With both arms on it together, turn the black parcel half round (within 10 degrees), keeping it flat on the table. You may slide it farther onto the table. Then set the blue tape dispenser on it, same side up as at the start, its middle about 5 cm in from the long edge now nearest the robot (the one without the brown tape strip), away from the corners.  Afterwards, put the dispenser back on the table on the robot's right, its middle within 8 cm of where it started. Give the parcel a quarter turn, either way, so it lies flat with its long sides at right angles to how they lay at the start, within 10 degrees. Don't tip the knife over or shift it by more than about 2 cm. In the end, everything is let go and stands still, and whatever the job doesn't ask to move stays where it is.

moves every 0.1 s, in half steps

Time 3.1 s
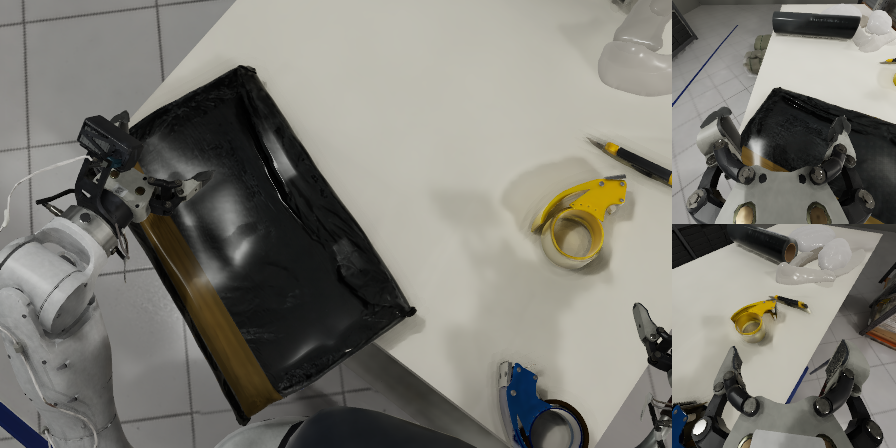C575 R611746290502532595600501497121e570767177 L447736339551527581584502446120e424763226

R477504497489496498484 L492508510495500503484
R453506495479492499484 L482514521489502505484
R433500496475486498469 L477516530487502505469
R429502495470484497477 L472518536485502508477
R454498497483488496486e563476487 L481512523491502504487
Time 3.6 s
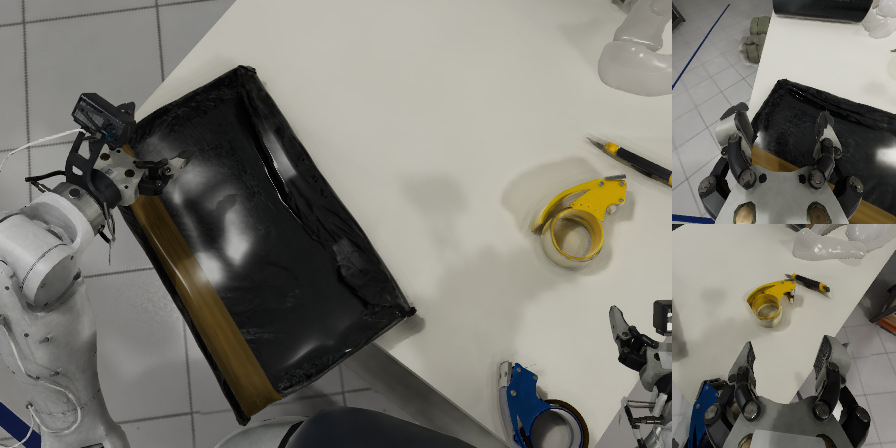C575 R599748289495551586600501505086e577765179 L442740345551537577583501444085e418761233

R454496499485488497476e574468482 L483512523491502504476e454482523
R440512490472486496478 L478520528485502508478e442474531
R449504494481488496486 L480514521489502507486
R450498496485486497474e561464504 L483514523489502505474
R437506493477484499476e577452510 L476520528485502506476
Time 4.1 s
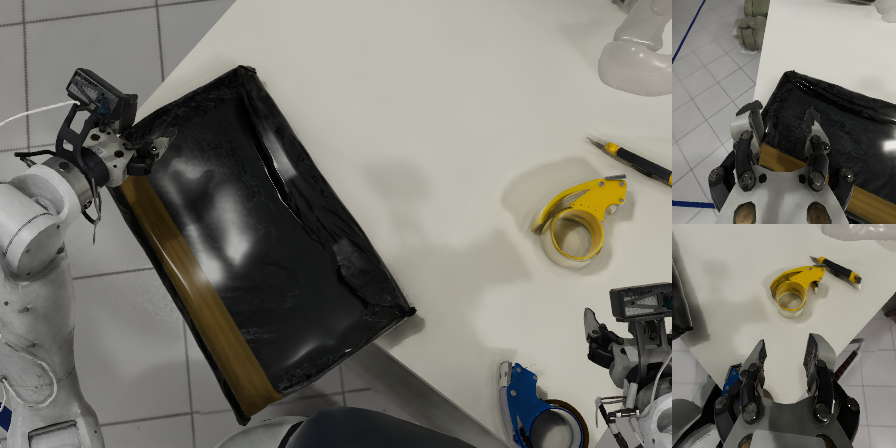C575 R586749287486566574599503516049e592757179 L437744350551547572582499443048e408756240

R451506493481486496485 L479514526489502505486e448468525
R449502494485486497472 L479514526489502505472e441462520
R436506491481484498474e563444524 L474526527484502510474
R440506490483484496484e567438523 L476520527487502507484
R446508488484484494482 L480514528489502505483
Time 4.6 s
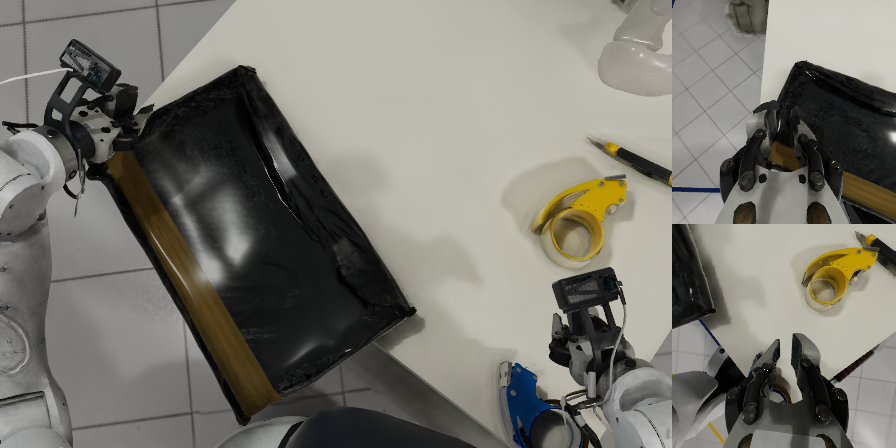C575 R571751284479577560596505528011e606745185 L432748357549557565581497442010e399748248

R433508487483484496485 L477520530485504506485e457450533
R429508488483484498494e544440547 L475518533483504508494e451442535
R435508487485482496500e536444547 L466522531484502510500
R437512486486484493500 L475522531485502508500
R433512487486484495500 L475520531485502506500
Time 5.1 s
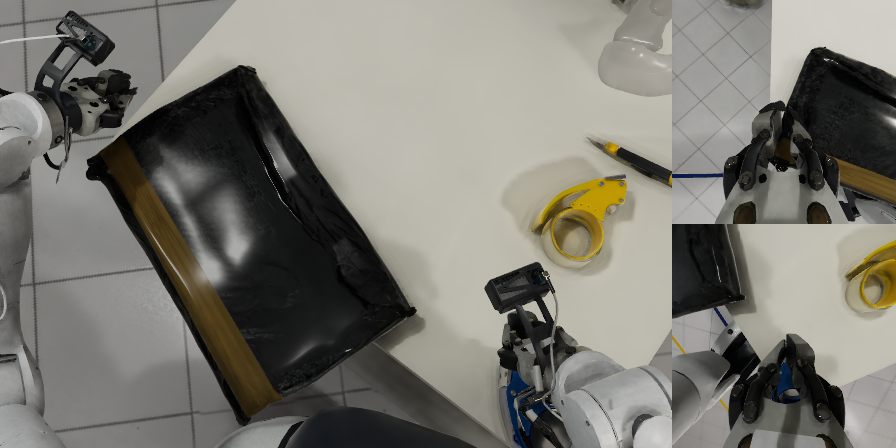C575 R553754281473585544591508540000e613735197 L425753364547569555580493440000e393738257

R457506494493488498500 L484510520491502504500e477456522
R457506492493490498500e507474535 L482508521491502504500e475452523
R441512487491488496500e504470549 L473520523485502508500
R430514484491482496500 L472520529485502508500
R457506492495488497500 L484508520493500504500
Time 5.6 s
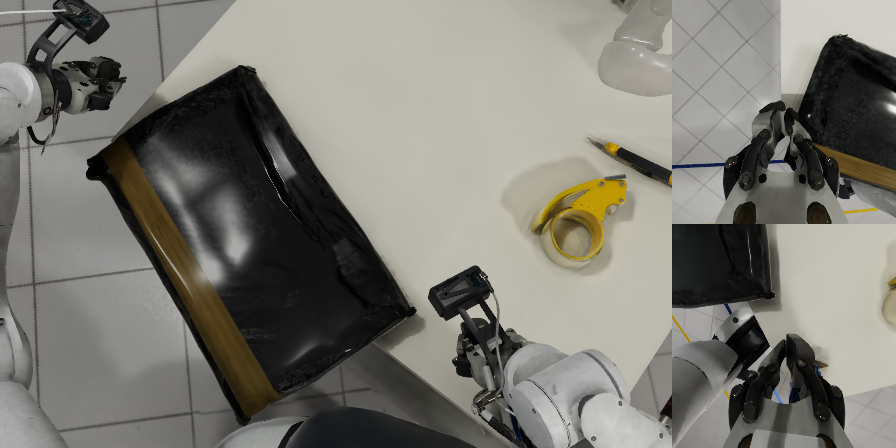C575 R541757278471589535587509549000e613730207 L420756370545576547579491439000e392729265

R457508492493490498500e495478540 L487508522490500502500e501464529
R446514488493490496500e489476550 L483518525487502505500e508454539
R441514486495488495500 L474514527487502507500
R456510490495490497500 L482510519491502504500
R465508492500496498500 L490506517
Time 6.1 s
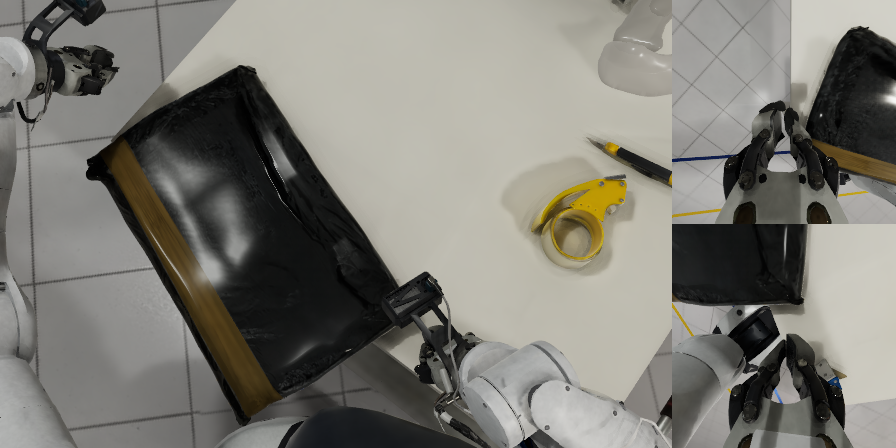C575 R528760275471591528583509555000e610727219 L416759375543581540578489439000e395721274

R469508493e496474528 L489508515e501478512
R469506491503498497500e500466527 L491508513e496478509
R481504496505498495500 L486508510
R481504496 L492504508
R485504496 L496502507
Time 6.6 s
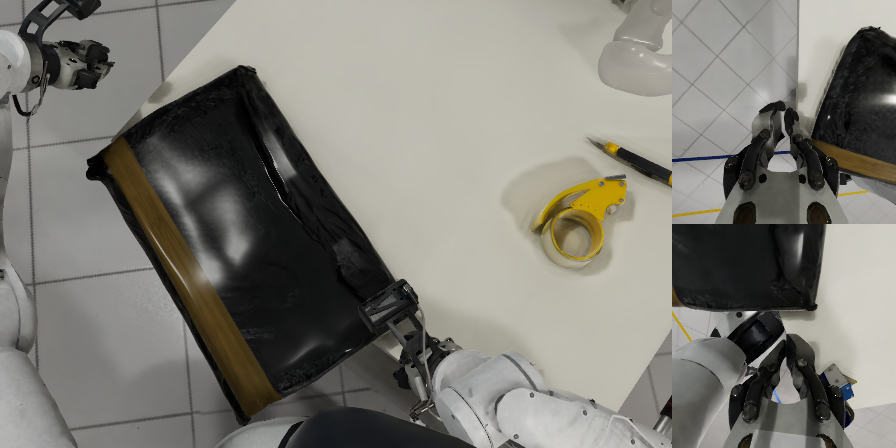C575 R522762273472591530583507556000e609723224 L414761378543581539578488439000e396717277

R485504496501500498500e502466518 L498504507
R485502496e503458522 L498504507
R489502497 L497504505e497486503
R489502498502500500500 L497504505e494484501
R494500499e500482508 L492504500
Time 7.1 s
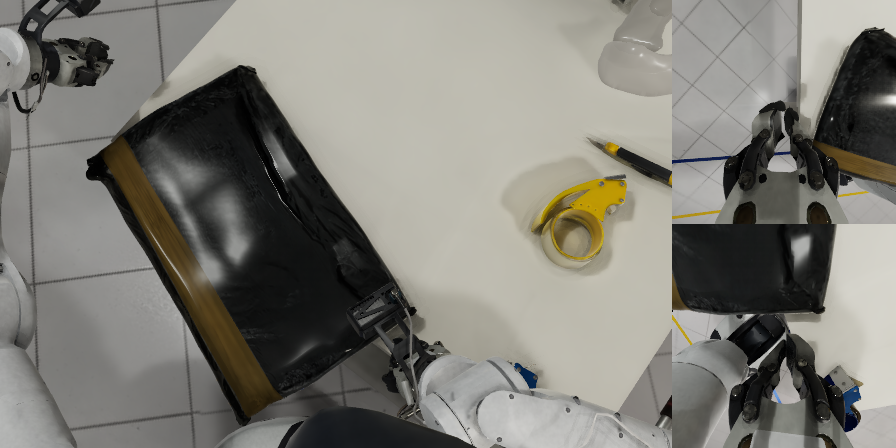C575 R519762273473591531583506555000e608718227 L413762379543581539578488439000e396715278

Re503480505
hold
hold
hold
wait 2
R502530500 L500530500
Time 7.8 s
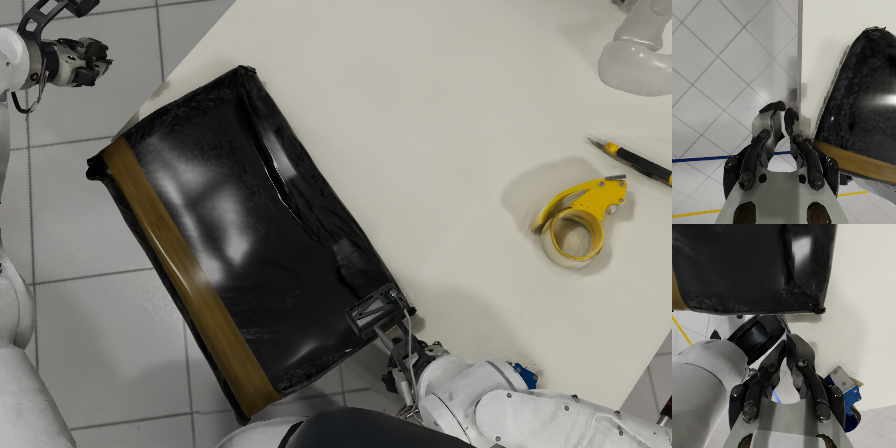C575 R519762273473591531583505555000e609716227 L413762379543581539578488439000e396714278

R501558498500498498500 L500558498496500499500
R500576498 L505578486
R493576506 L513574485
R481554523e479514522 L519554467
R472530538e468504539 L527532452
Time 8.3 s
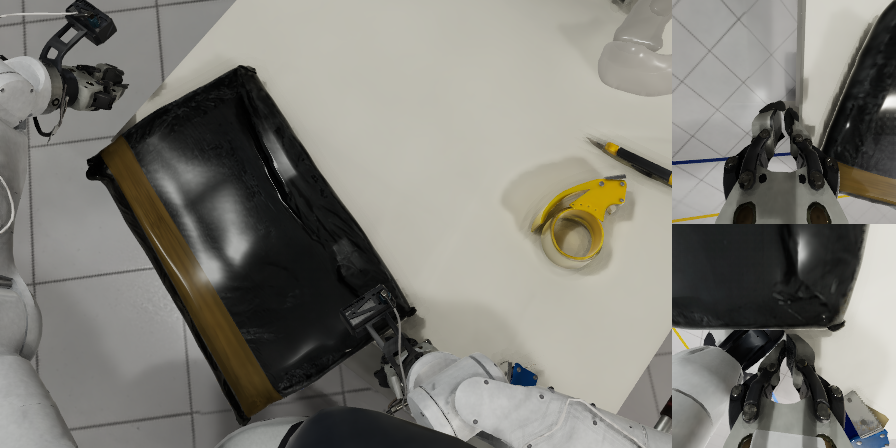C575 R517778276474591531583505556000e606722228 L416777375543582538579486440000e396720275

R481510558 L508512463498504500500
R491504566501498498500 L486506477495504497500
R515504568 L475498475495502495500
R531504567500498498500 L471498466495500497500
R534504556 L478500468
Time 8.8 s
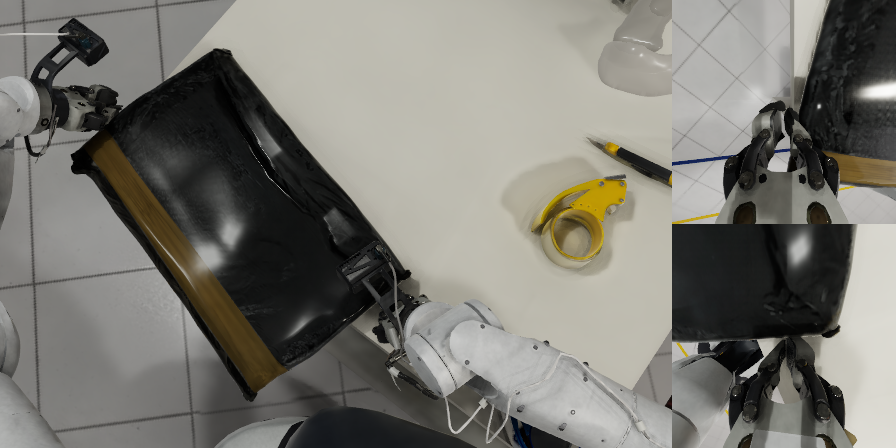C575 R517778290473591530581504559000e602721233 L413778368546582534577482438000e390721269

R544502547501500498500 L491502455496500499500
R556498542 L506500439495502495500
R567498546501500498500 L509506426495504497500
R545498532 L508510447
R540498538502500500500 L509512442496502501500
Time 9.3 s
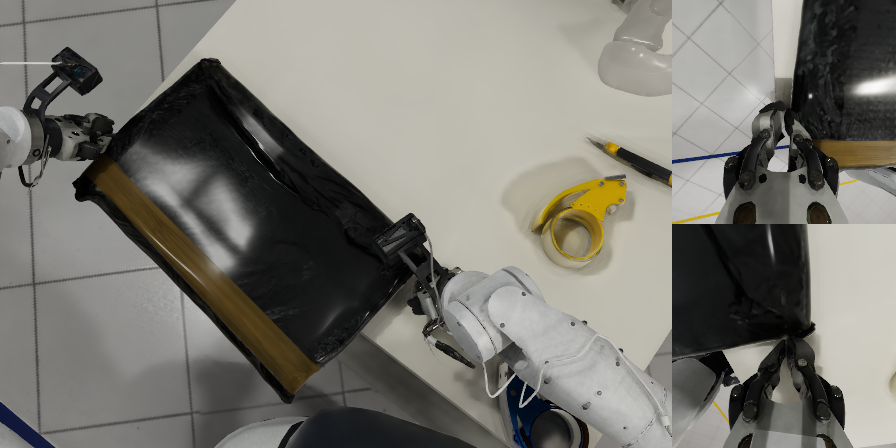C575 R530779300475592530580502560000e605718231 L413777354548581533577479439000e379718257

R544498547502496500500 L513508433496502499500
R555498557 L517510420494504499500
R536498539 L513510441494504499500
R529498542502500500500 L511510442494504501500
R530498555502496500500 L513506435
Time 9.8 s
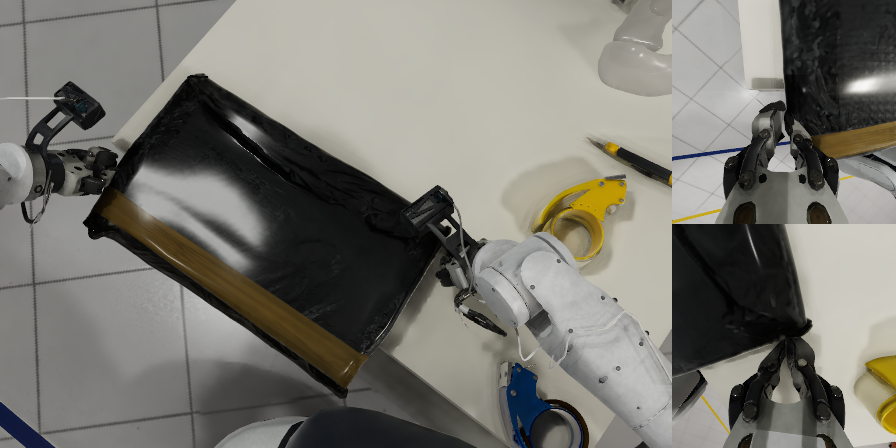C575 R539779310475592531579501562000e606717231 L415777342550581531576476440000e371708248

R535498568504498499500 L516508422496502501500
R522498546 L512512439
R514498548501498498500 L507520435493504506500
R513498563 L509514428
R514498573502496500500 L511508419
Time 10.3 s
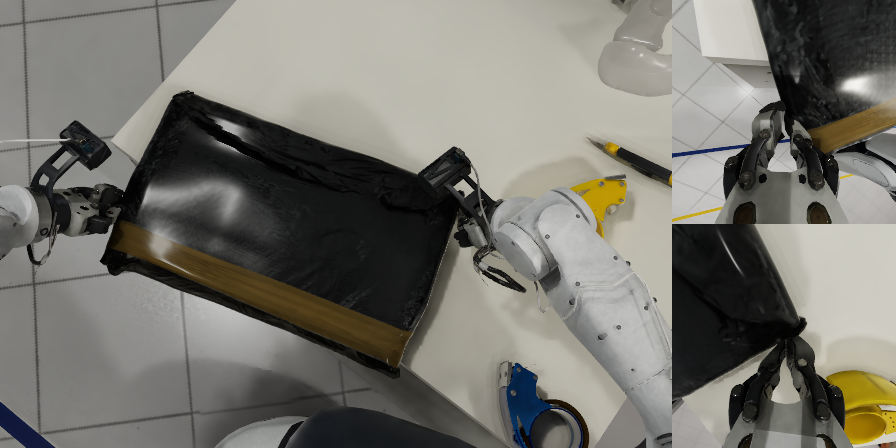C575 R546779326475592532577499564000e600715238 L419778326550581531576476440000e373674250

R506498550 L509504444496500501500
R502498551e460504530 L514500449
R497498564501496498500e444504540 L519498442500498500500
R493500574 L524500428
R493500547 L517500453
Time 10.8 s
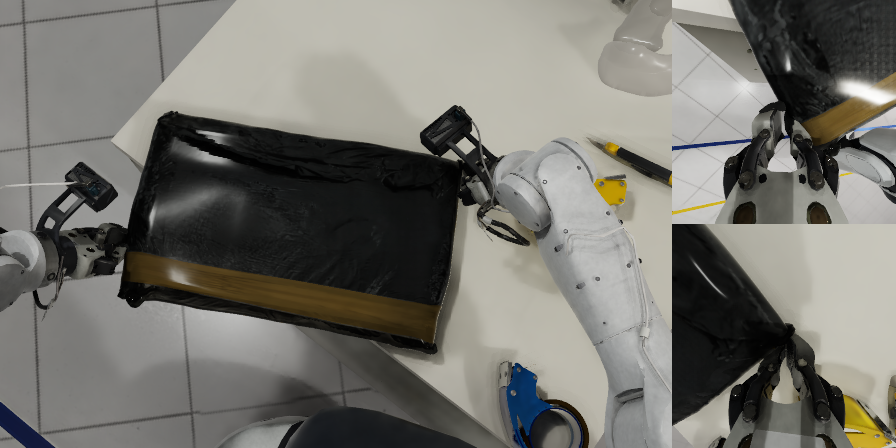C575 R547778341476592532576497565000e588715247 L422778312548582531578476442000e376663248

R490500542500498500500 L519500460500500500500
R488500550 L520498456
R486498543 L520498456
R488498528502500500500 L516498473500500500500
R503492514 L499490488
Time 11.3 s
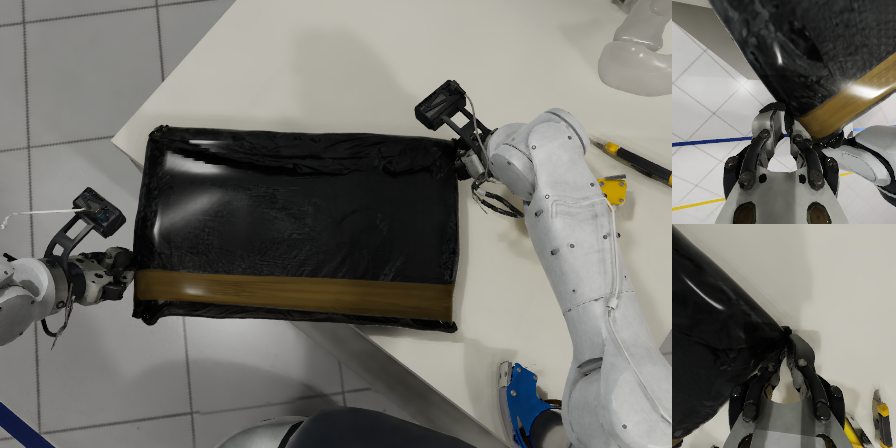C575 R546778350476591532575497566000e577712253 L425778303547582532578477442000e378658246

R518484506 L484482494
R526462504 L475462500
R528446504 L474446502
R514426505 L486428503
R503416503 L497420503
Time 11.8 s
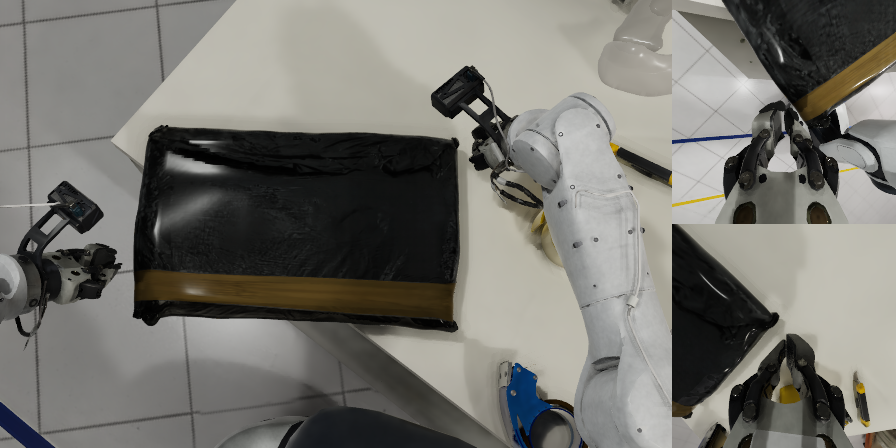C575 R551769350476592532575497566000e579708253 L420768303548582531578476442000e383649242

R497444503 L500450502
R499480502 L500484502
Le507494504
Le507494504
hold
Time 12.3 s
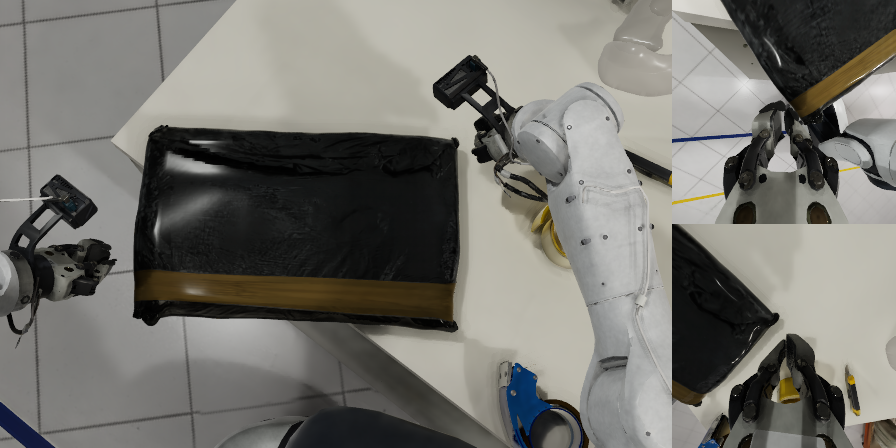C575 R550762351475591532575496566000e580705252 L420762303547582532578477442000e386645240

hold
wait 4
R482500478 L510500522501502504500
R462500454499498502500 L519500545499506506500
R469500464 L513498536501506504500
R469498464501498504500 L511500538501506506500
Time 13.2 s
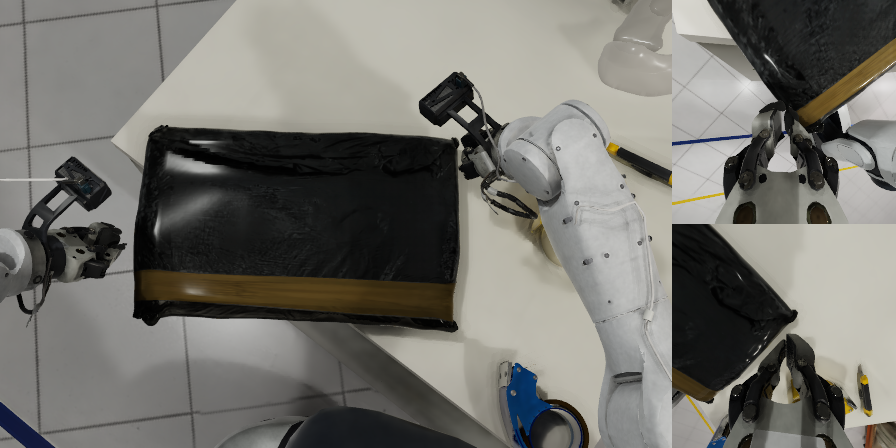C575 R545762345474591531574498567000e585707250 L423761308547583530577479440000e385646242

R462498454 L516502548500506508500
R451500442499498504500 L522498558502508508500
R465500459 L516500541501506506500
R468498460499498504500 L516500541501506506500
R460498452 L518502549502508508500e491532529
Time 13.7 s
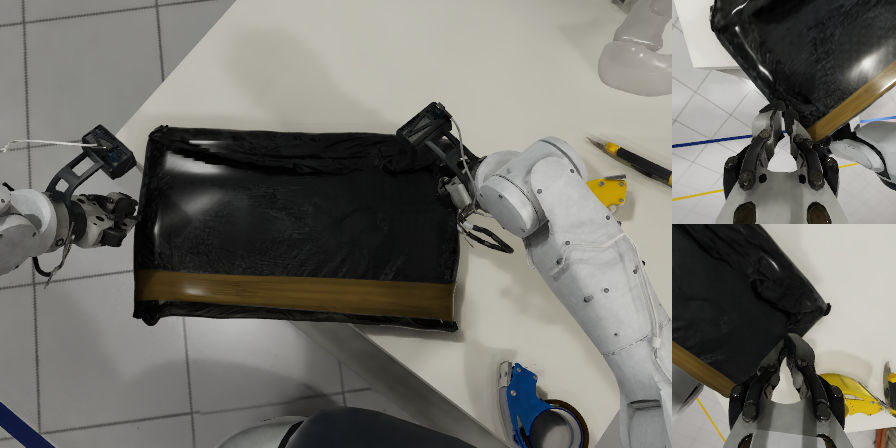C575 R536762332472591531575501566000e592710245 L428762320542586527574484434000e385651250

R451498442499498504500e523498484 L522500558502508508500e492536535
R465498459e518492489 L517500543501504504500
R470498462 L515500544501506506500
R462498454500500502500 L516502550500508508500
R451500442501496504500 L522500558500508508500
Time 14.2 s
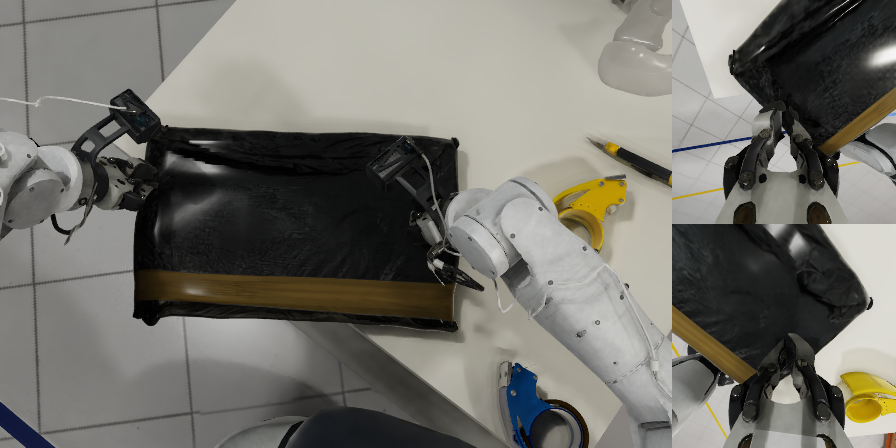C575 R525762320469590530575503566000e596711242 L433761332539588525570489430000e386657259

R467500459 L514502542499506506500
R467500459499498504500 L514502540499506506500
R462500452 L518502547500508508500
R451498444499498504500e505498497 L522502558500510508500e538514548
R465498459e504492499 L514504542499506506500e525514533
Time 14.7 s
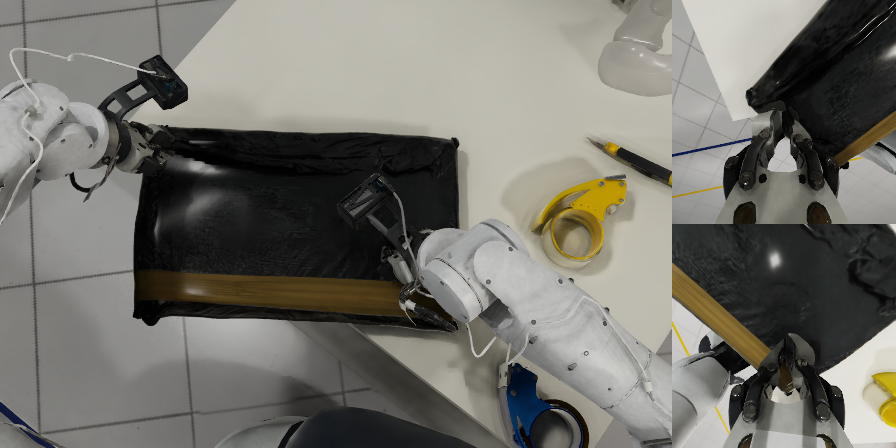C575 R515762308466589529574507567000e598712241 L438761344536591522566492425000e395659270

R468498460 L514504542501504506500
R462498454500500502500 L518502549500508508500
R451498442501498504500 L522500556500510508500
R463500460 L514502542499506506500
R463500460501496504500 L514502542499506506500
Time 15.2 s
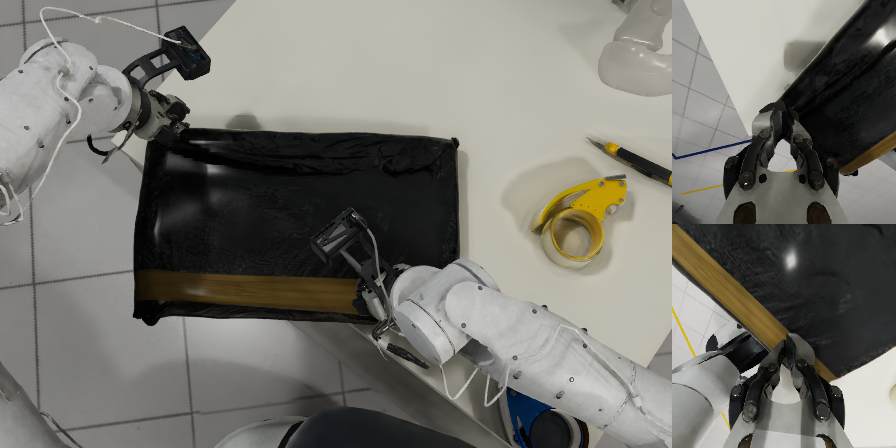C575 R507762297464589529574508566000e597713241 L442761355533592520561495421000e405662279

R458498453 L518502549500508508500
R448500440499498504500 L522502558500508508500
R463500458 L514502542499506506500
R465500459499498504500 L514508542501506506500
R458500453 L518514547500508508500
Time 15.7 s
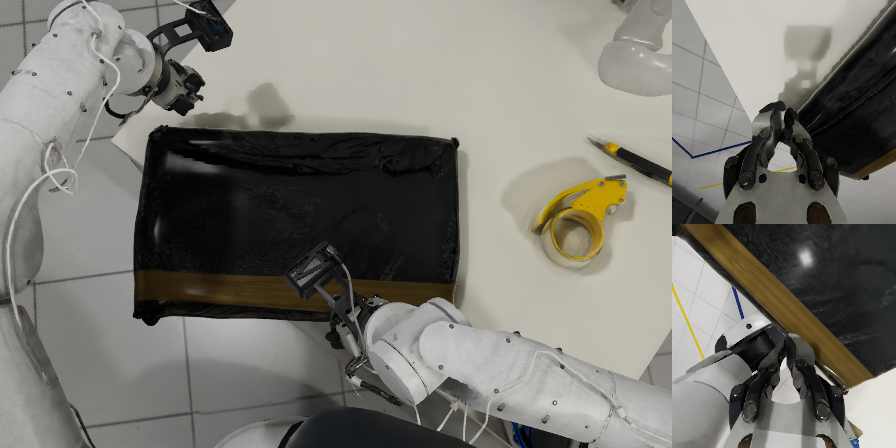C575 R498762287462588529574511566000e596715241 L446762365529594518557498418000e415667286

R448502440501496504500 L521518554500510508500
R463502460 L514512540499506506500e532554523
R471524466499498502500 L506532525499504504500e521554518
R470544468 L509550520
R473544465499498502500 L505552513501502504500
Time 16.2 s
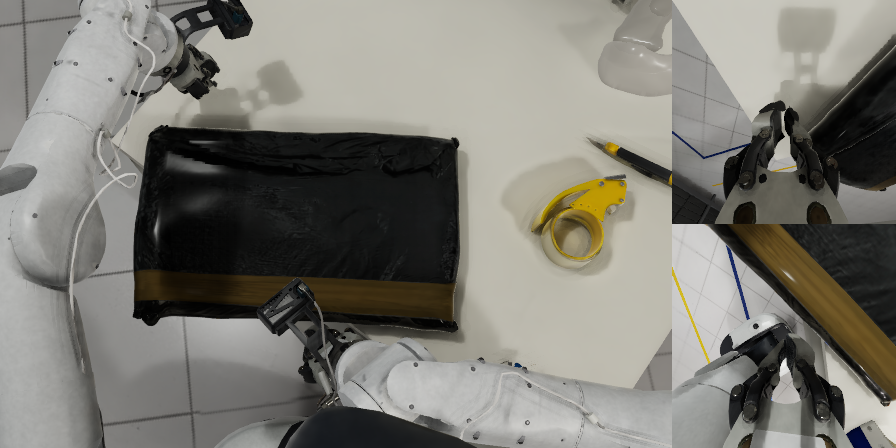C575 R489767276460587528574513566000e591719243 L450768374526595515552499414000e425681292

R485548487 L501548496
R496562507 L500550484
R502552533 L495540462
R504532550 L493524452
R525510545502500500500 L476502452497504497500
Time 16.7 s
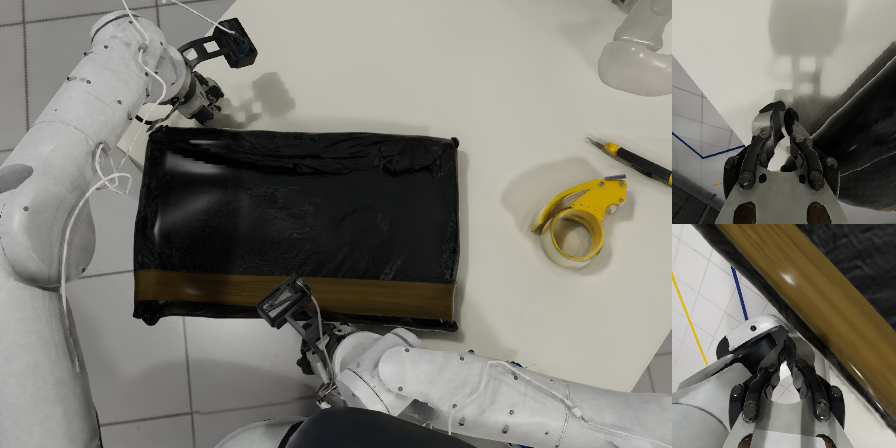C575 R488778280458587527572514568000e590724241 L450778367526595515551500414000e421680291

R548502529504498499500e533504474 L460498452495508495500
R568500533506500499500e543502467 L450498448497506495500
R566500535506500499500 L457498442497506495500e429478470
R555500532 L462502443495506497500e438488474
R553500539505500497500 L471504439495506495500
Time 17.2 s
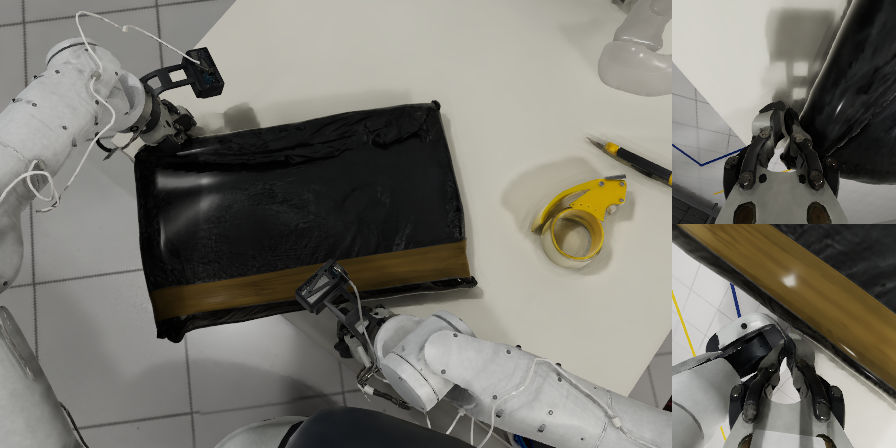C575 R500778285458586528570511570000e598724235 L440777356530595512546496411000e408674286

R554500544507500496500 L475504430494508493500
R562500551507500496500 L473506422492508494500
R544500539505502497500 L482508443493506498500
R541500543505502497500e509504487 L488508441493506498500
R543500549508498498500e507504488 L487506429495508495500
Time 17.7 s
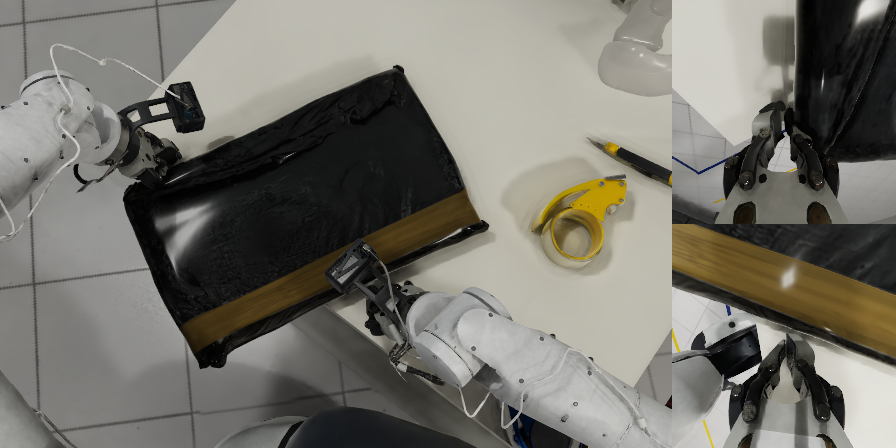C575 R512778295459586532568505573000e603722232 L435777341535593507540492409000e396671277

R552502561510500498500 L486506417494510493500e437506452
R537502542507502496500 L492504440495506495500e455508466
R534502545507502496500 L501500444494506493500
R534500554507498496500 L502498434496508493500
R541500566509498496500 L503502419494508493500
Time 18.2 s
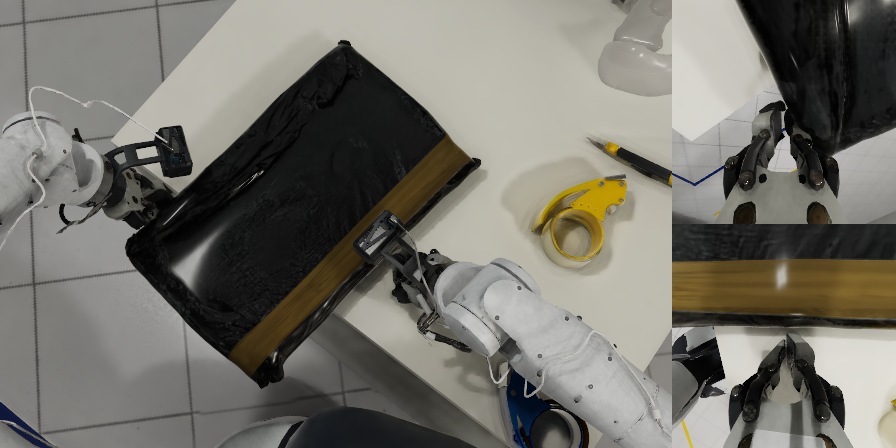C575 R521779308461585537567499574000e604721231 L433778324540592501533486407000e384673267

R524498548507498496500 L503502446495506495500
R518496547509500496500 L511498450497506495500
R516496558511498495500e483508514 L516498438497506495500
R521498569511498495500e480510517 L523500424496508493500
R511500547506498499500 L516500449497506495500
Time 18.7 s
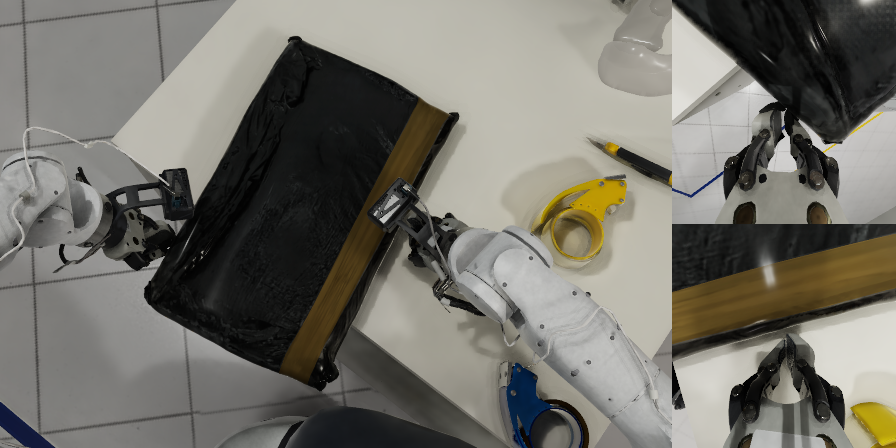C575 R527778321464583543566490575000e601721235 L436778310544590495527482405000e376677257

R505500546508498498500 L523498451497506495500
R503498561511498495500 L529498441497506495500e472540461
R504498569513498493500 L539500431496508491500e468552454
R501498545509498496500 L530498456498506492500
R497500546509498496500 L533498459497506495500
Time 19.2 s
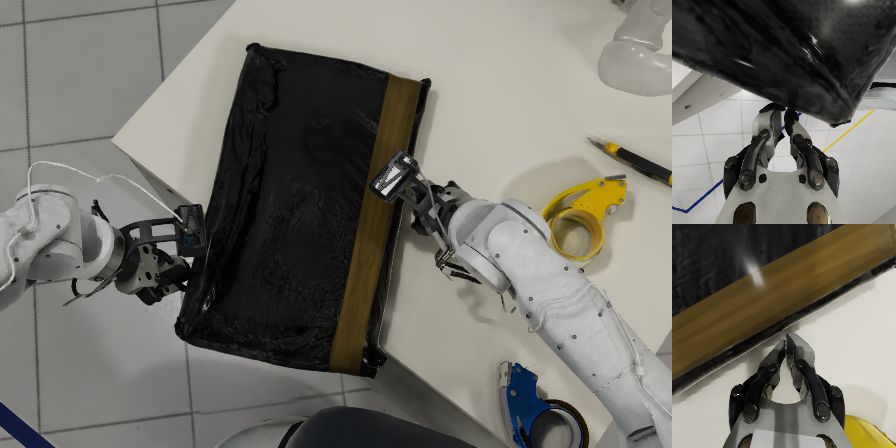C575 R528778333466581549565482574000e596720239 L442778298547588491521479405000e370684250

R491500558511496495500 L542498451497506495500
R487498565513496493500 L551500438494508493500
R488500544507498496500 L535500457497506495500
R484500543509498496500e463508519 L539500464497504495500
R481500556513496493500 L548502460497506495500
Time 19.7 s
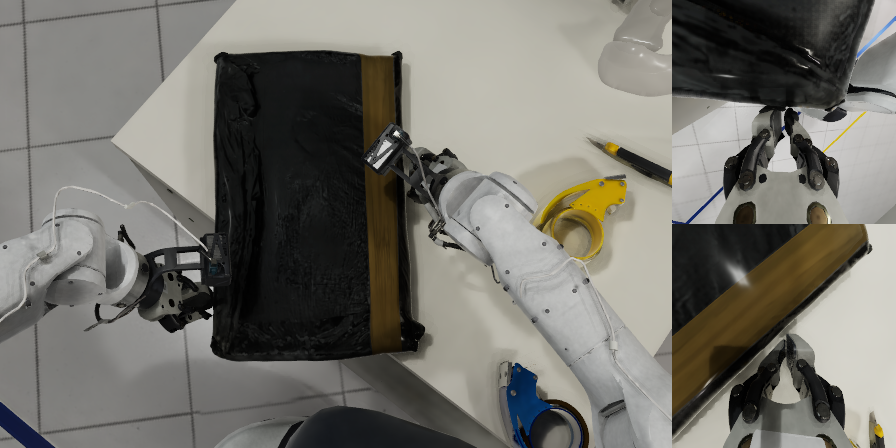C575 R527778349470577556562471573000e587720245 L453778287551585486515475404000e370688249

R472500562513496495500 L562500450494508491500
R475500541509496496500 L536504460495508497500e488642451
R473498540509498496500 L539506464495506497500e482708426
R468500553513498493500 L547506466495504495500e488732416
R459500561514496490500 L560506459495504495500e504738423
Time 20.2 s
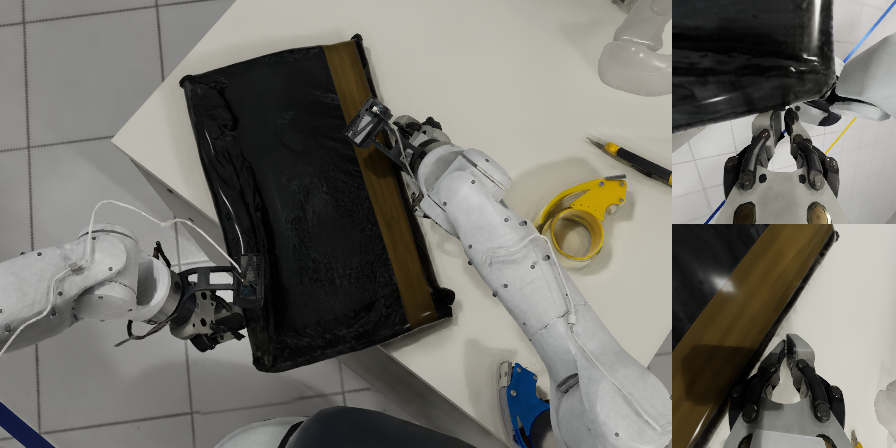C575 R523778361473572563559461570000e575720251 L463777280554582481508473404000e372689254

R470500536509496494500 L549506463495504497500e506726422
R472502529509498496500 L557504464493506496500e516742422
R471504540513498493500 L558504469495506495500e526756420
R469504532509498494500 L544504479497506497500e523756408
R474504519505498495500 L528504487e517760393
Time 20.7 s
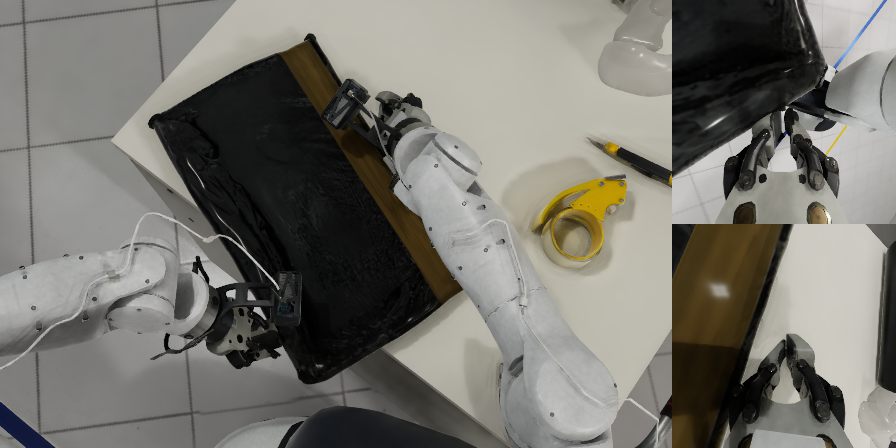C575 R516777372476567571556450566000e560718255 L477777273556579476503469405000e376693261

R493496514 L503498487e499742377
R507488513 L486490485e484724366
R516464515 L480468484e476700368
R519444518 L480448486e473676381
R512422514 L490430494e478658402
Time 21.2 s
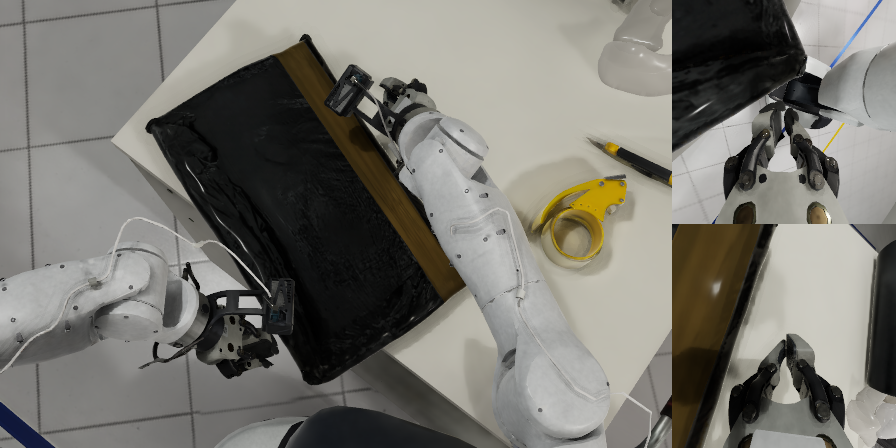C575 R519770375477567570555449567000e557714256 L474769270556579475503468405000e373692255

R506414507 L498420500e486642427
R499442502 L501450504e494646442
R497476503 L501486504e499648453
Le502650458
Le502650458
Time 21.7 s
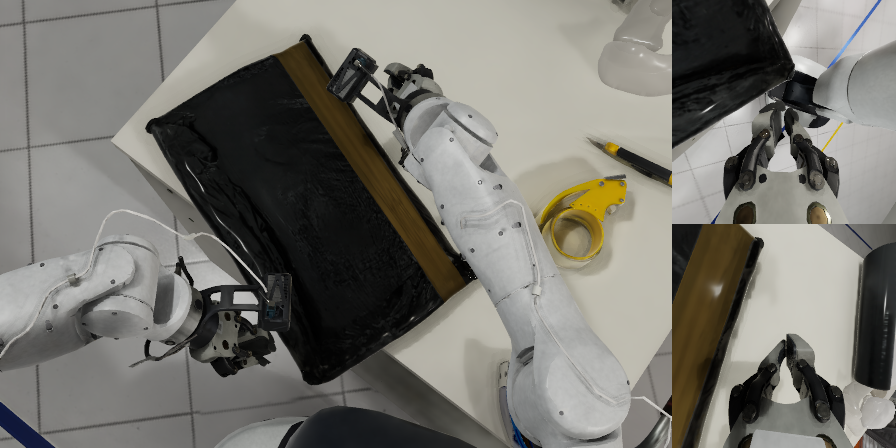C575 R519762375477567571555449566000e561711257 L474761270556579476503469405000e371692252

R496498501 Le502650458
R496498501 Le502650458
Le502650458
Le502650458
Le502650458
R511498470495502503514 L488498517497494505500
R523498443489504505513 L476498535496486509500
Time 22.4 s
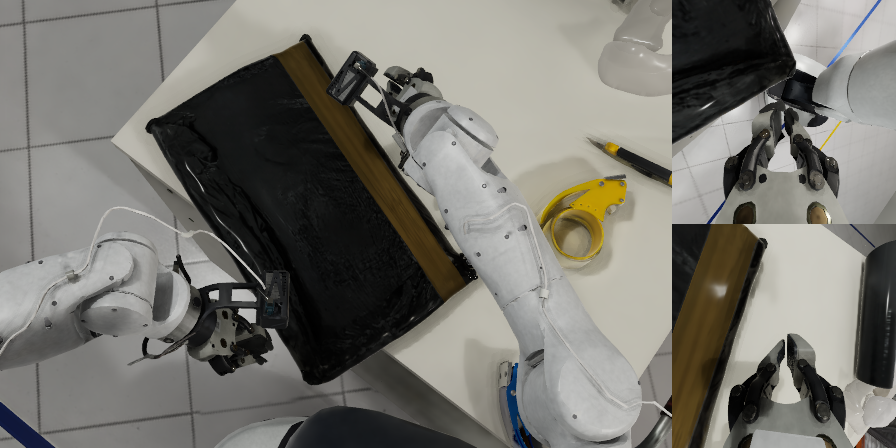C575 R519761373476567570556450567002e564711256 L473761270555580475504468405000e371692252

R525500449491504504511 L479496540500486508500
R520500448491504504519 L478494538500488508500
R522502437487504505518 L475494541498486509500
R531502431486506503511 L471494548498482511500
R520502456492504502500 L481496533499488506500
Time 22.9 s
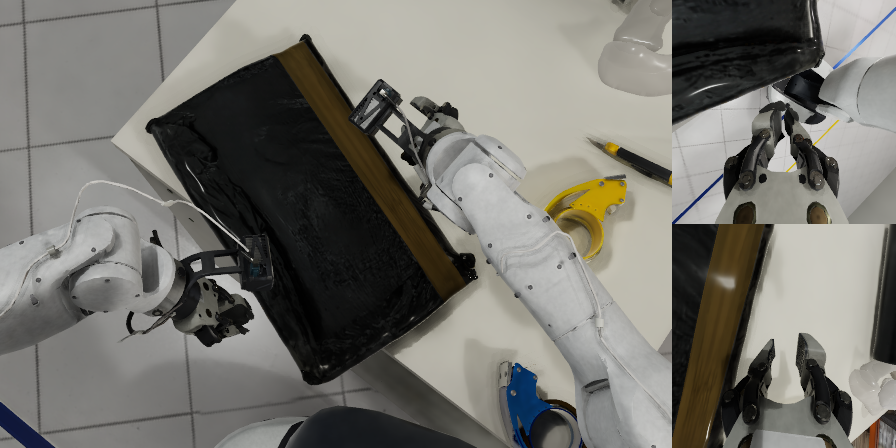C575 R526761358478574564561460568030e581713251 L466761280550584480520467408000e371691251

R516500455493504504518 L483494533501488506500
R525502440488506503518 L476494539500484508500
R531502431486506503512e548520468 L473492548498482511500
R518500455490504502500e527520477 L481494533499488506500e503486505
R516502455491506504518 L483494533501490506500e503486503
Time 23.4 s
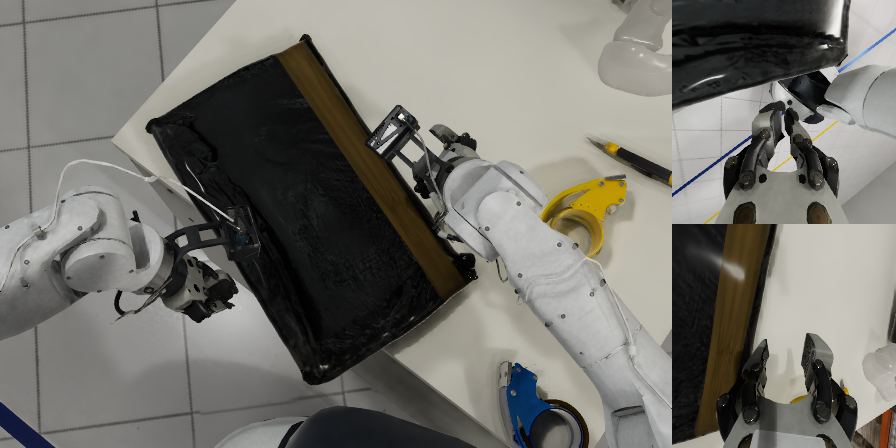C575 R531761346478579558564467569048e590716245 L461760288546587485533468411000e371690252

R523502441488508503517 L476494539500486508500
R531502431486508503511 L473494548500482508500
R520500456492504502500 L483496531499488506500
R520500454492504500518 L482496529499488506500
R524502439486506501517 L478494538499484506500
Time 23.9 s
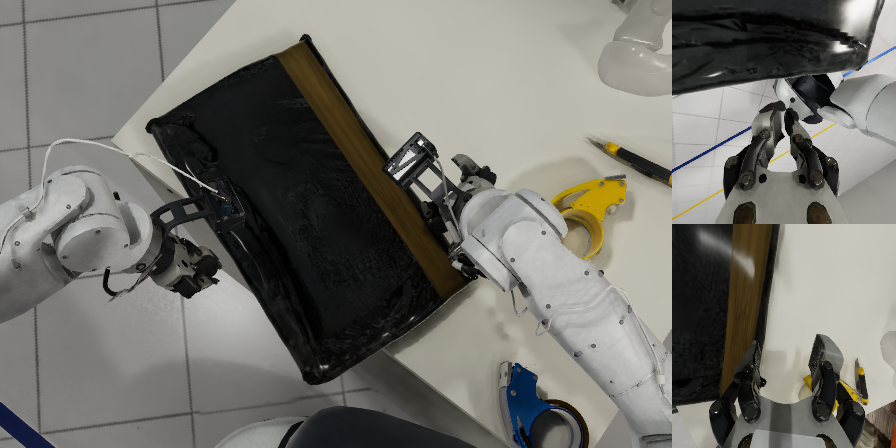C575 R537761330480584550569476568075e599716238 L455760297541591491547470417000e371689253

R529502431486508501511 L472492546502482508500
R521502458492506500500 L483494531501488506500
R518502455490504500518 L483494531501488506500
R524500439486508501518 L476494539501484506500
R531500431486510501511 L474492545502482508500
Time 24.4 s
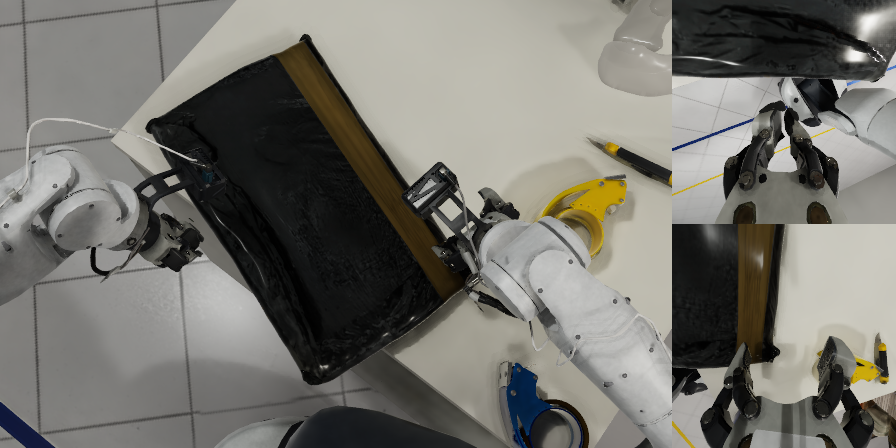C575 R543761316482589542574484566098e605716232 L449759306536593497560474424000e372688254

R520500456492504500500e525476477 L483494531501488506500
R520502456491504498518e526468479 L483494531501488504500
R529500441487508497518 L476496539501484506500
R532500430485510497511 L472494546502482508500
R522500456489506498500 L483494531501488504500
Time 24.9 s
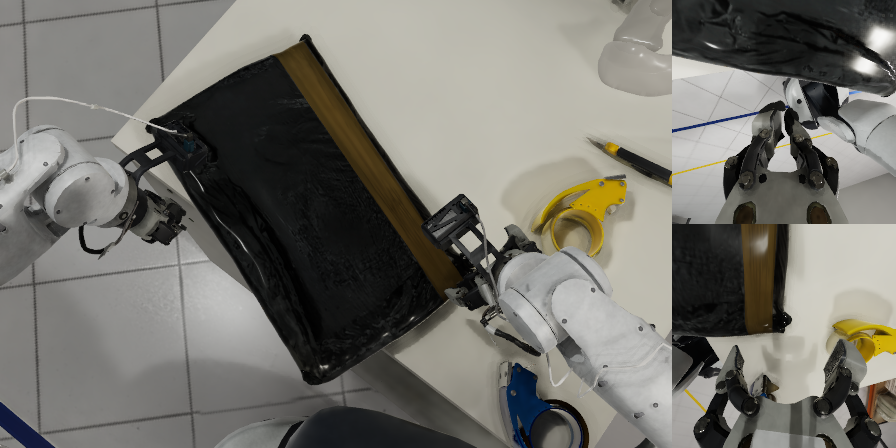C575 R549761302485593533578490562116e612711225 L443758314531595501570478433000e373687256

R520498456489506498500e520470479 L483494531503488503500
R525500440487508497500e524462472 L476494539503484505500
R533500432486508495500 L472492546504482507500
R522500456491506498500 L483494531501488504500e507486511
R520500456489506498500 L483494531501488504500e507484511
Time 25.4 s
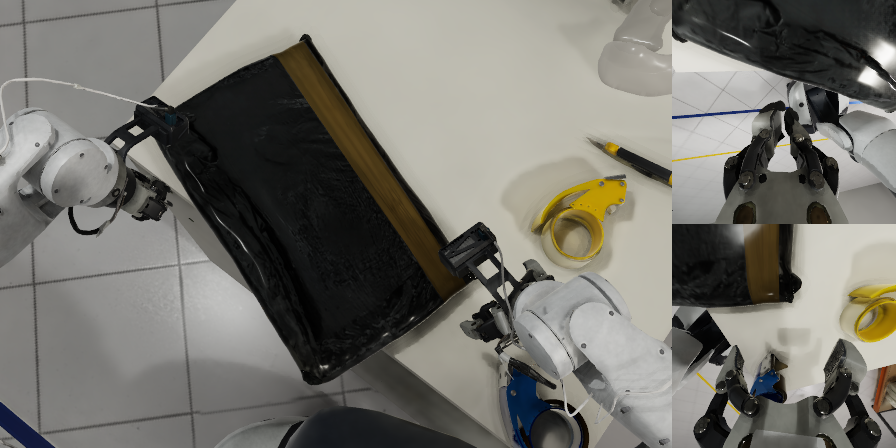C575 R554761289488596524581495558116e616706219 L438757323526596506579482442000e374686258

R524500439485508496500e518468471 L475494539503484505500
R531498431485510496500e520460464 L472492546505480505500
R525498457491506496500 L483496531503486503500
R522500456491506496500 L483496531503488503500
R524500439486508495500 L476496539503484505500
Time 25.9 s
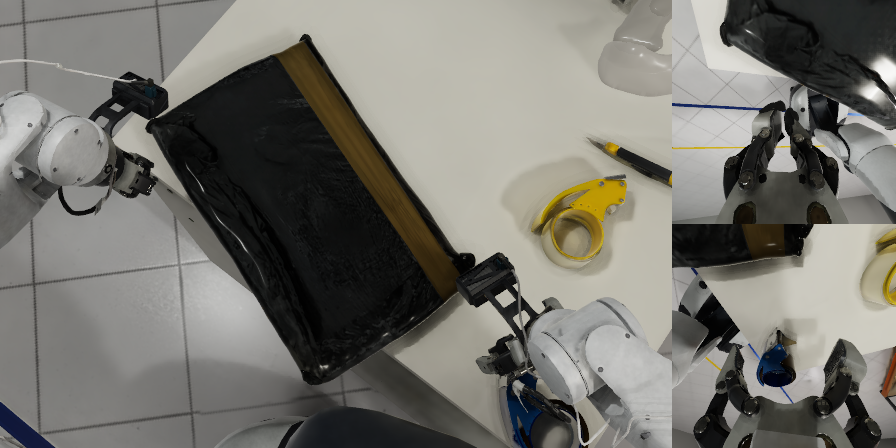C575 R560761276493599514585499553116e620700212 L432756331521597512587487453000e376684260

R530500429482510494500e514472464 L470496544503480505500
R520500456489506497500e509468477 L482498527503488503500
R523500457493506496500 L480498528503488503500
R527500442490506494500 L476498537503484503500
R526500436488506495500 L473498542503482503500
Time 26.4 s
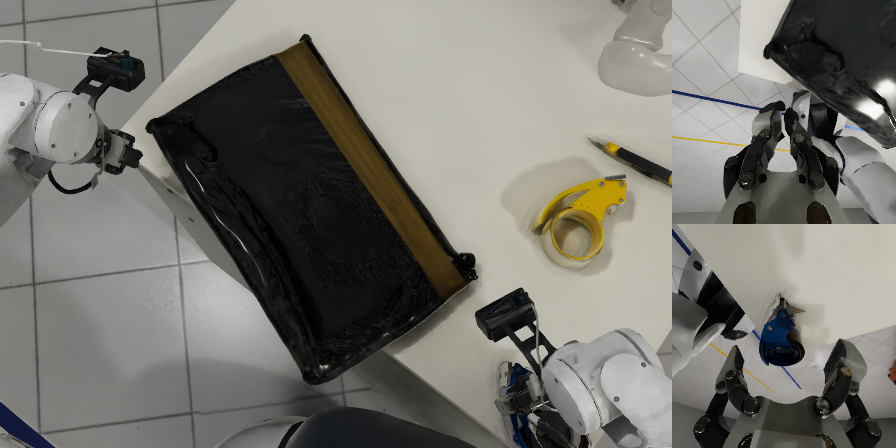C575 R566761261497600503588501548116e622696204 L426755340516597518593491465000e378683263

R518500455491504498500 L482500527503488503500
R518500463 L485500522502490501500
R516500465498502499500 L486498520502490501500
R513500468e505484470 L488498519502490501500
R510500473 L492500516502494501500
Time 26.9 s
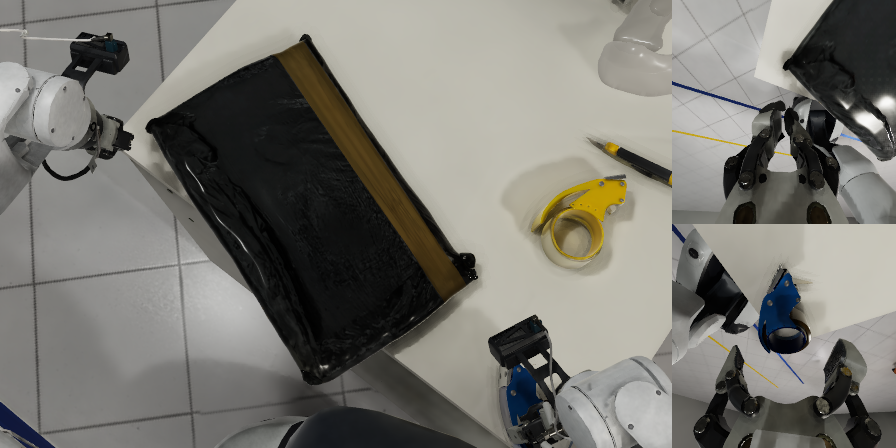C575 R569761253498600500588501547116e624693196 L423755346512597521596494474000e379682264

R509498479 L493500512500496502500
R506500484500500498500 L494500510500496500500e505488505
R507502486e499486488 L494500510500496500500
R506502484e501482485 L492496510502496501500
R506498484 L496496509
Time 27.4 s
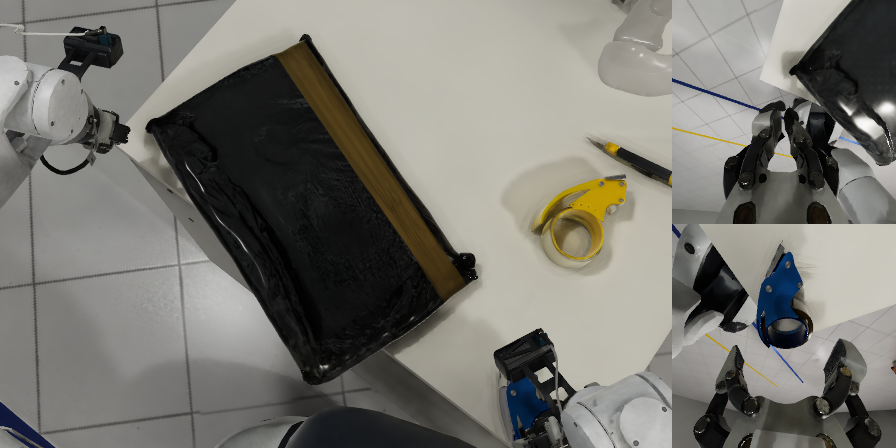C575 R571761249499600500588501547116e624691192 L421755348511597522597494477000e380681265

R505498486 L496498509502496500500
R502500491 L498498507
R501502496
hold
hold
R501530496498498499500
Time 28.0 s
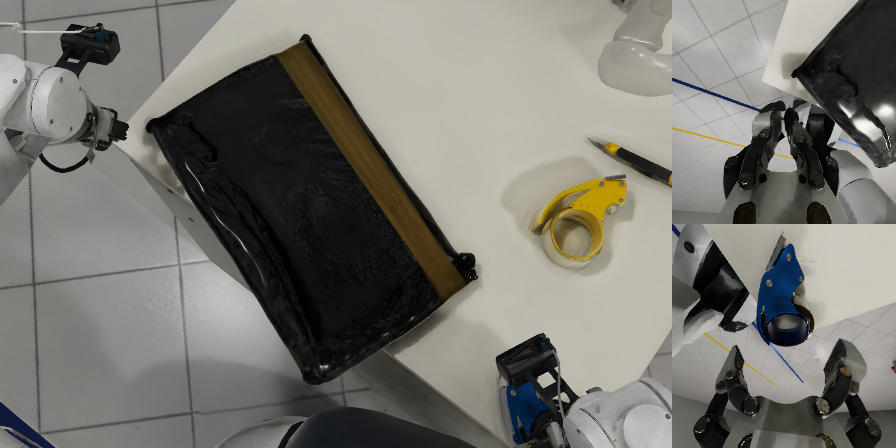C575 R572761248500600501588500547116e624691190 L421755349511597523598494479000e380681265

R502556493
R502568489
R500564492
R499556494
R499550494
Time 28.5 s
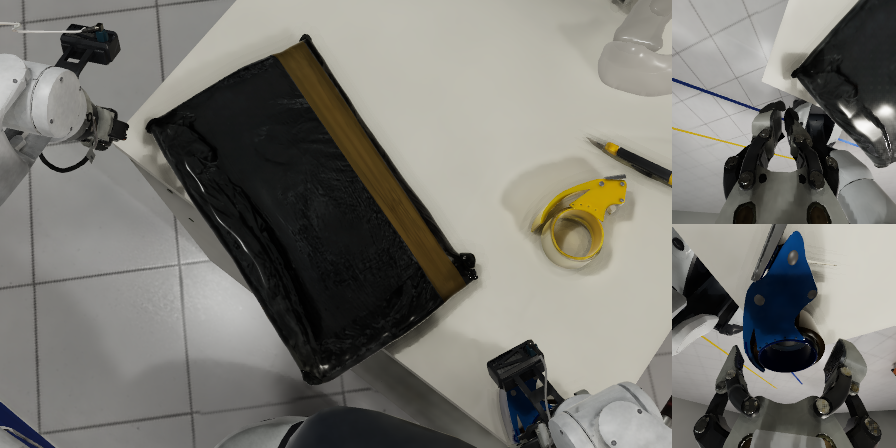C575 R572776248500600500588500548116e624694192 L421755349511597523598494479000e380681265

R501530494498498500464
R501510494498500500464e500492502
R501504496498500500467e500490500
R501504496498500500467
R501504496498500500467
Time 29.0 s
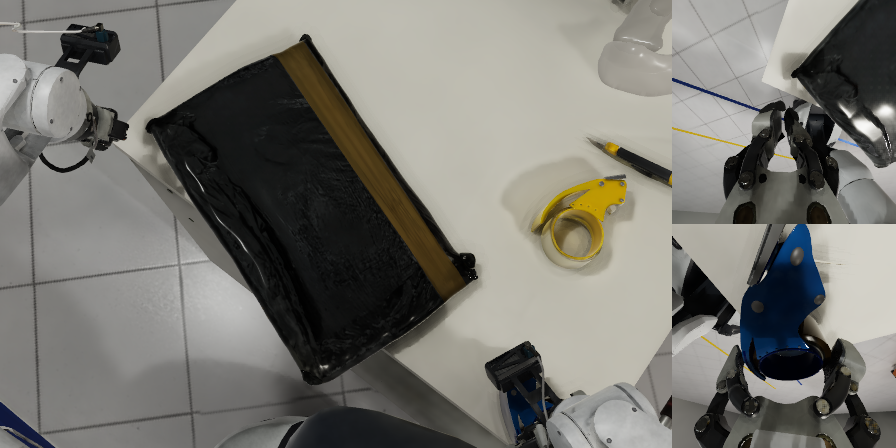C575 R572777247500600500587500548114e624693193 L421755349511597523598494479000e380681265

R501492496
R501480496
R500450500
R499428502502500500469
R499410506504500499469
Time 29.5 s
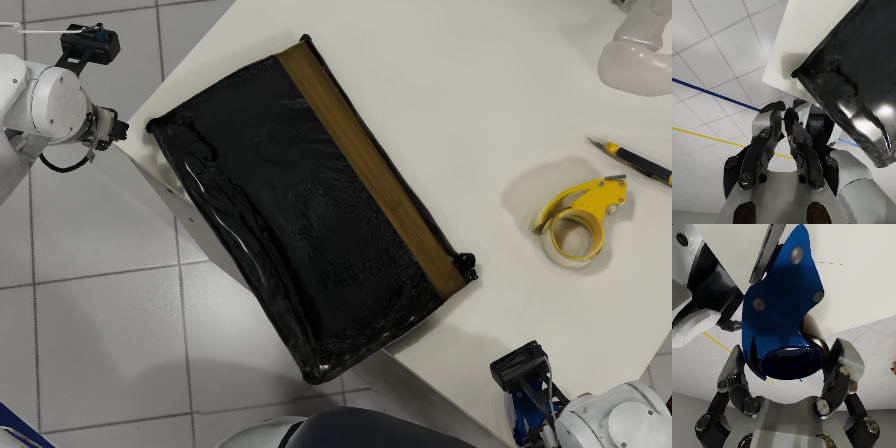C575 R572767246500600498588501548112e624691191 L421755349511597523598494479000e380681265

R501402506504500499469
R502438508
R502480508e499486496
R500498500e498490499
hold
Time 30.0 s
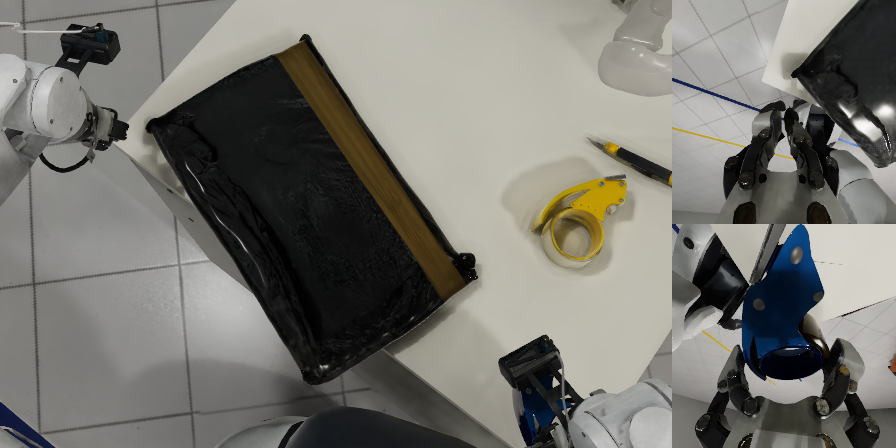C575 R572757247500600500588500548112e624688190 L421755349511597523598494479000e380681265

hold
hold
hold
R483500525
R470500553
R474500554502498501490
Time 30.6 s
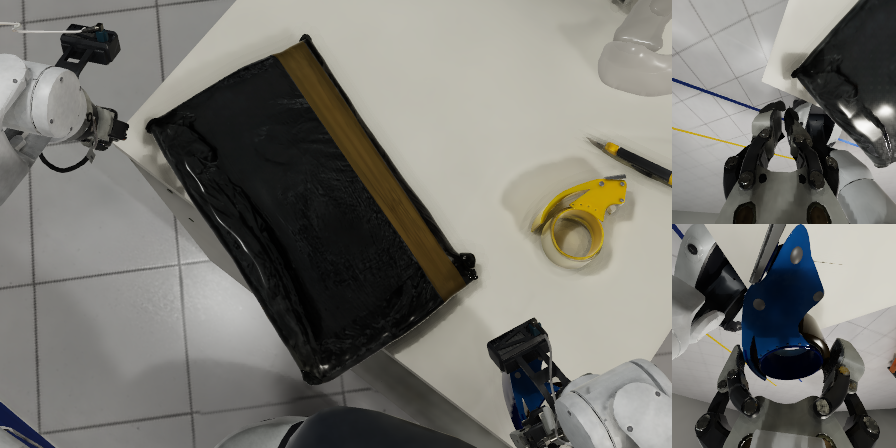C575 R568757253499600500587500548112e622684198 L421755349511597523598494479000e380681265

R471500550
R462500555e473456568
R457500562502498501490e465452574
R478500544
R473500542
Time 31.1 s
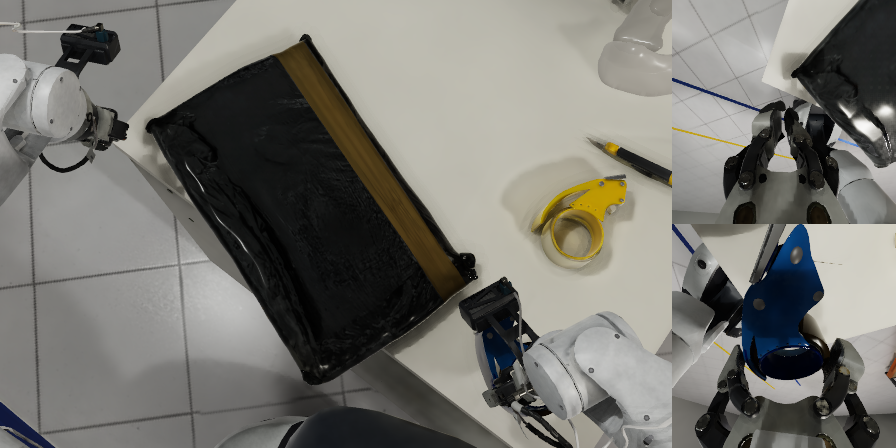C575 R560757265498600502587501550112e617677211 L421755349511597523598494479000e380681265

R458500549502500500490
R450500557
R466500539502498501490
R464500538e466480539
R453500542e457480550
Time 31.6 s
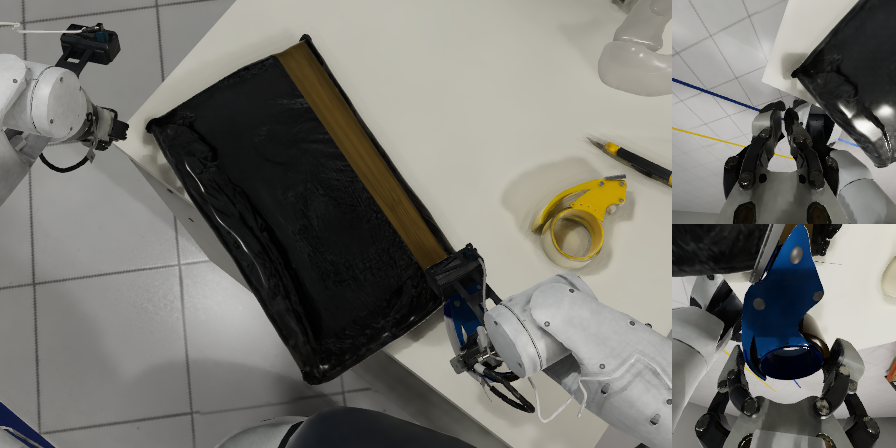C575 R549757276497600503587501550112e608674225 L421755349511597523598494479000e380681265

R446500550504498499490
R461500536
R458500531
R447500537502500501490
R436500542
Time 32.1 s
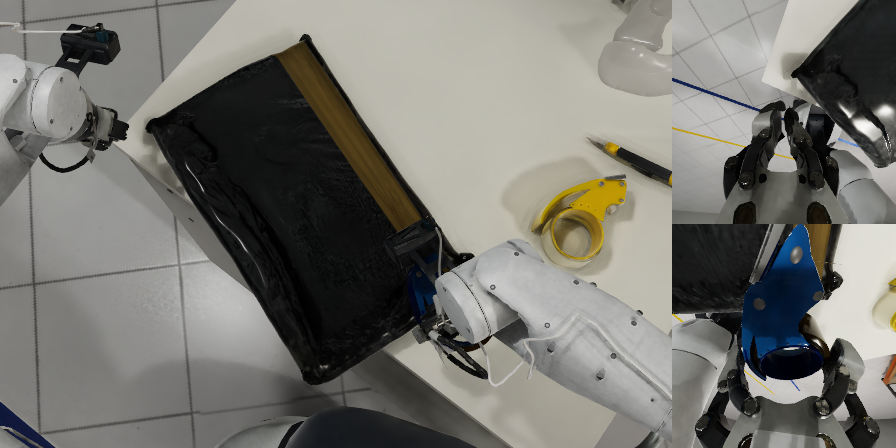C575 R538757285497600504586500551112e599672235 L421755349511597523598494479000e380681265

R458500529502498501490
R455500525
R444500530502498501490
R430498534
R452498524
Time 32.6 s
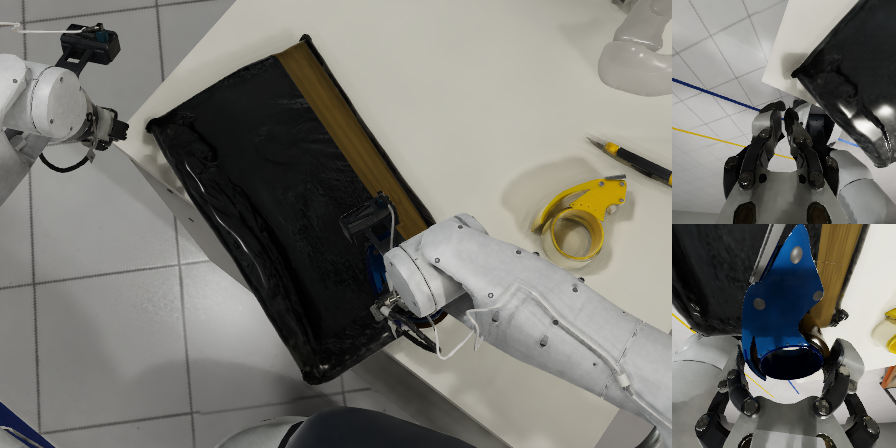C575 R524757293496600506585500553112e588674244 L421755349511597523598494479000e380681265

R451500520502500501490
R442500522
R428500524502498501490
R448500517
R450500514502498501490
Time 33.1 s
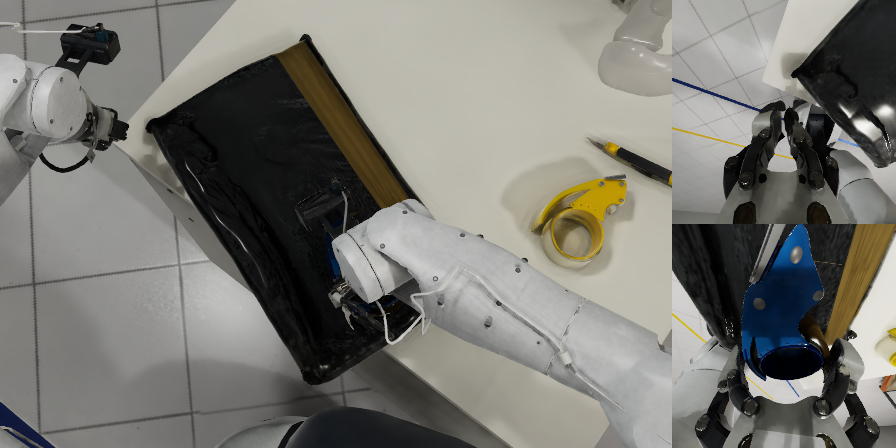C575 R510757297495600507584500554112e576675250 L421755349511597523598494479000e380681265

R440498517
R426498516502498501490
R447500511
R449500508
R439500511502502501490
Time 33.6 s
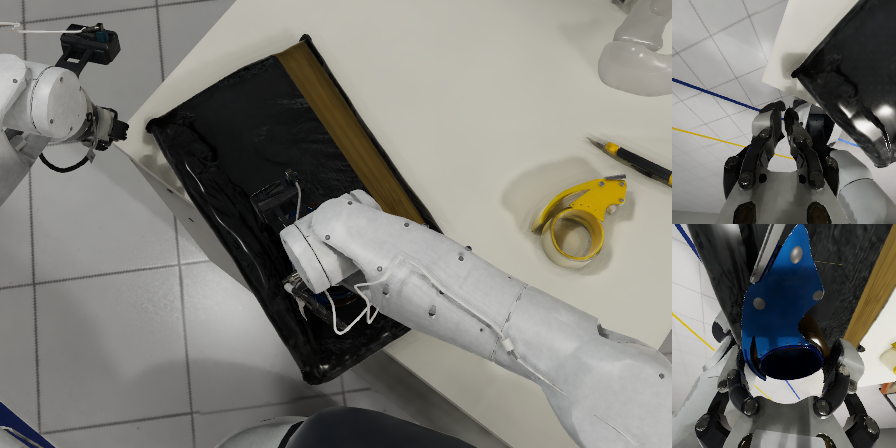C575 R496757301494599509584500554112e564677254 L421755349511597523598494479000e380681265

R426500510
R430506507503500503490
R432512506
R451526504
R470534503
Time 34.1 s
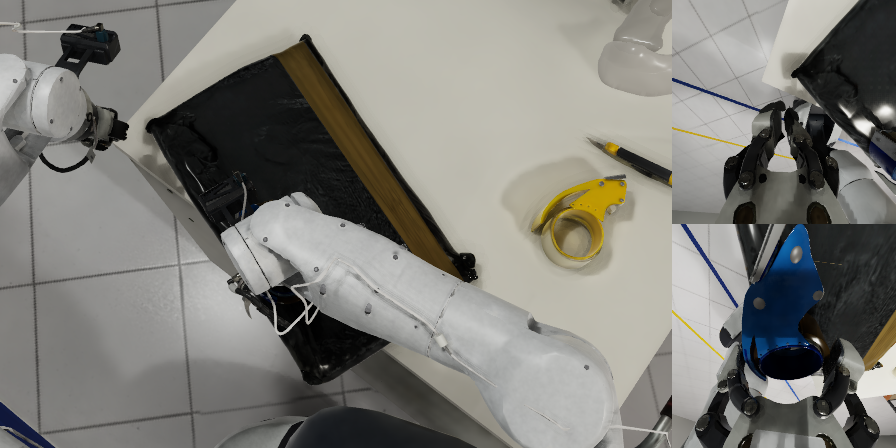C575 R479761302492599510584501555112e550681256 L421755349511597523598494479000e380681265

R491534504
R499530502502500500490
R503516503502500500514
R502506501500500500509
R504504501500500500507
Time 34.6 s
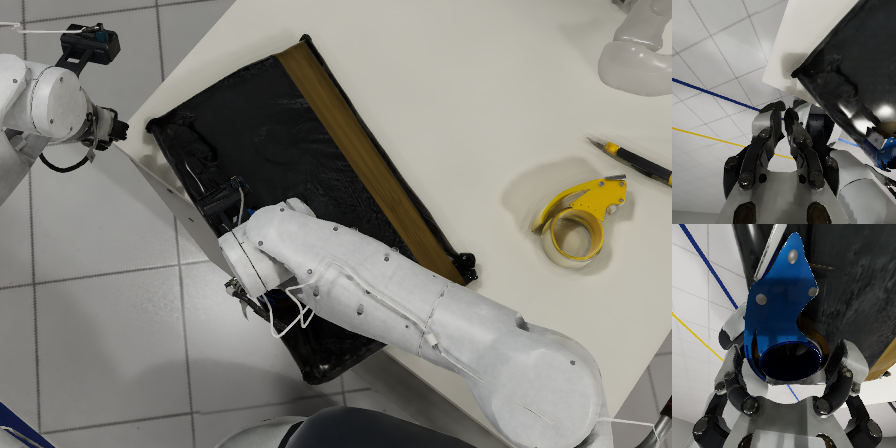C575 R477765302492599511584501555118e548684257 L421755349511597523598494479000e380681265

R504502501
R502502501
hold
hold
R502482501
R502464501
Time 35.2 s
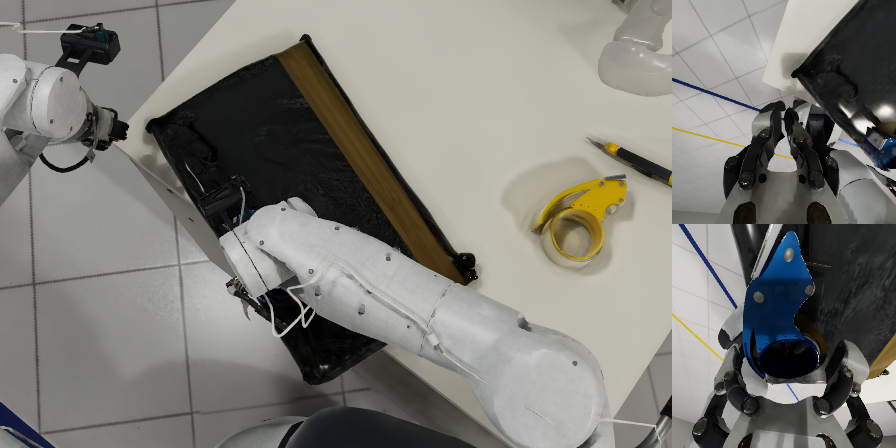C575 R478763302492599511584501555119e548683257 L421755349511597523598494479000e380681265

R499430502
R498408500
R499436504
R499478504
hold
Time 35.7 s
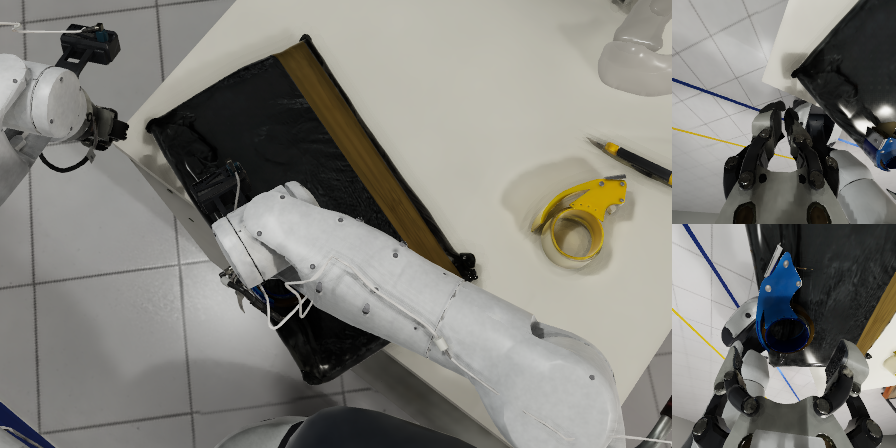C575 R478751302492599511584500555119e549677255 L421755349511597523598494479000e380681265

hold
R501524496
R504550491
R506562490
R503560495
R501552498
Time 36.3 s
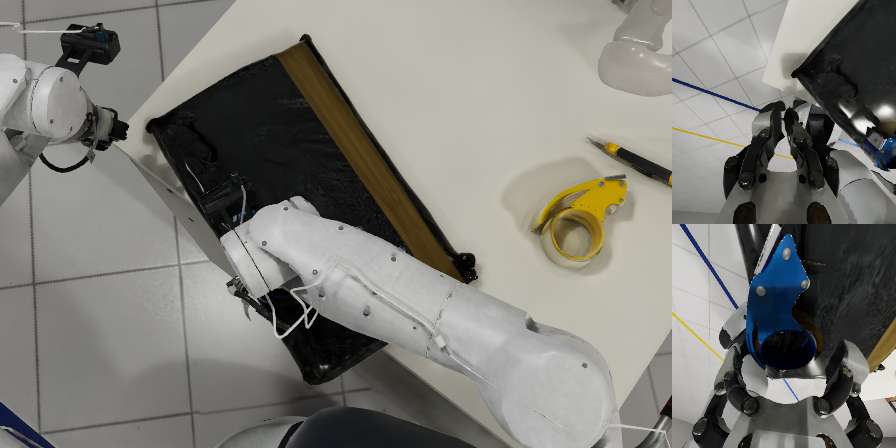C575 R478761302492599511584501555119e550682257 L421755349511597523598494479000e380681265

R499548496
R500526498500500500461
R500510498500500500461e503514503
R500502500500500500466e502510501
R500502498500500500466
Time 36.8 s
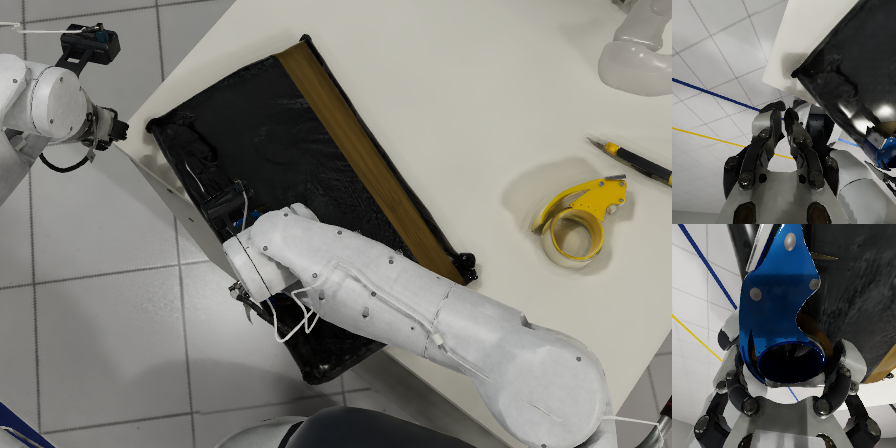C575 R478767302492599511584501555115e550685257 L421755349511597523598494479000e380681265

R501502498500500500466
R501490498
R501478498
R498448500
R499424502
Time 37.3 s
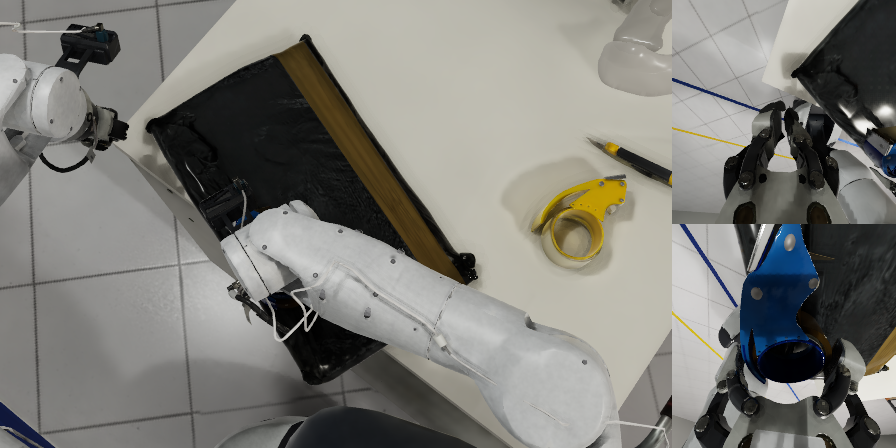C575 R479761300493599510584501555114e550683257 L421755349511597523598494479000e380681265

R498444507
R499476506
R500496502
R499496502
R499496502
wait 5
R531500499
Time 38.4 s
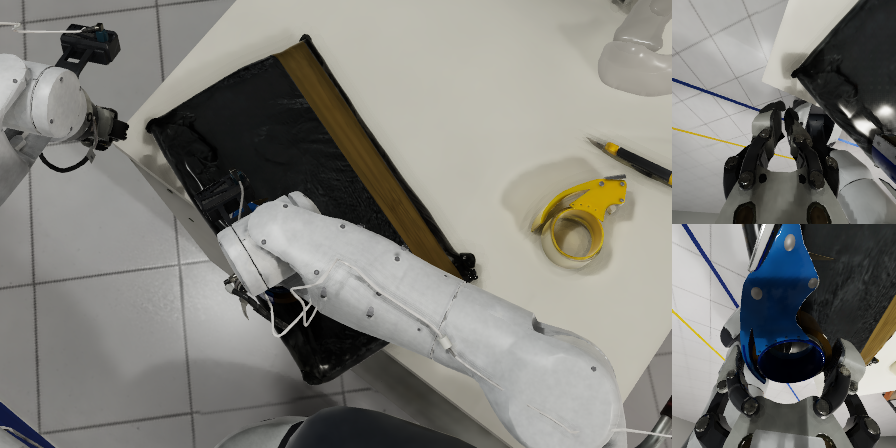C575 R479756301492599511584501555114e552680256 L421755349511597523598494479000e380681265

R559500498
R562500501
R561500497500496500490
R566502494500492500490
R577502496500492498490
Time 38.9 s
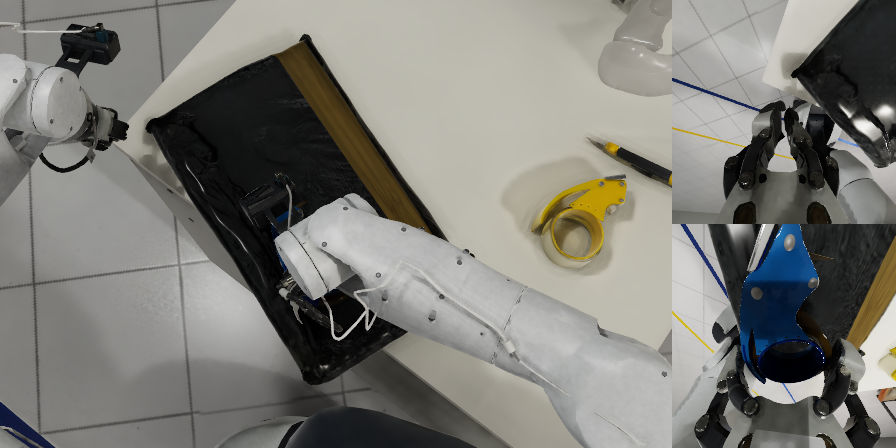C575 R495756300491599511581501558114e566678254 L421755349511597523598494479000e380681265

R552502495
R552502494500496500490
R563502489500492500490
R578502489500494500490
R551500492
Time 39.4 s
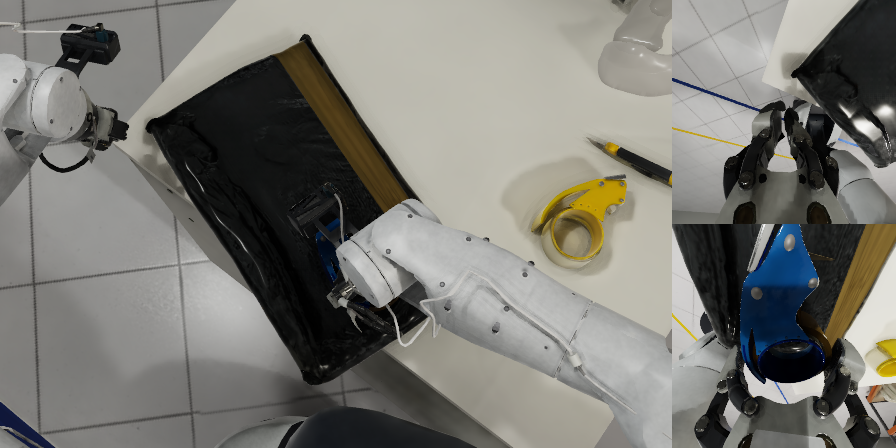C575 R510756298491599510578501562114e579676249 L421755349511597523598494479000e380681265

R551502488500494500490
R561502481500490500490
R574502482500492500490
R549502488
R548502484500496500490
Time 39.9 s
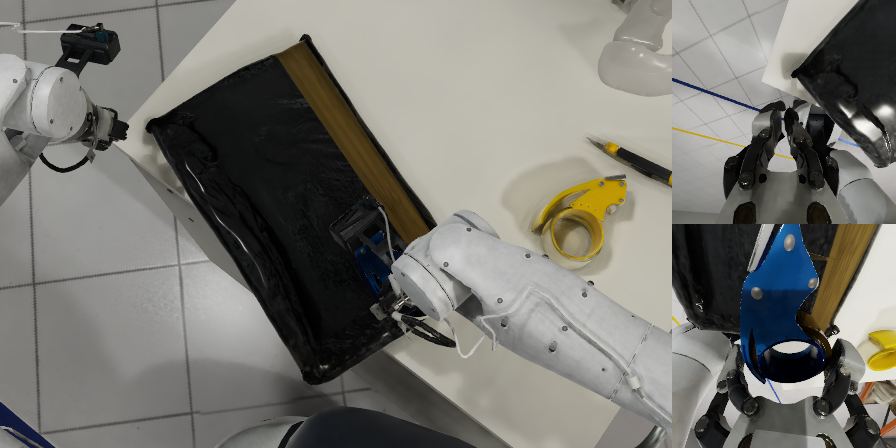C575 R523756295490599510574501568114e591675243 L421755349511597523598494479000e380681265

R560502475500492500490e544490462
R571502472500492498490
R549502482
R546502478500496500490
R556502470500492500490
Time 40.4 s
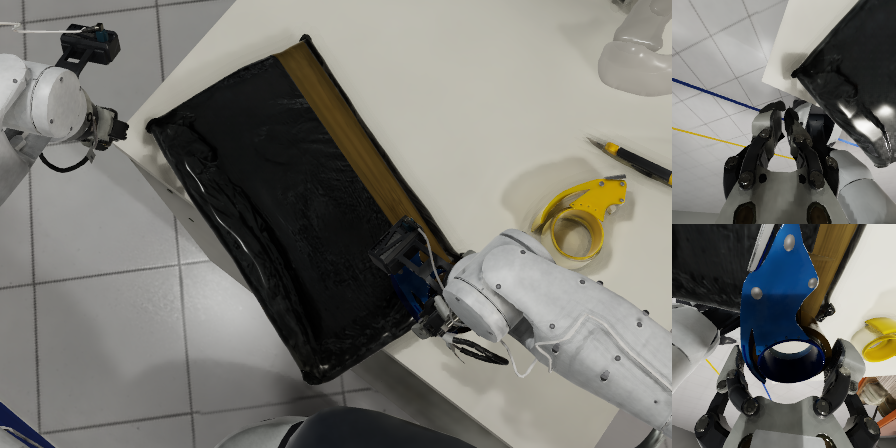C575 R537756289490599509569500573114e601674234 L421755349511597523598494479000e380681265

R568502465500492500490
R545502475
R542502471498494500490
R552502461498490500490
R563502456500492500490
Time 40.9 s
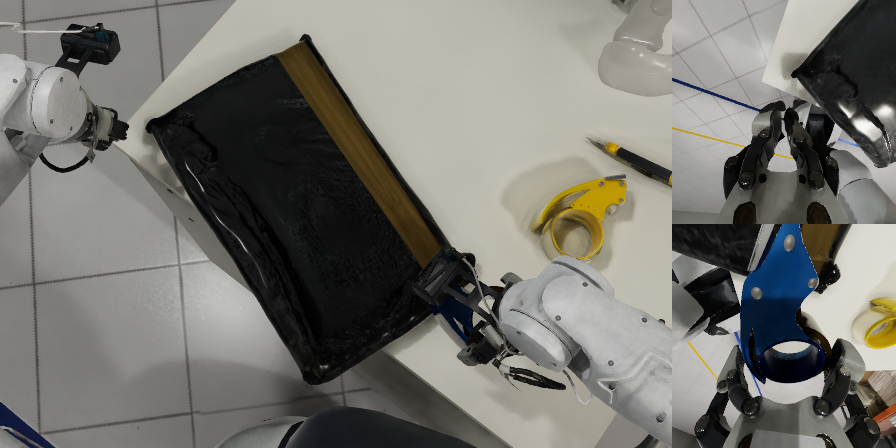C575 R551756281489599508563500578114e611675222 L421755349511597523598494479000e380681265

R540502470
R537502466500496500490
R547502456500492500490
R556502449498492500490
R535500467
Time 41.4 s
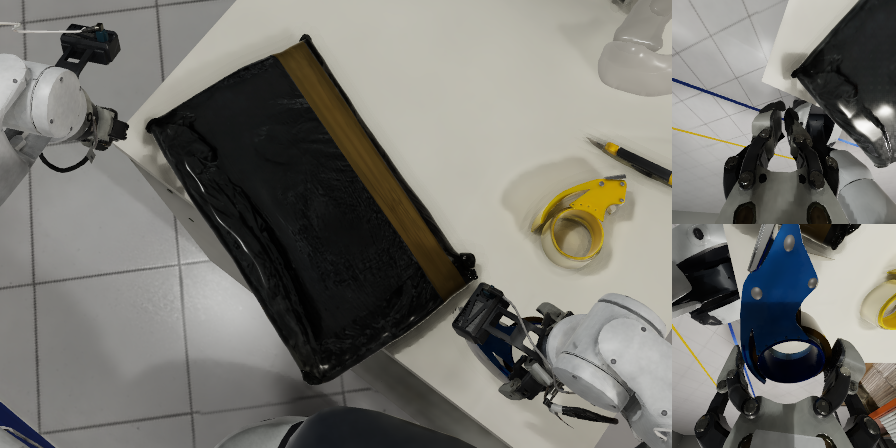C575 R562757271489599507558501582114e619679207 L421755349511597523598494479000e380681265

R532502463500496502490
R542504451500492500490
R547508441500492500490e521526419
R528504462
R524520463500496502490
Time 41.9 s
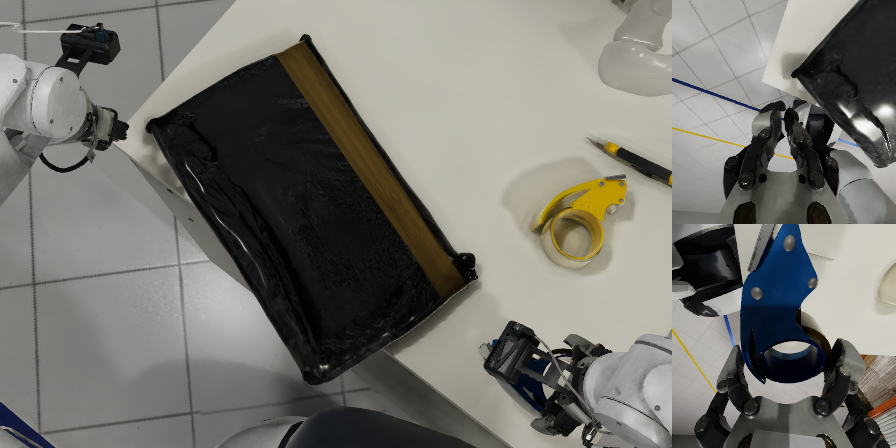C575 R571758261489599507552500585114e623684193 L421755349511597523598494479000e380681265

R528536456500494500490
R529546450496496501490
R516556463
R509566477
R500560484
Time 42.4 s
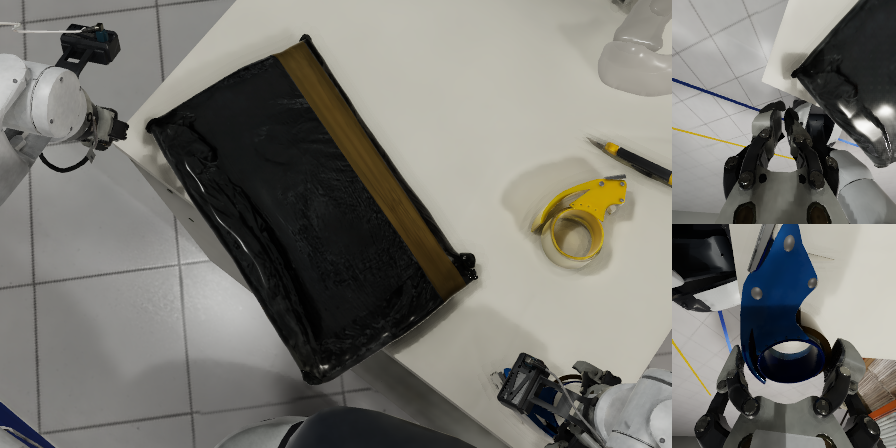C575 R577770254489599507550499587113e624692184 L421755349511597523598494479000e380681265

R497552488
R499540494
R499532494
R497518497500500500514
R497510495498500500507
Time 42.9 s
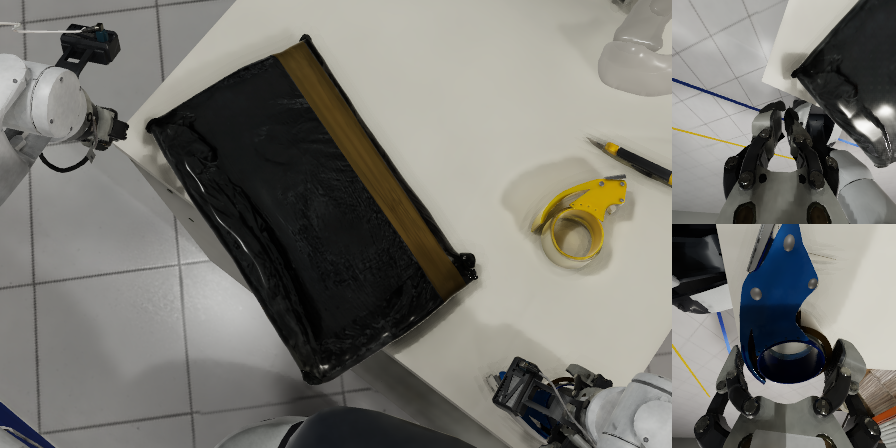C575 R577777254488599507550499587115e624693185 L421755349511597523598494479000e380681265

R498506492498500500505
R499502496
R499502496
R499502496
R497488497
R497472497
R499446502
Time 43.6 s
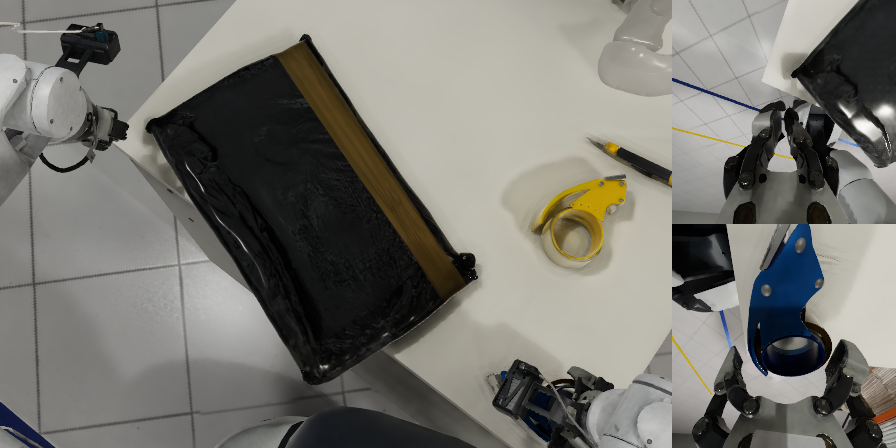C575 R576775252488599506550501587119e624693184 L421755349511597523598494479000e380681265

R501430504
R502430508
R502438508
R501464506
R499486504
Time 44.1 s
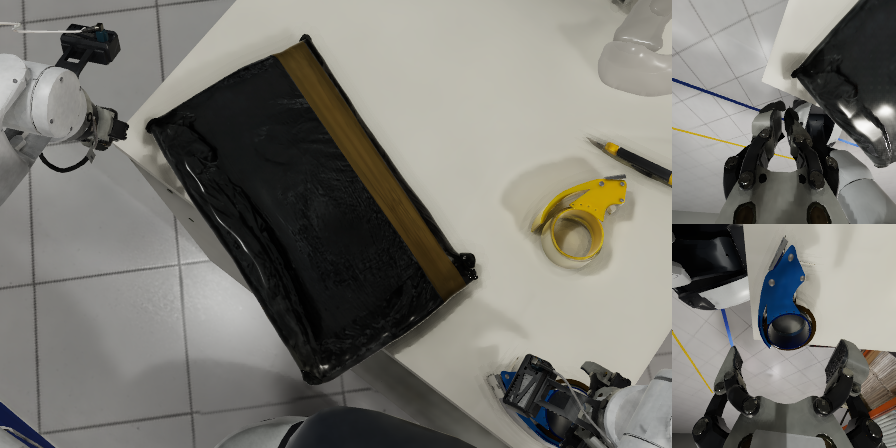C575 R577761253488599506550500587119e624691182 L421755349511597523598494479000e380681265

hold
hold
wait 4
R490498527500502502477 L506504490501504498500
R478494555499502504477 L512506481503506495500
R485496547499500502485 L508504484501504496500
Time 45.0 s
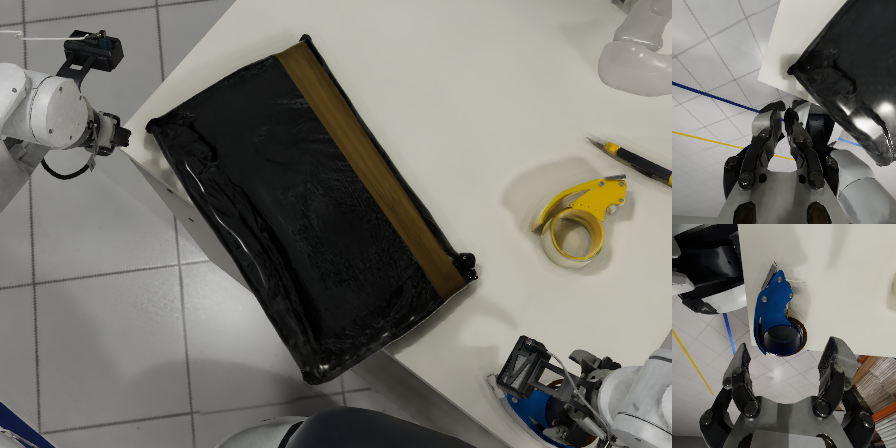C575 R574760258486599507551501586100e624687188 L422756347512596523597493477000e379682264

R485498549500500502465 L511502485503504495500
R477496559499500504468 L514502480505506495500
R475494568499500504479 L515504476504508493500
R476496570500500502463 L515504478504508493500
R475496568500500502467 L513504478504506493500
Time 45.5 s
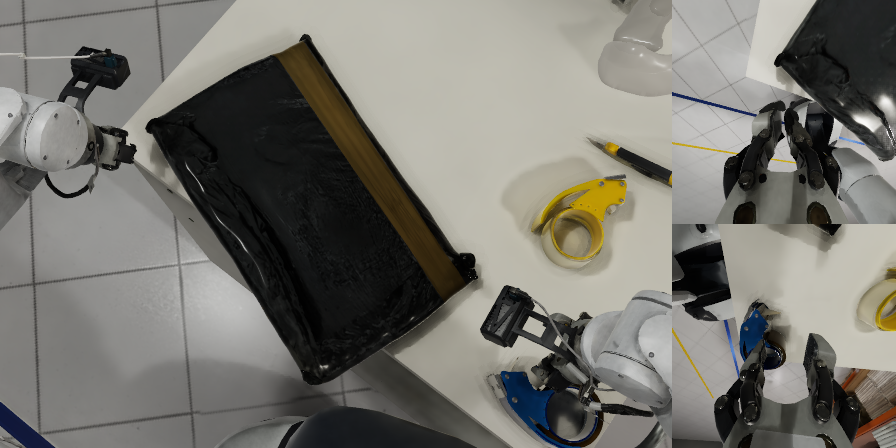C575 R568759275483598507551503586047e619680205 L425757342519595526595489471000e375684259

R473496568499500504479 L515504478504506493500
R473496568499500504468 L515504478505506495500
R474498570499502504472 L515502478505506495500
R473500568499502504483 L515504478504506493500
R475502568501500504493 L515504478504508493500
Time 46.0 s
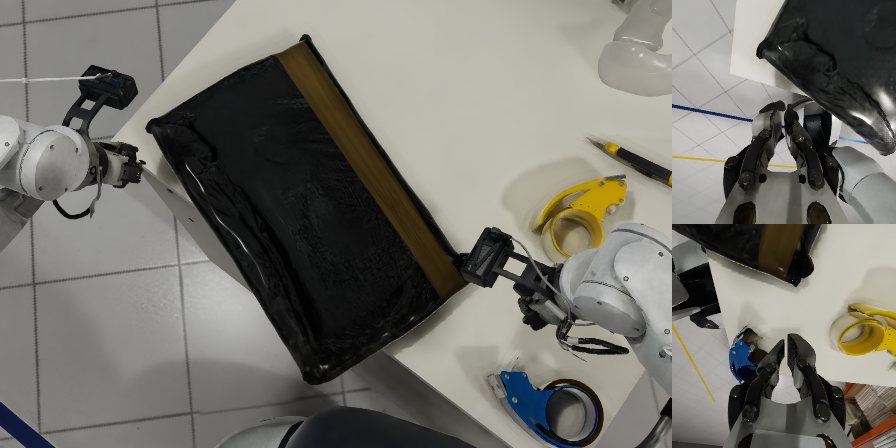C575 R561757292479598506551505586002e612677221 L429758336526592528593485465000e372687253

R473504568501500504500 L515506476505508495500
R473504568 L513506476505506495500
R474506570499500504500 L514506474504506493500
R472506571e462528557 L514508474504506493500
R473508568499502504500e459532553 L514508474504506493500
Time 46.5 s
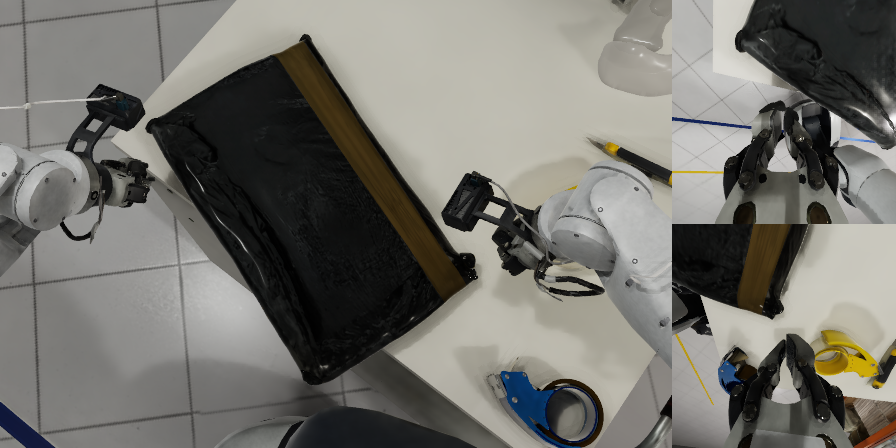C575 R555758309476597506551507586000e602680235 L433759331533589531589481459000e369691247

R469510567499502506500 L514508474503506495500
R475512566 L513508476503506495500
R477512559499500504500 L511508479505506495500
R483510541 L506506484
R488508534 L506506484
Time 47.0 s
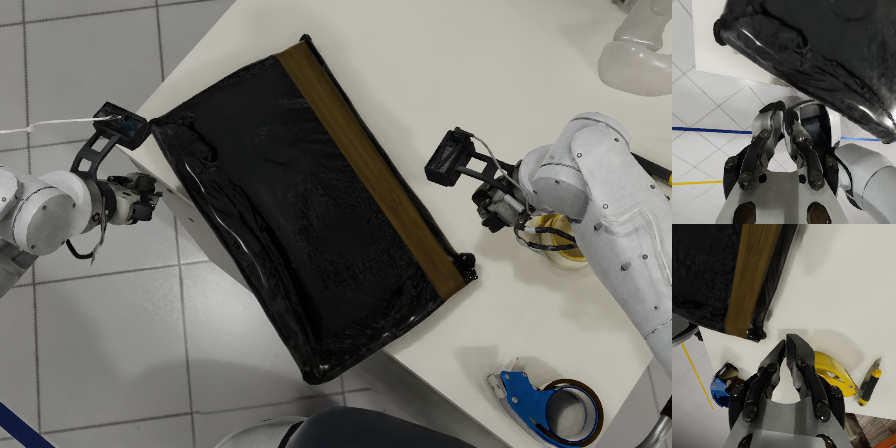C575 R549760323473596506551509585000e591685246 L435760326537587533587480455000e367693242

R489508531 L507504488
R488506528 L505504488
R491506521 L504504491
R492506516 L502504491
R493506514 L502504493
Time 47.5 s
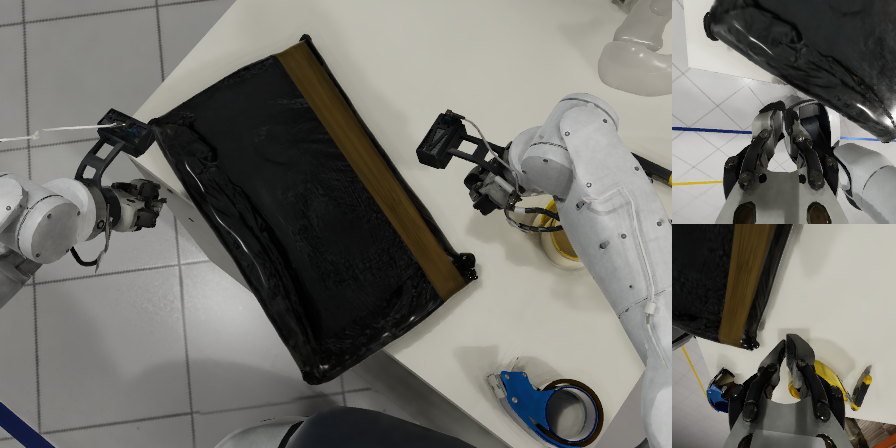C575 R547761329473596506551509585000e585688250 L437760324537587533587480455000e367694241

R495504514 L502504493
R495504514 L501504494500500498500
R495504514 L501504494
R494504510 L501504496
R497502505 L501502496
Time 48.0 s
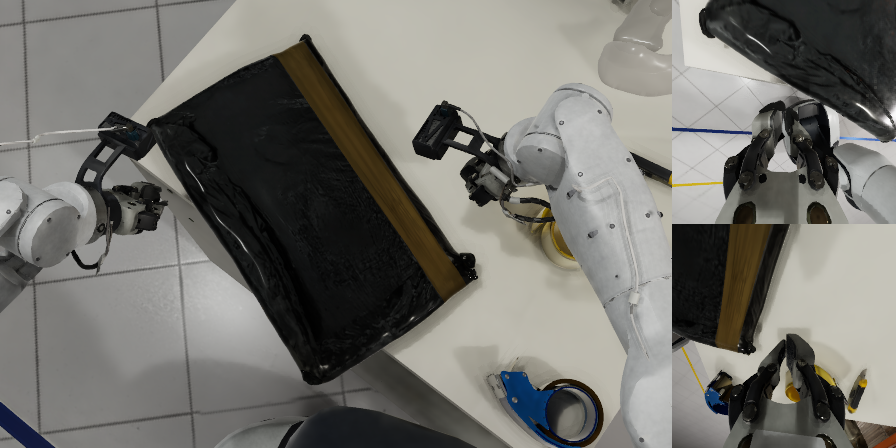C575 R546761332473596506552509585000e581689252 L437761323538587533587479455000e367694241

L501502496
hold
hold
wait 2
R498522500503500503500 L500522500503512495500
R498542500505500505500 L502542500506522492500
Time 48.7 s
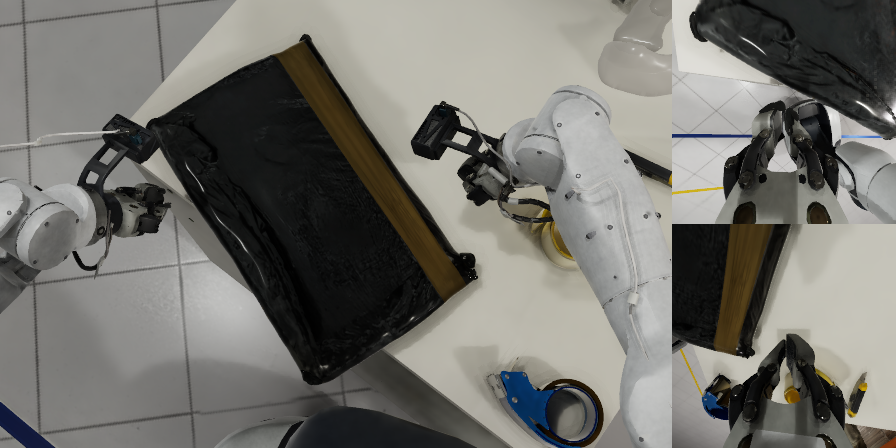C575 R545764332471595508551508586000e581690252 L438763323542585532583478449000e367694241

R501564496 L496564501503516495500
R499572496500500502500 L500572500501508496500
R499550496 L500548498
R484534485 L514536507
R468530479 L535530524
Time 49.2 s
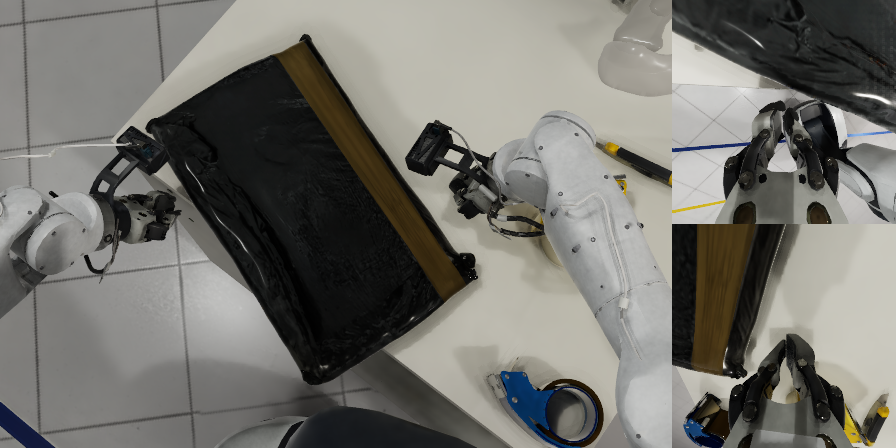C575 R542776331470595509551508585000e583695251 L440775325547583531579476444000e369692247

R474524461e529512485 L535524535500504502500
R491510453498502500500e546506477 L527510545
R498500443 L525500560500504502500
R504500431498504500500 L525500568500506502500
R502498450 L518500549
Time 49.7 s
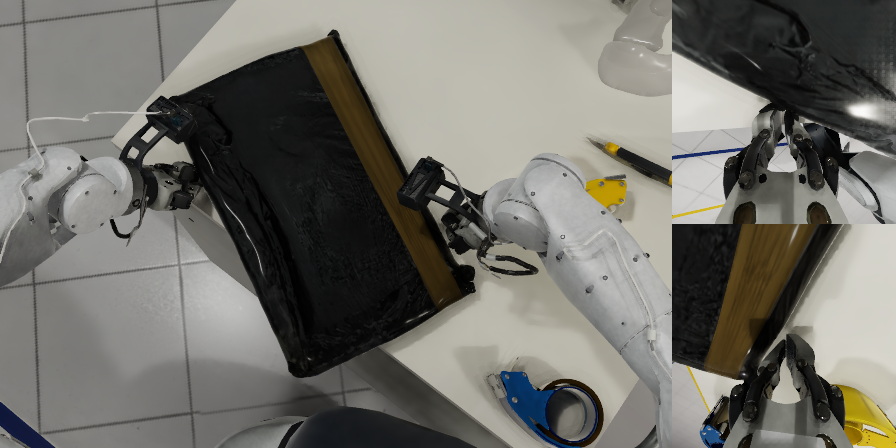C575 R541778318470595509554509584000e594695245 L447777337547583529578477442000e378687263

R494500448498502500500 L522500546502504501500
R489500437 L530500555502506500500
R487502423499502502500 L538498565504508499500
R477502423499504502500e539508466 L541500560504506501500
R471502425e532512470 L545500557504506501500e563486555
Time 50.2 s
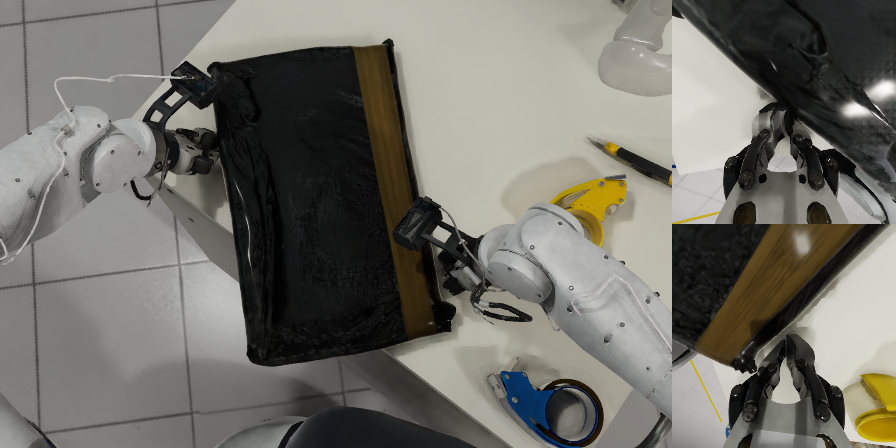C575 R538778303470595511558509581000e603694238 L455778351548583529575478438000e389685275

R463502425496502501500 L548498554502506500500e566488552
R475504448 L531498534
R469504450496500501500 L534498531502506500500
R460504446498504500500 L546498536504506499500
R447504435499502502500 L558494544505506497500
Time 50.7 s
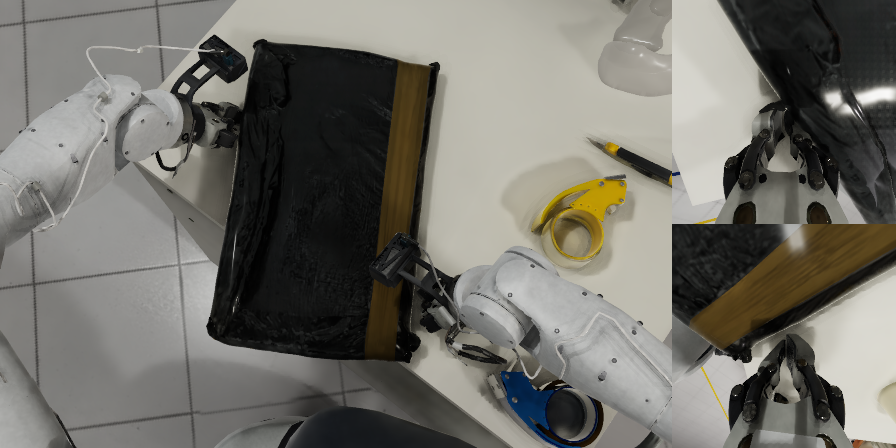C575 R529778290470595511561510578000e605695235 L463778361548583529573480435000e401685284

R464504455e503516497 L543494526503506497500
R460504462496500501500e495520505 L543496523e546494522
R447502461498506500500 L550498527501504498500e558494525
R430502451 L561496530504508499500
R454504464 L542498519504506499500
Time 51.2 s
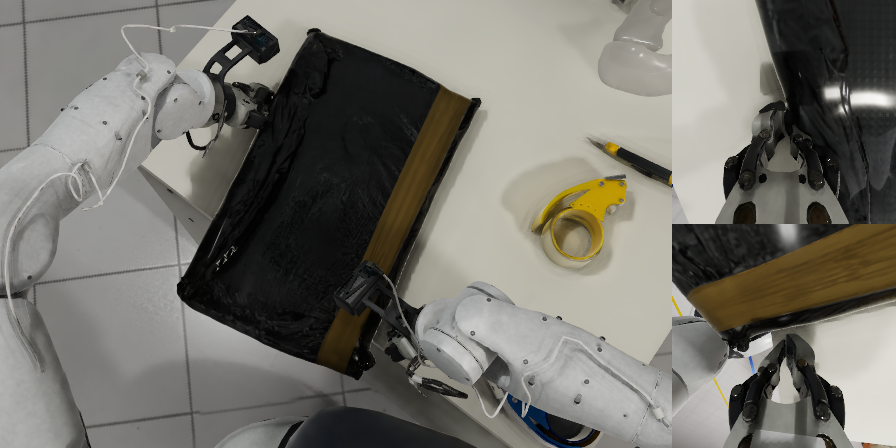C575 R518778281470595511563511577000e603698238 L474778368550581529571481432000e413686290

R452502473496500501500 L537500516504506499500
R440500475498506500500 L544500520504506499500
R425500469e460526532 L559498523503506497500e560510516
R450500479499500502500e476522520 L542498512e546502511
R447500486499502502500 L536500512502506501500
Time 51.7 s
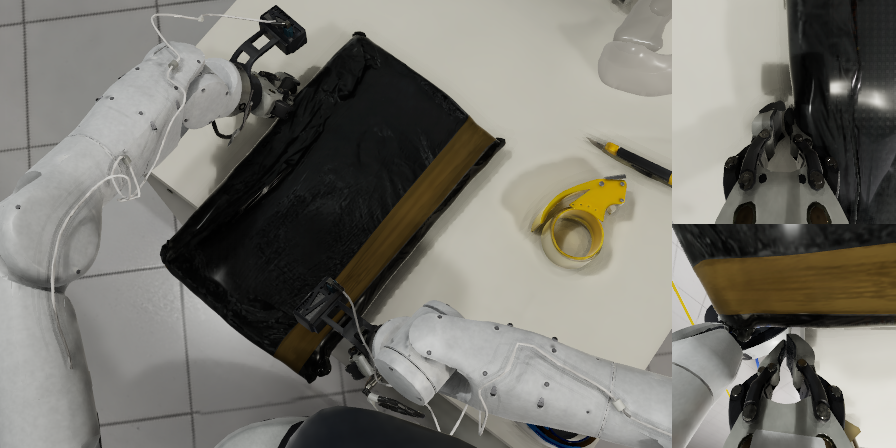C575 R505778275471595510566513574000e595701244 L483778373552580529568482429000e423688293

R438500492500506502500 L542500519504506501500
R423500488 L556498519504506499500
R432500492498502500500 L555500513503504497500
R438500499498504500500 L552500510503504497500
R455500503 L538502505
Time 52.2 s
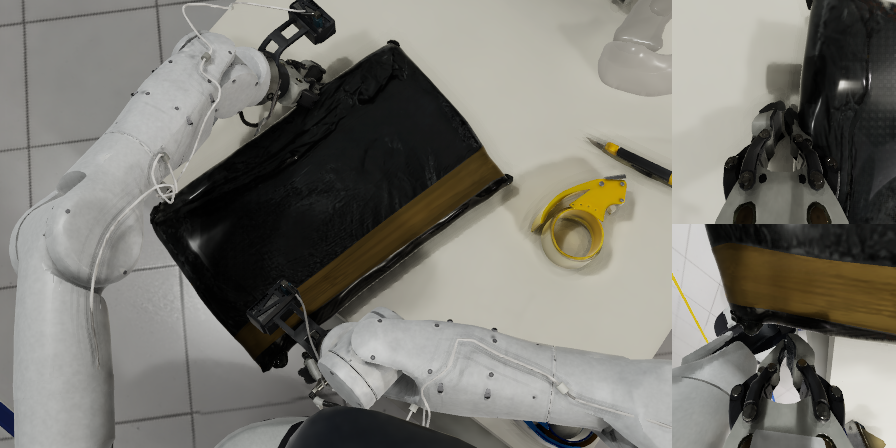C575 R489778274470595510568514572000e584703251 L494777377553579531566484426000e432692294

R469502501 L529502499e531500501
R494490491e500508500 L508490508e525498500
R509480479e517502492 L493480520
R513454478 L488450526
R511432485 L493432520
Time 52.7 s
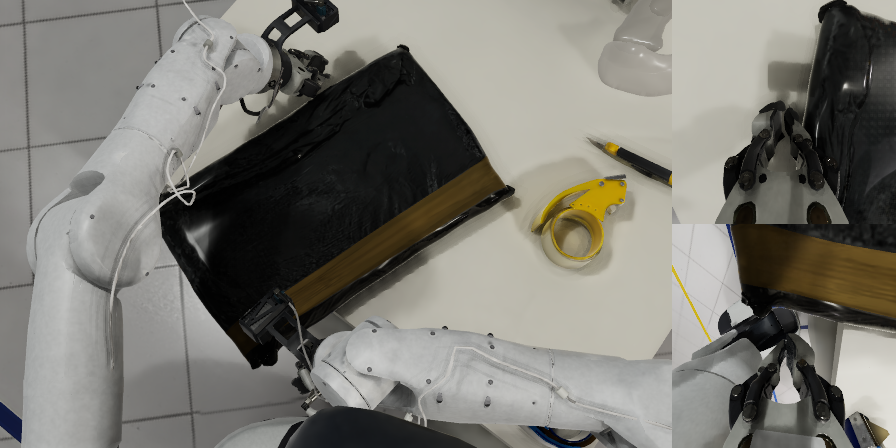C575 R488774270470595509569515571000e584703251 L494774380553580529565484426000e436692294

R507410494502500501540 L500402516503502497540
R505400497502500501540 L499392515503502497540
R509394494502500501540 L499384515501500498540
R510392489504502499540 L496384519502500500540
R507434496504502499540 L499426515504500499540
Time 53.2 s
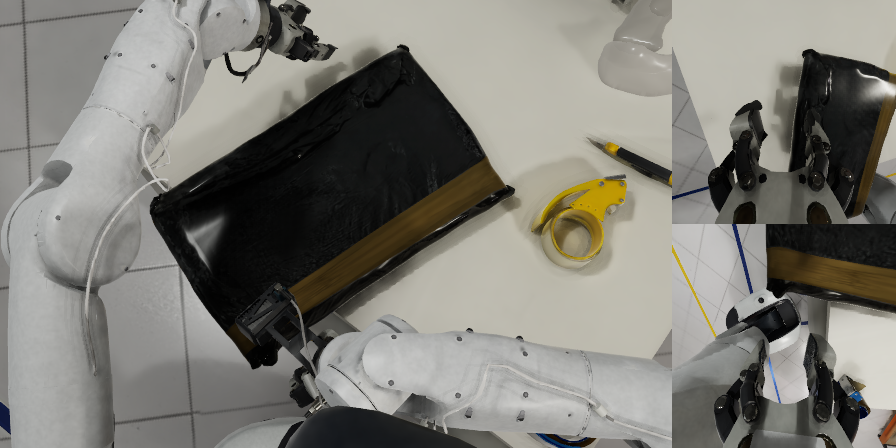C575 R490750267470595509569515571055e586691250 L492750383553580529565484426055e434681293

R500476502504500501540 L504468509503500497540
R502500501500500500540 L504498499500502498540
R502500501500500500536 L502498500500500500535
R502500501500500500522 L504498499500500500520
R502500501500500500508 L504496499500502500507
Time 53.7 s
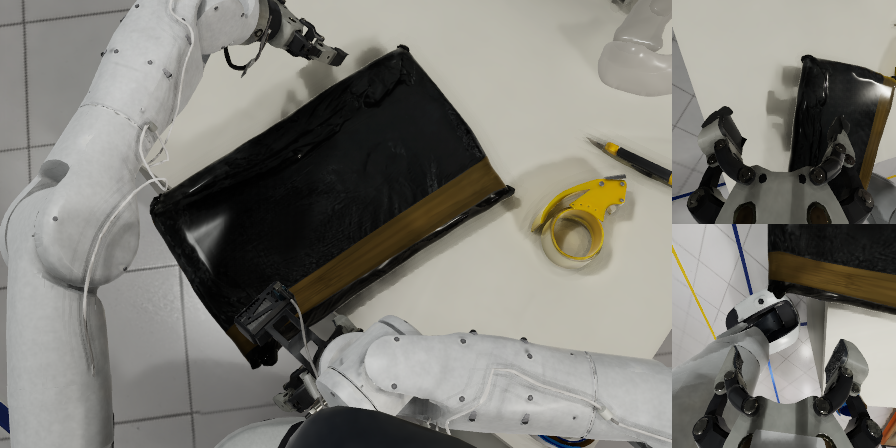C575 R491747267470595510569514571119e587690249 L492746384554579530565485425119e434680293

L502496501
hold
hold
hold
hold
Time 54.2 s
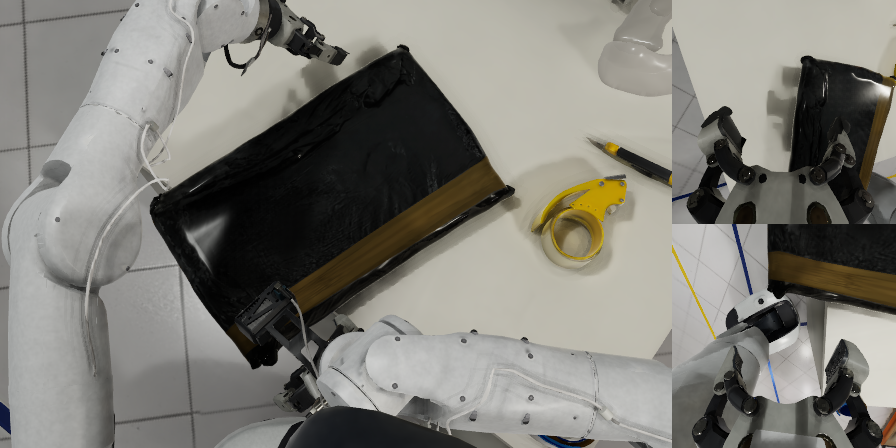C575 R491747267470595510569514571120e587690249 L492746384554579530564485425119e435681293

hold
hold
hold
hold
hold
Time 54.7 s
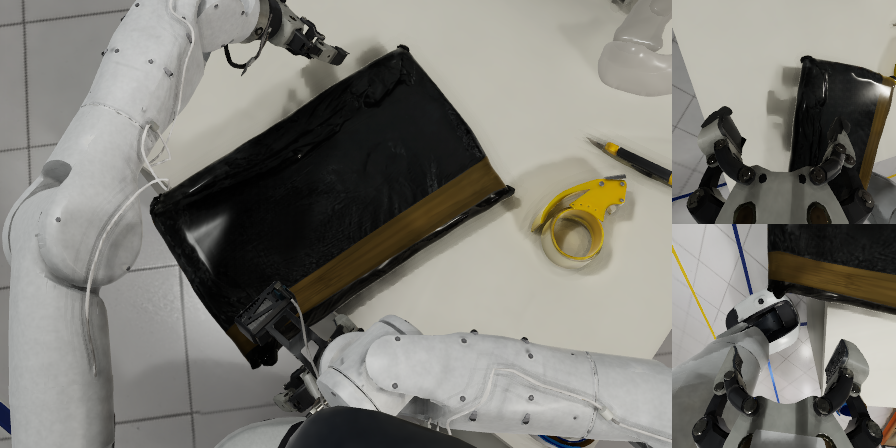C575 R491747267470595510569514571120e587690249 L492746384554579530564485425119e435681293

hold
hold
hold
hold
hold
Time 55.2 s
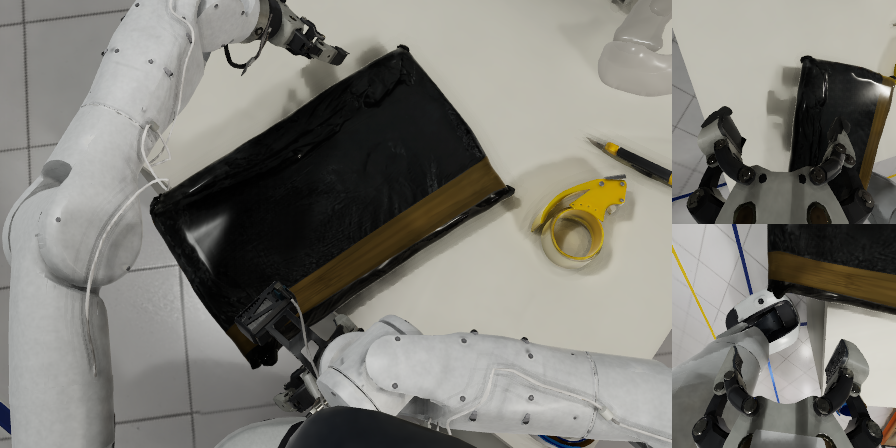C575 R491747267470595510569514571120e587690249 L492746384554579530564485425119e435681293

done
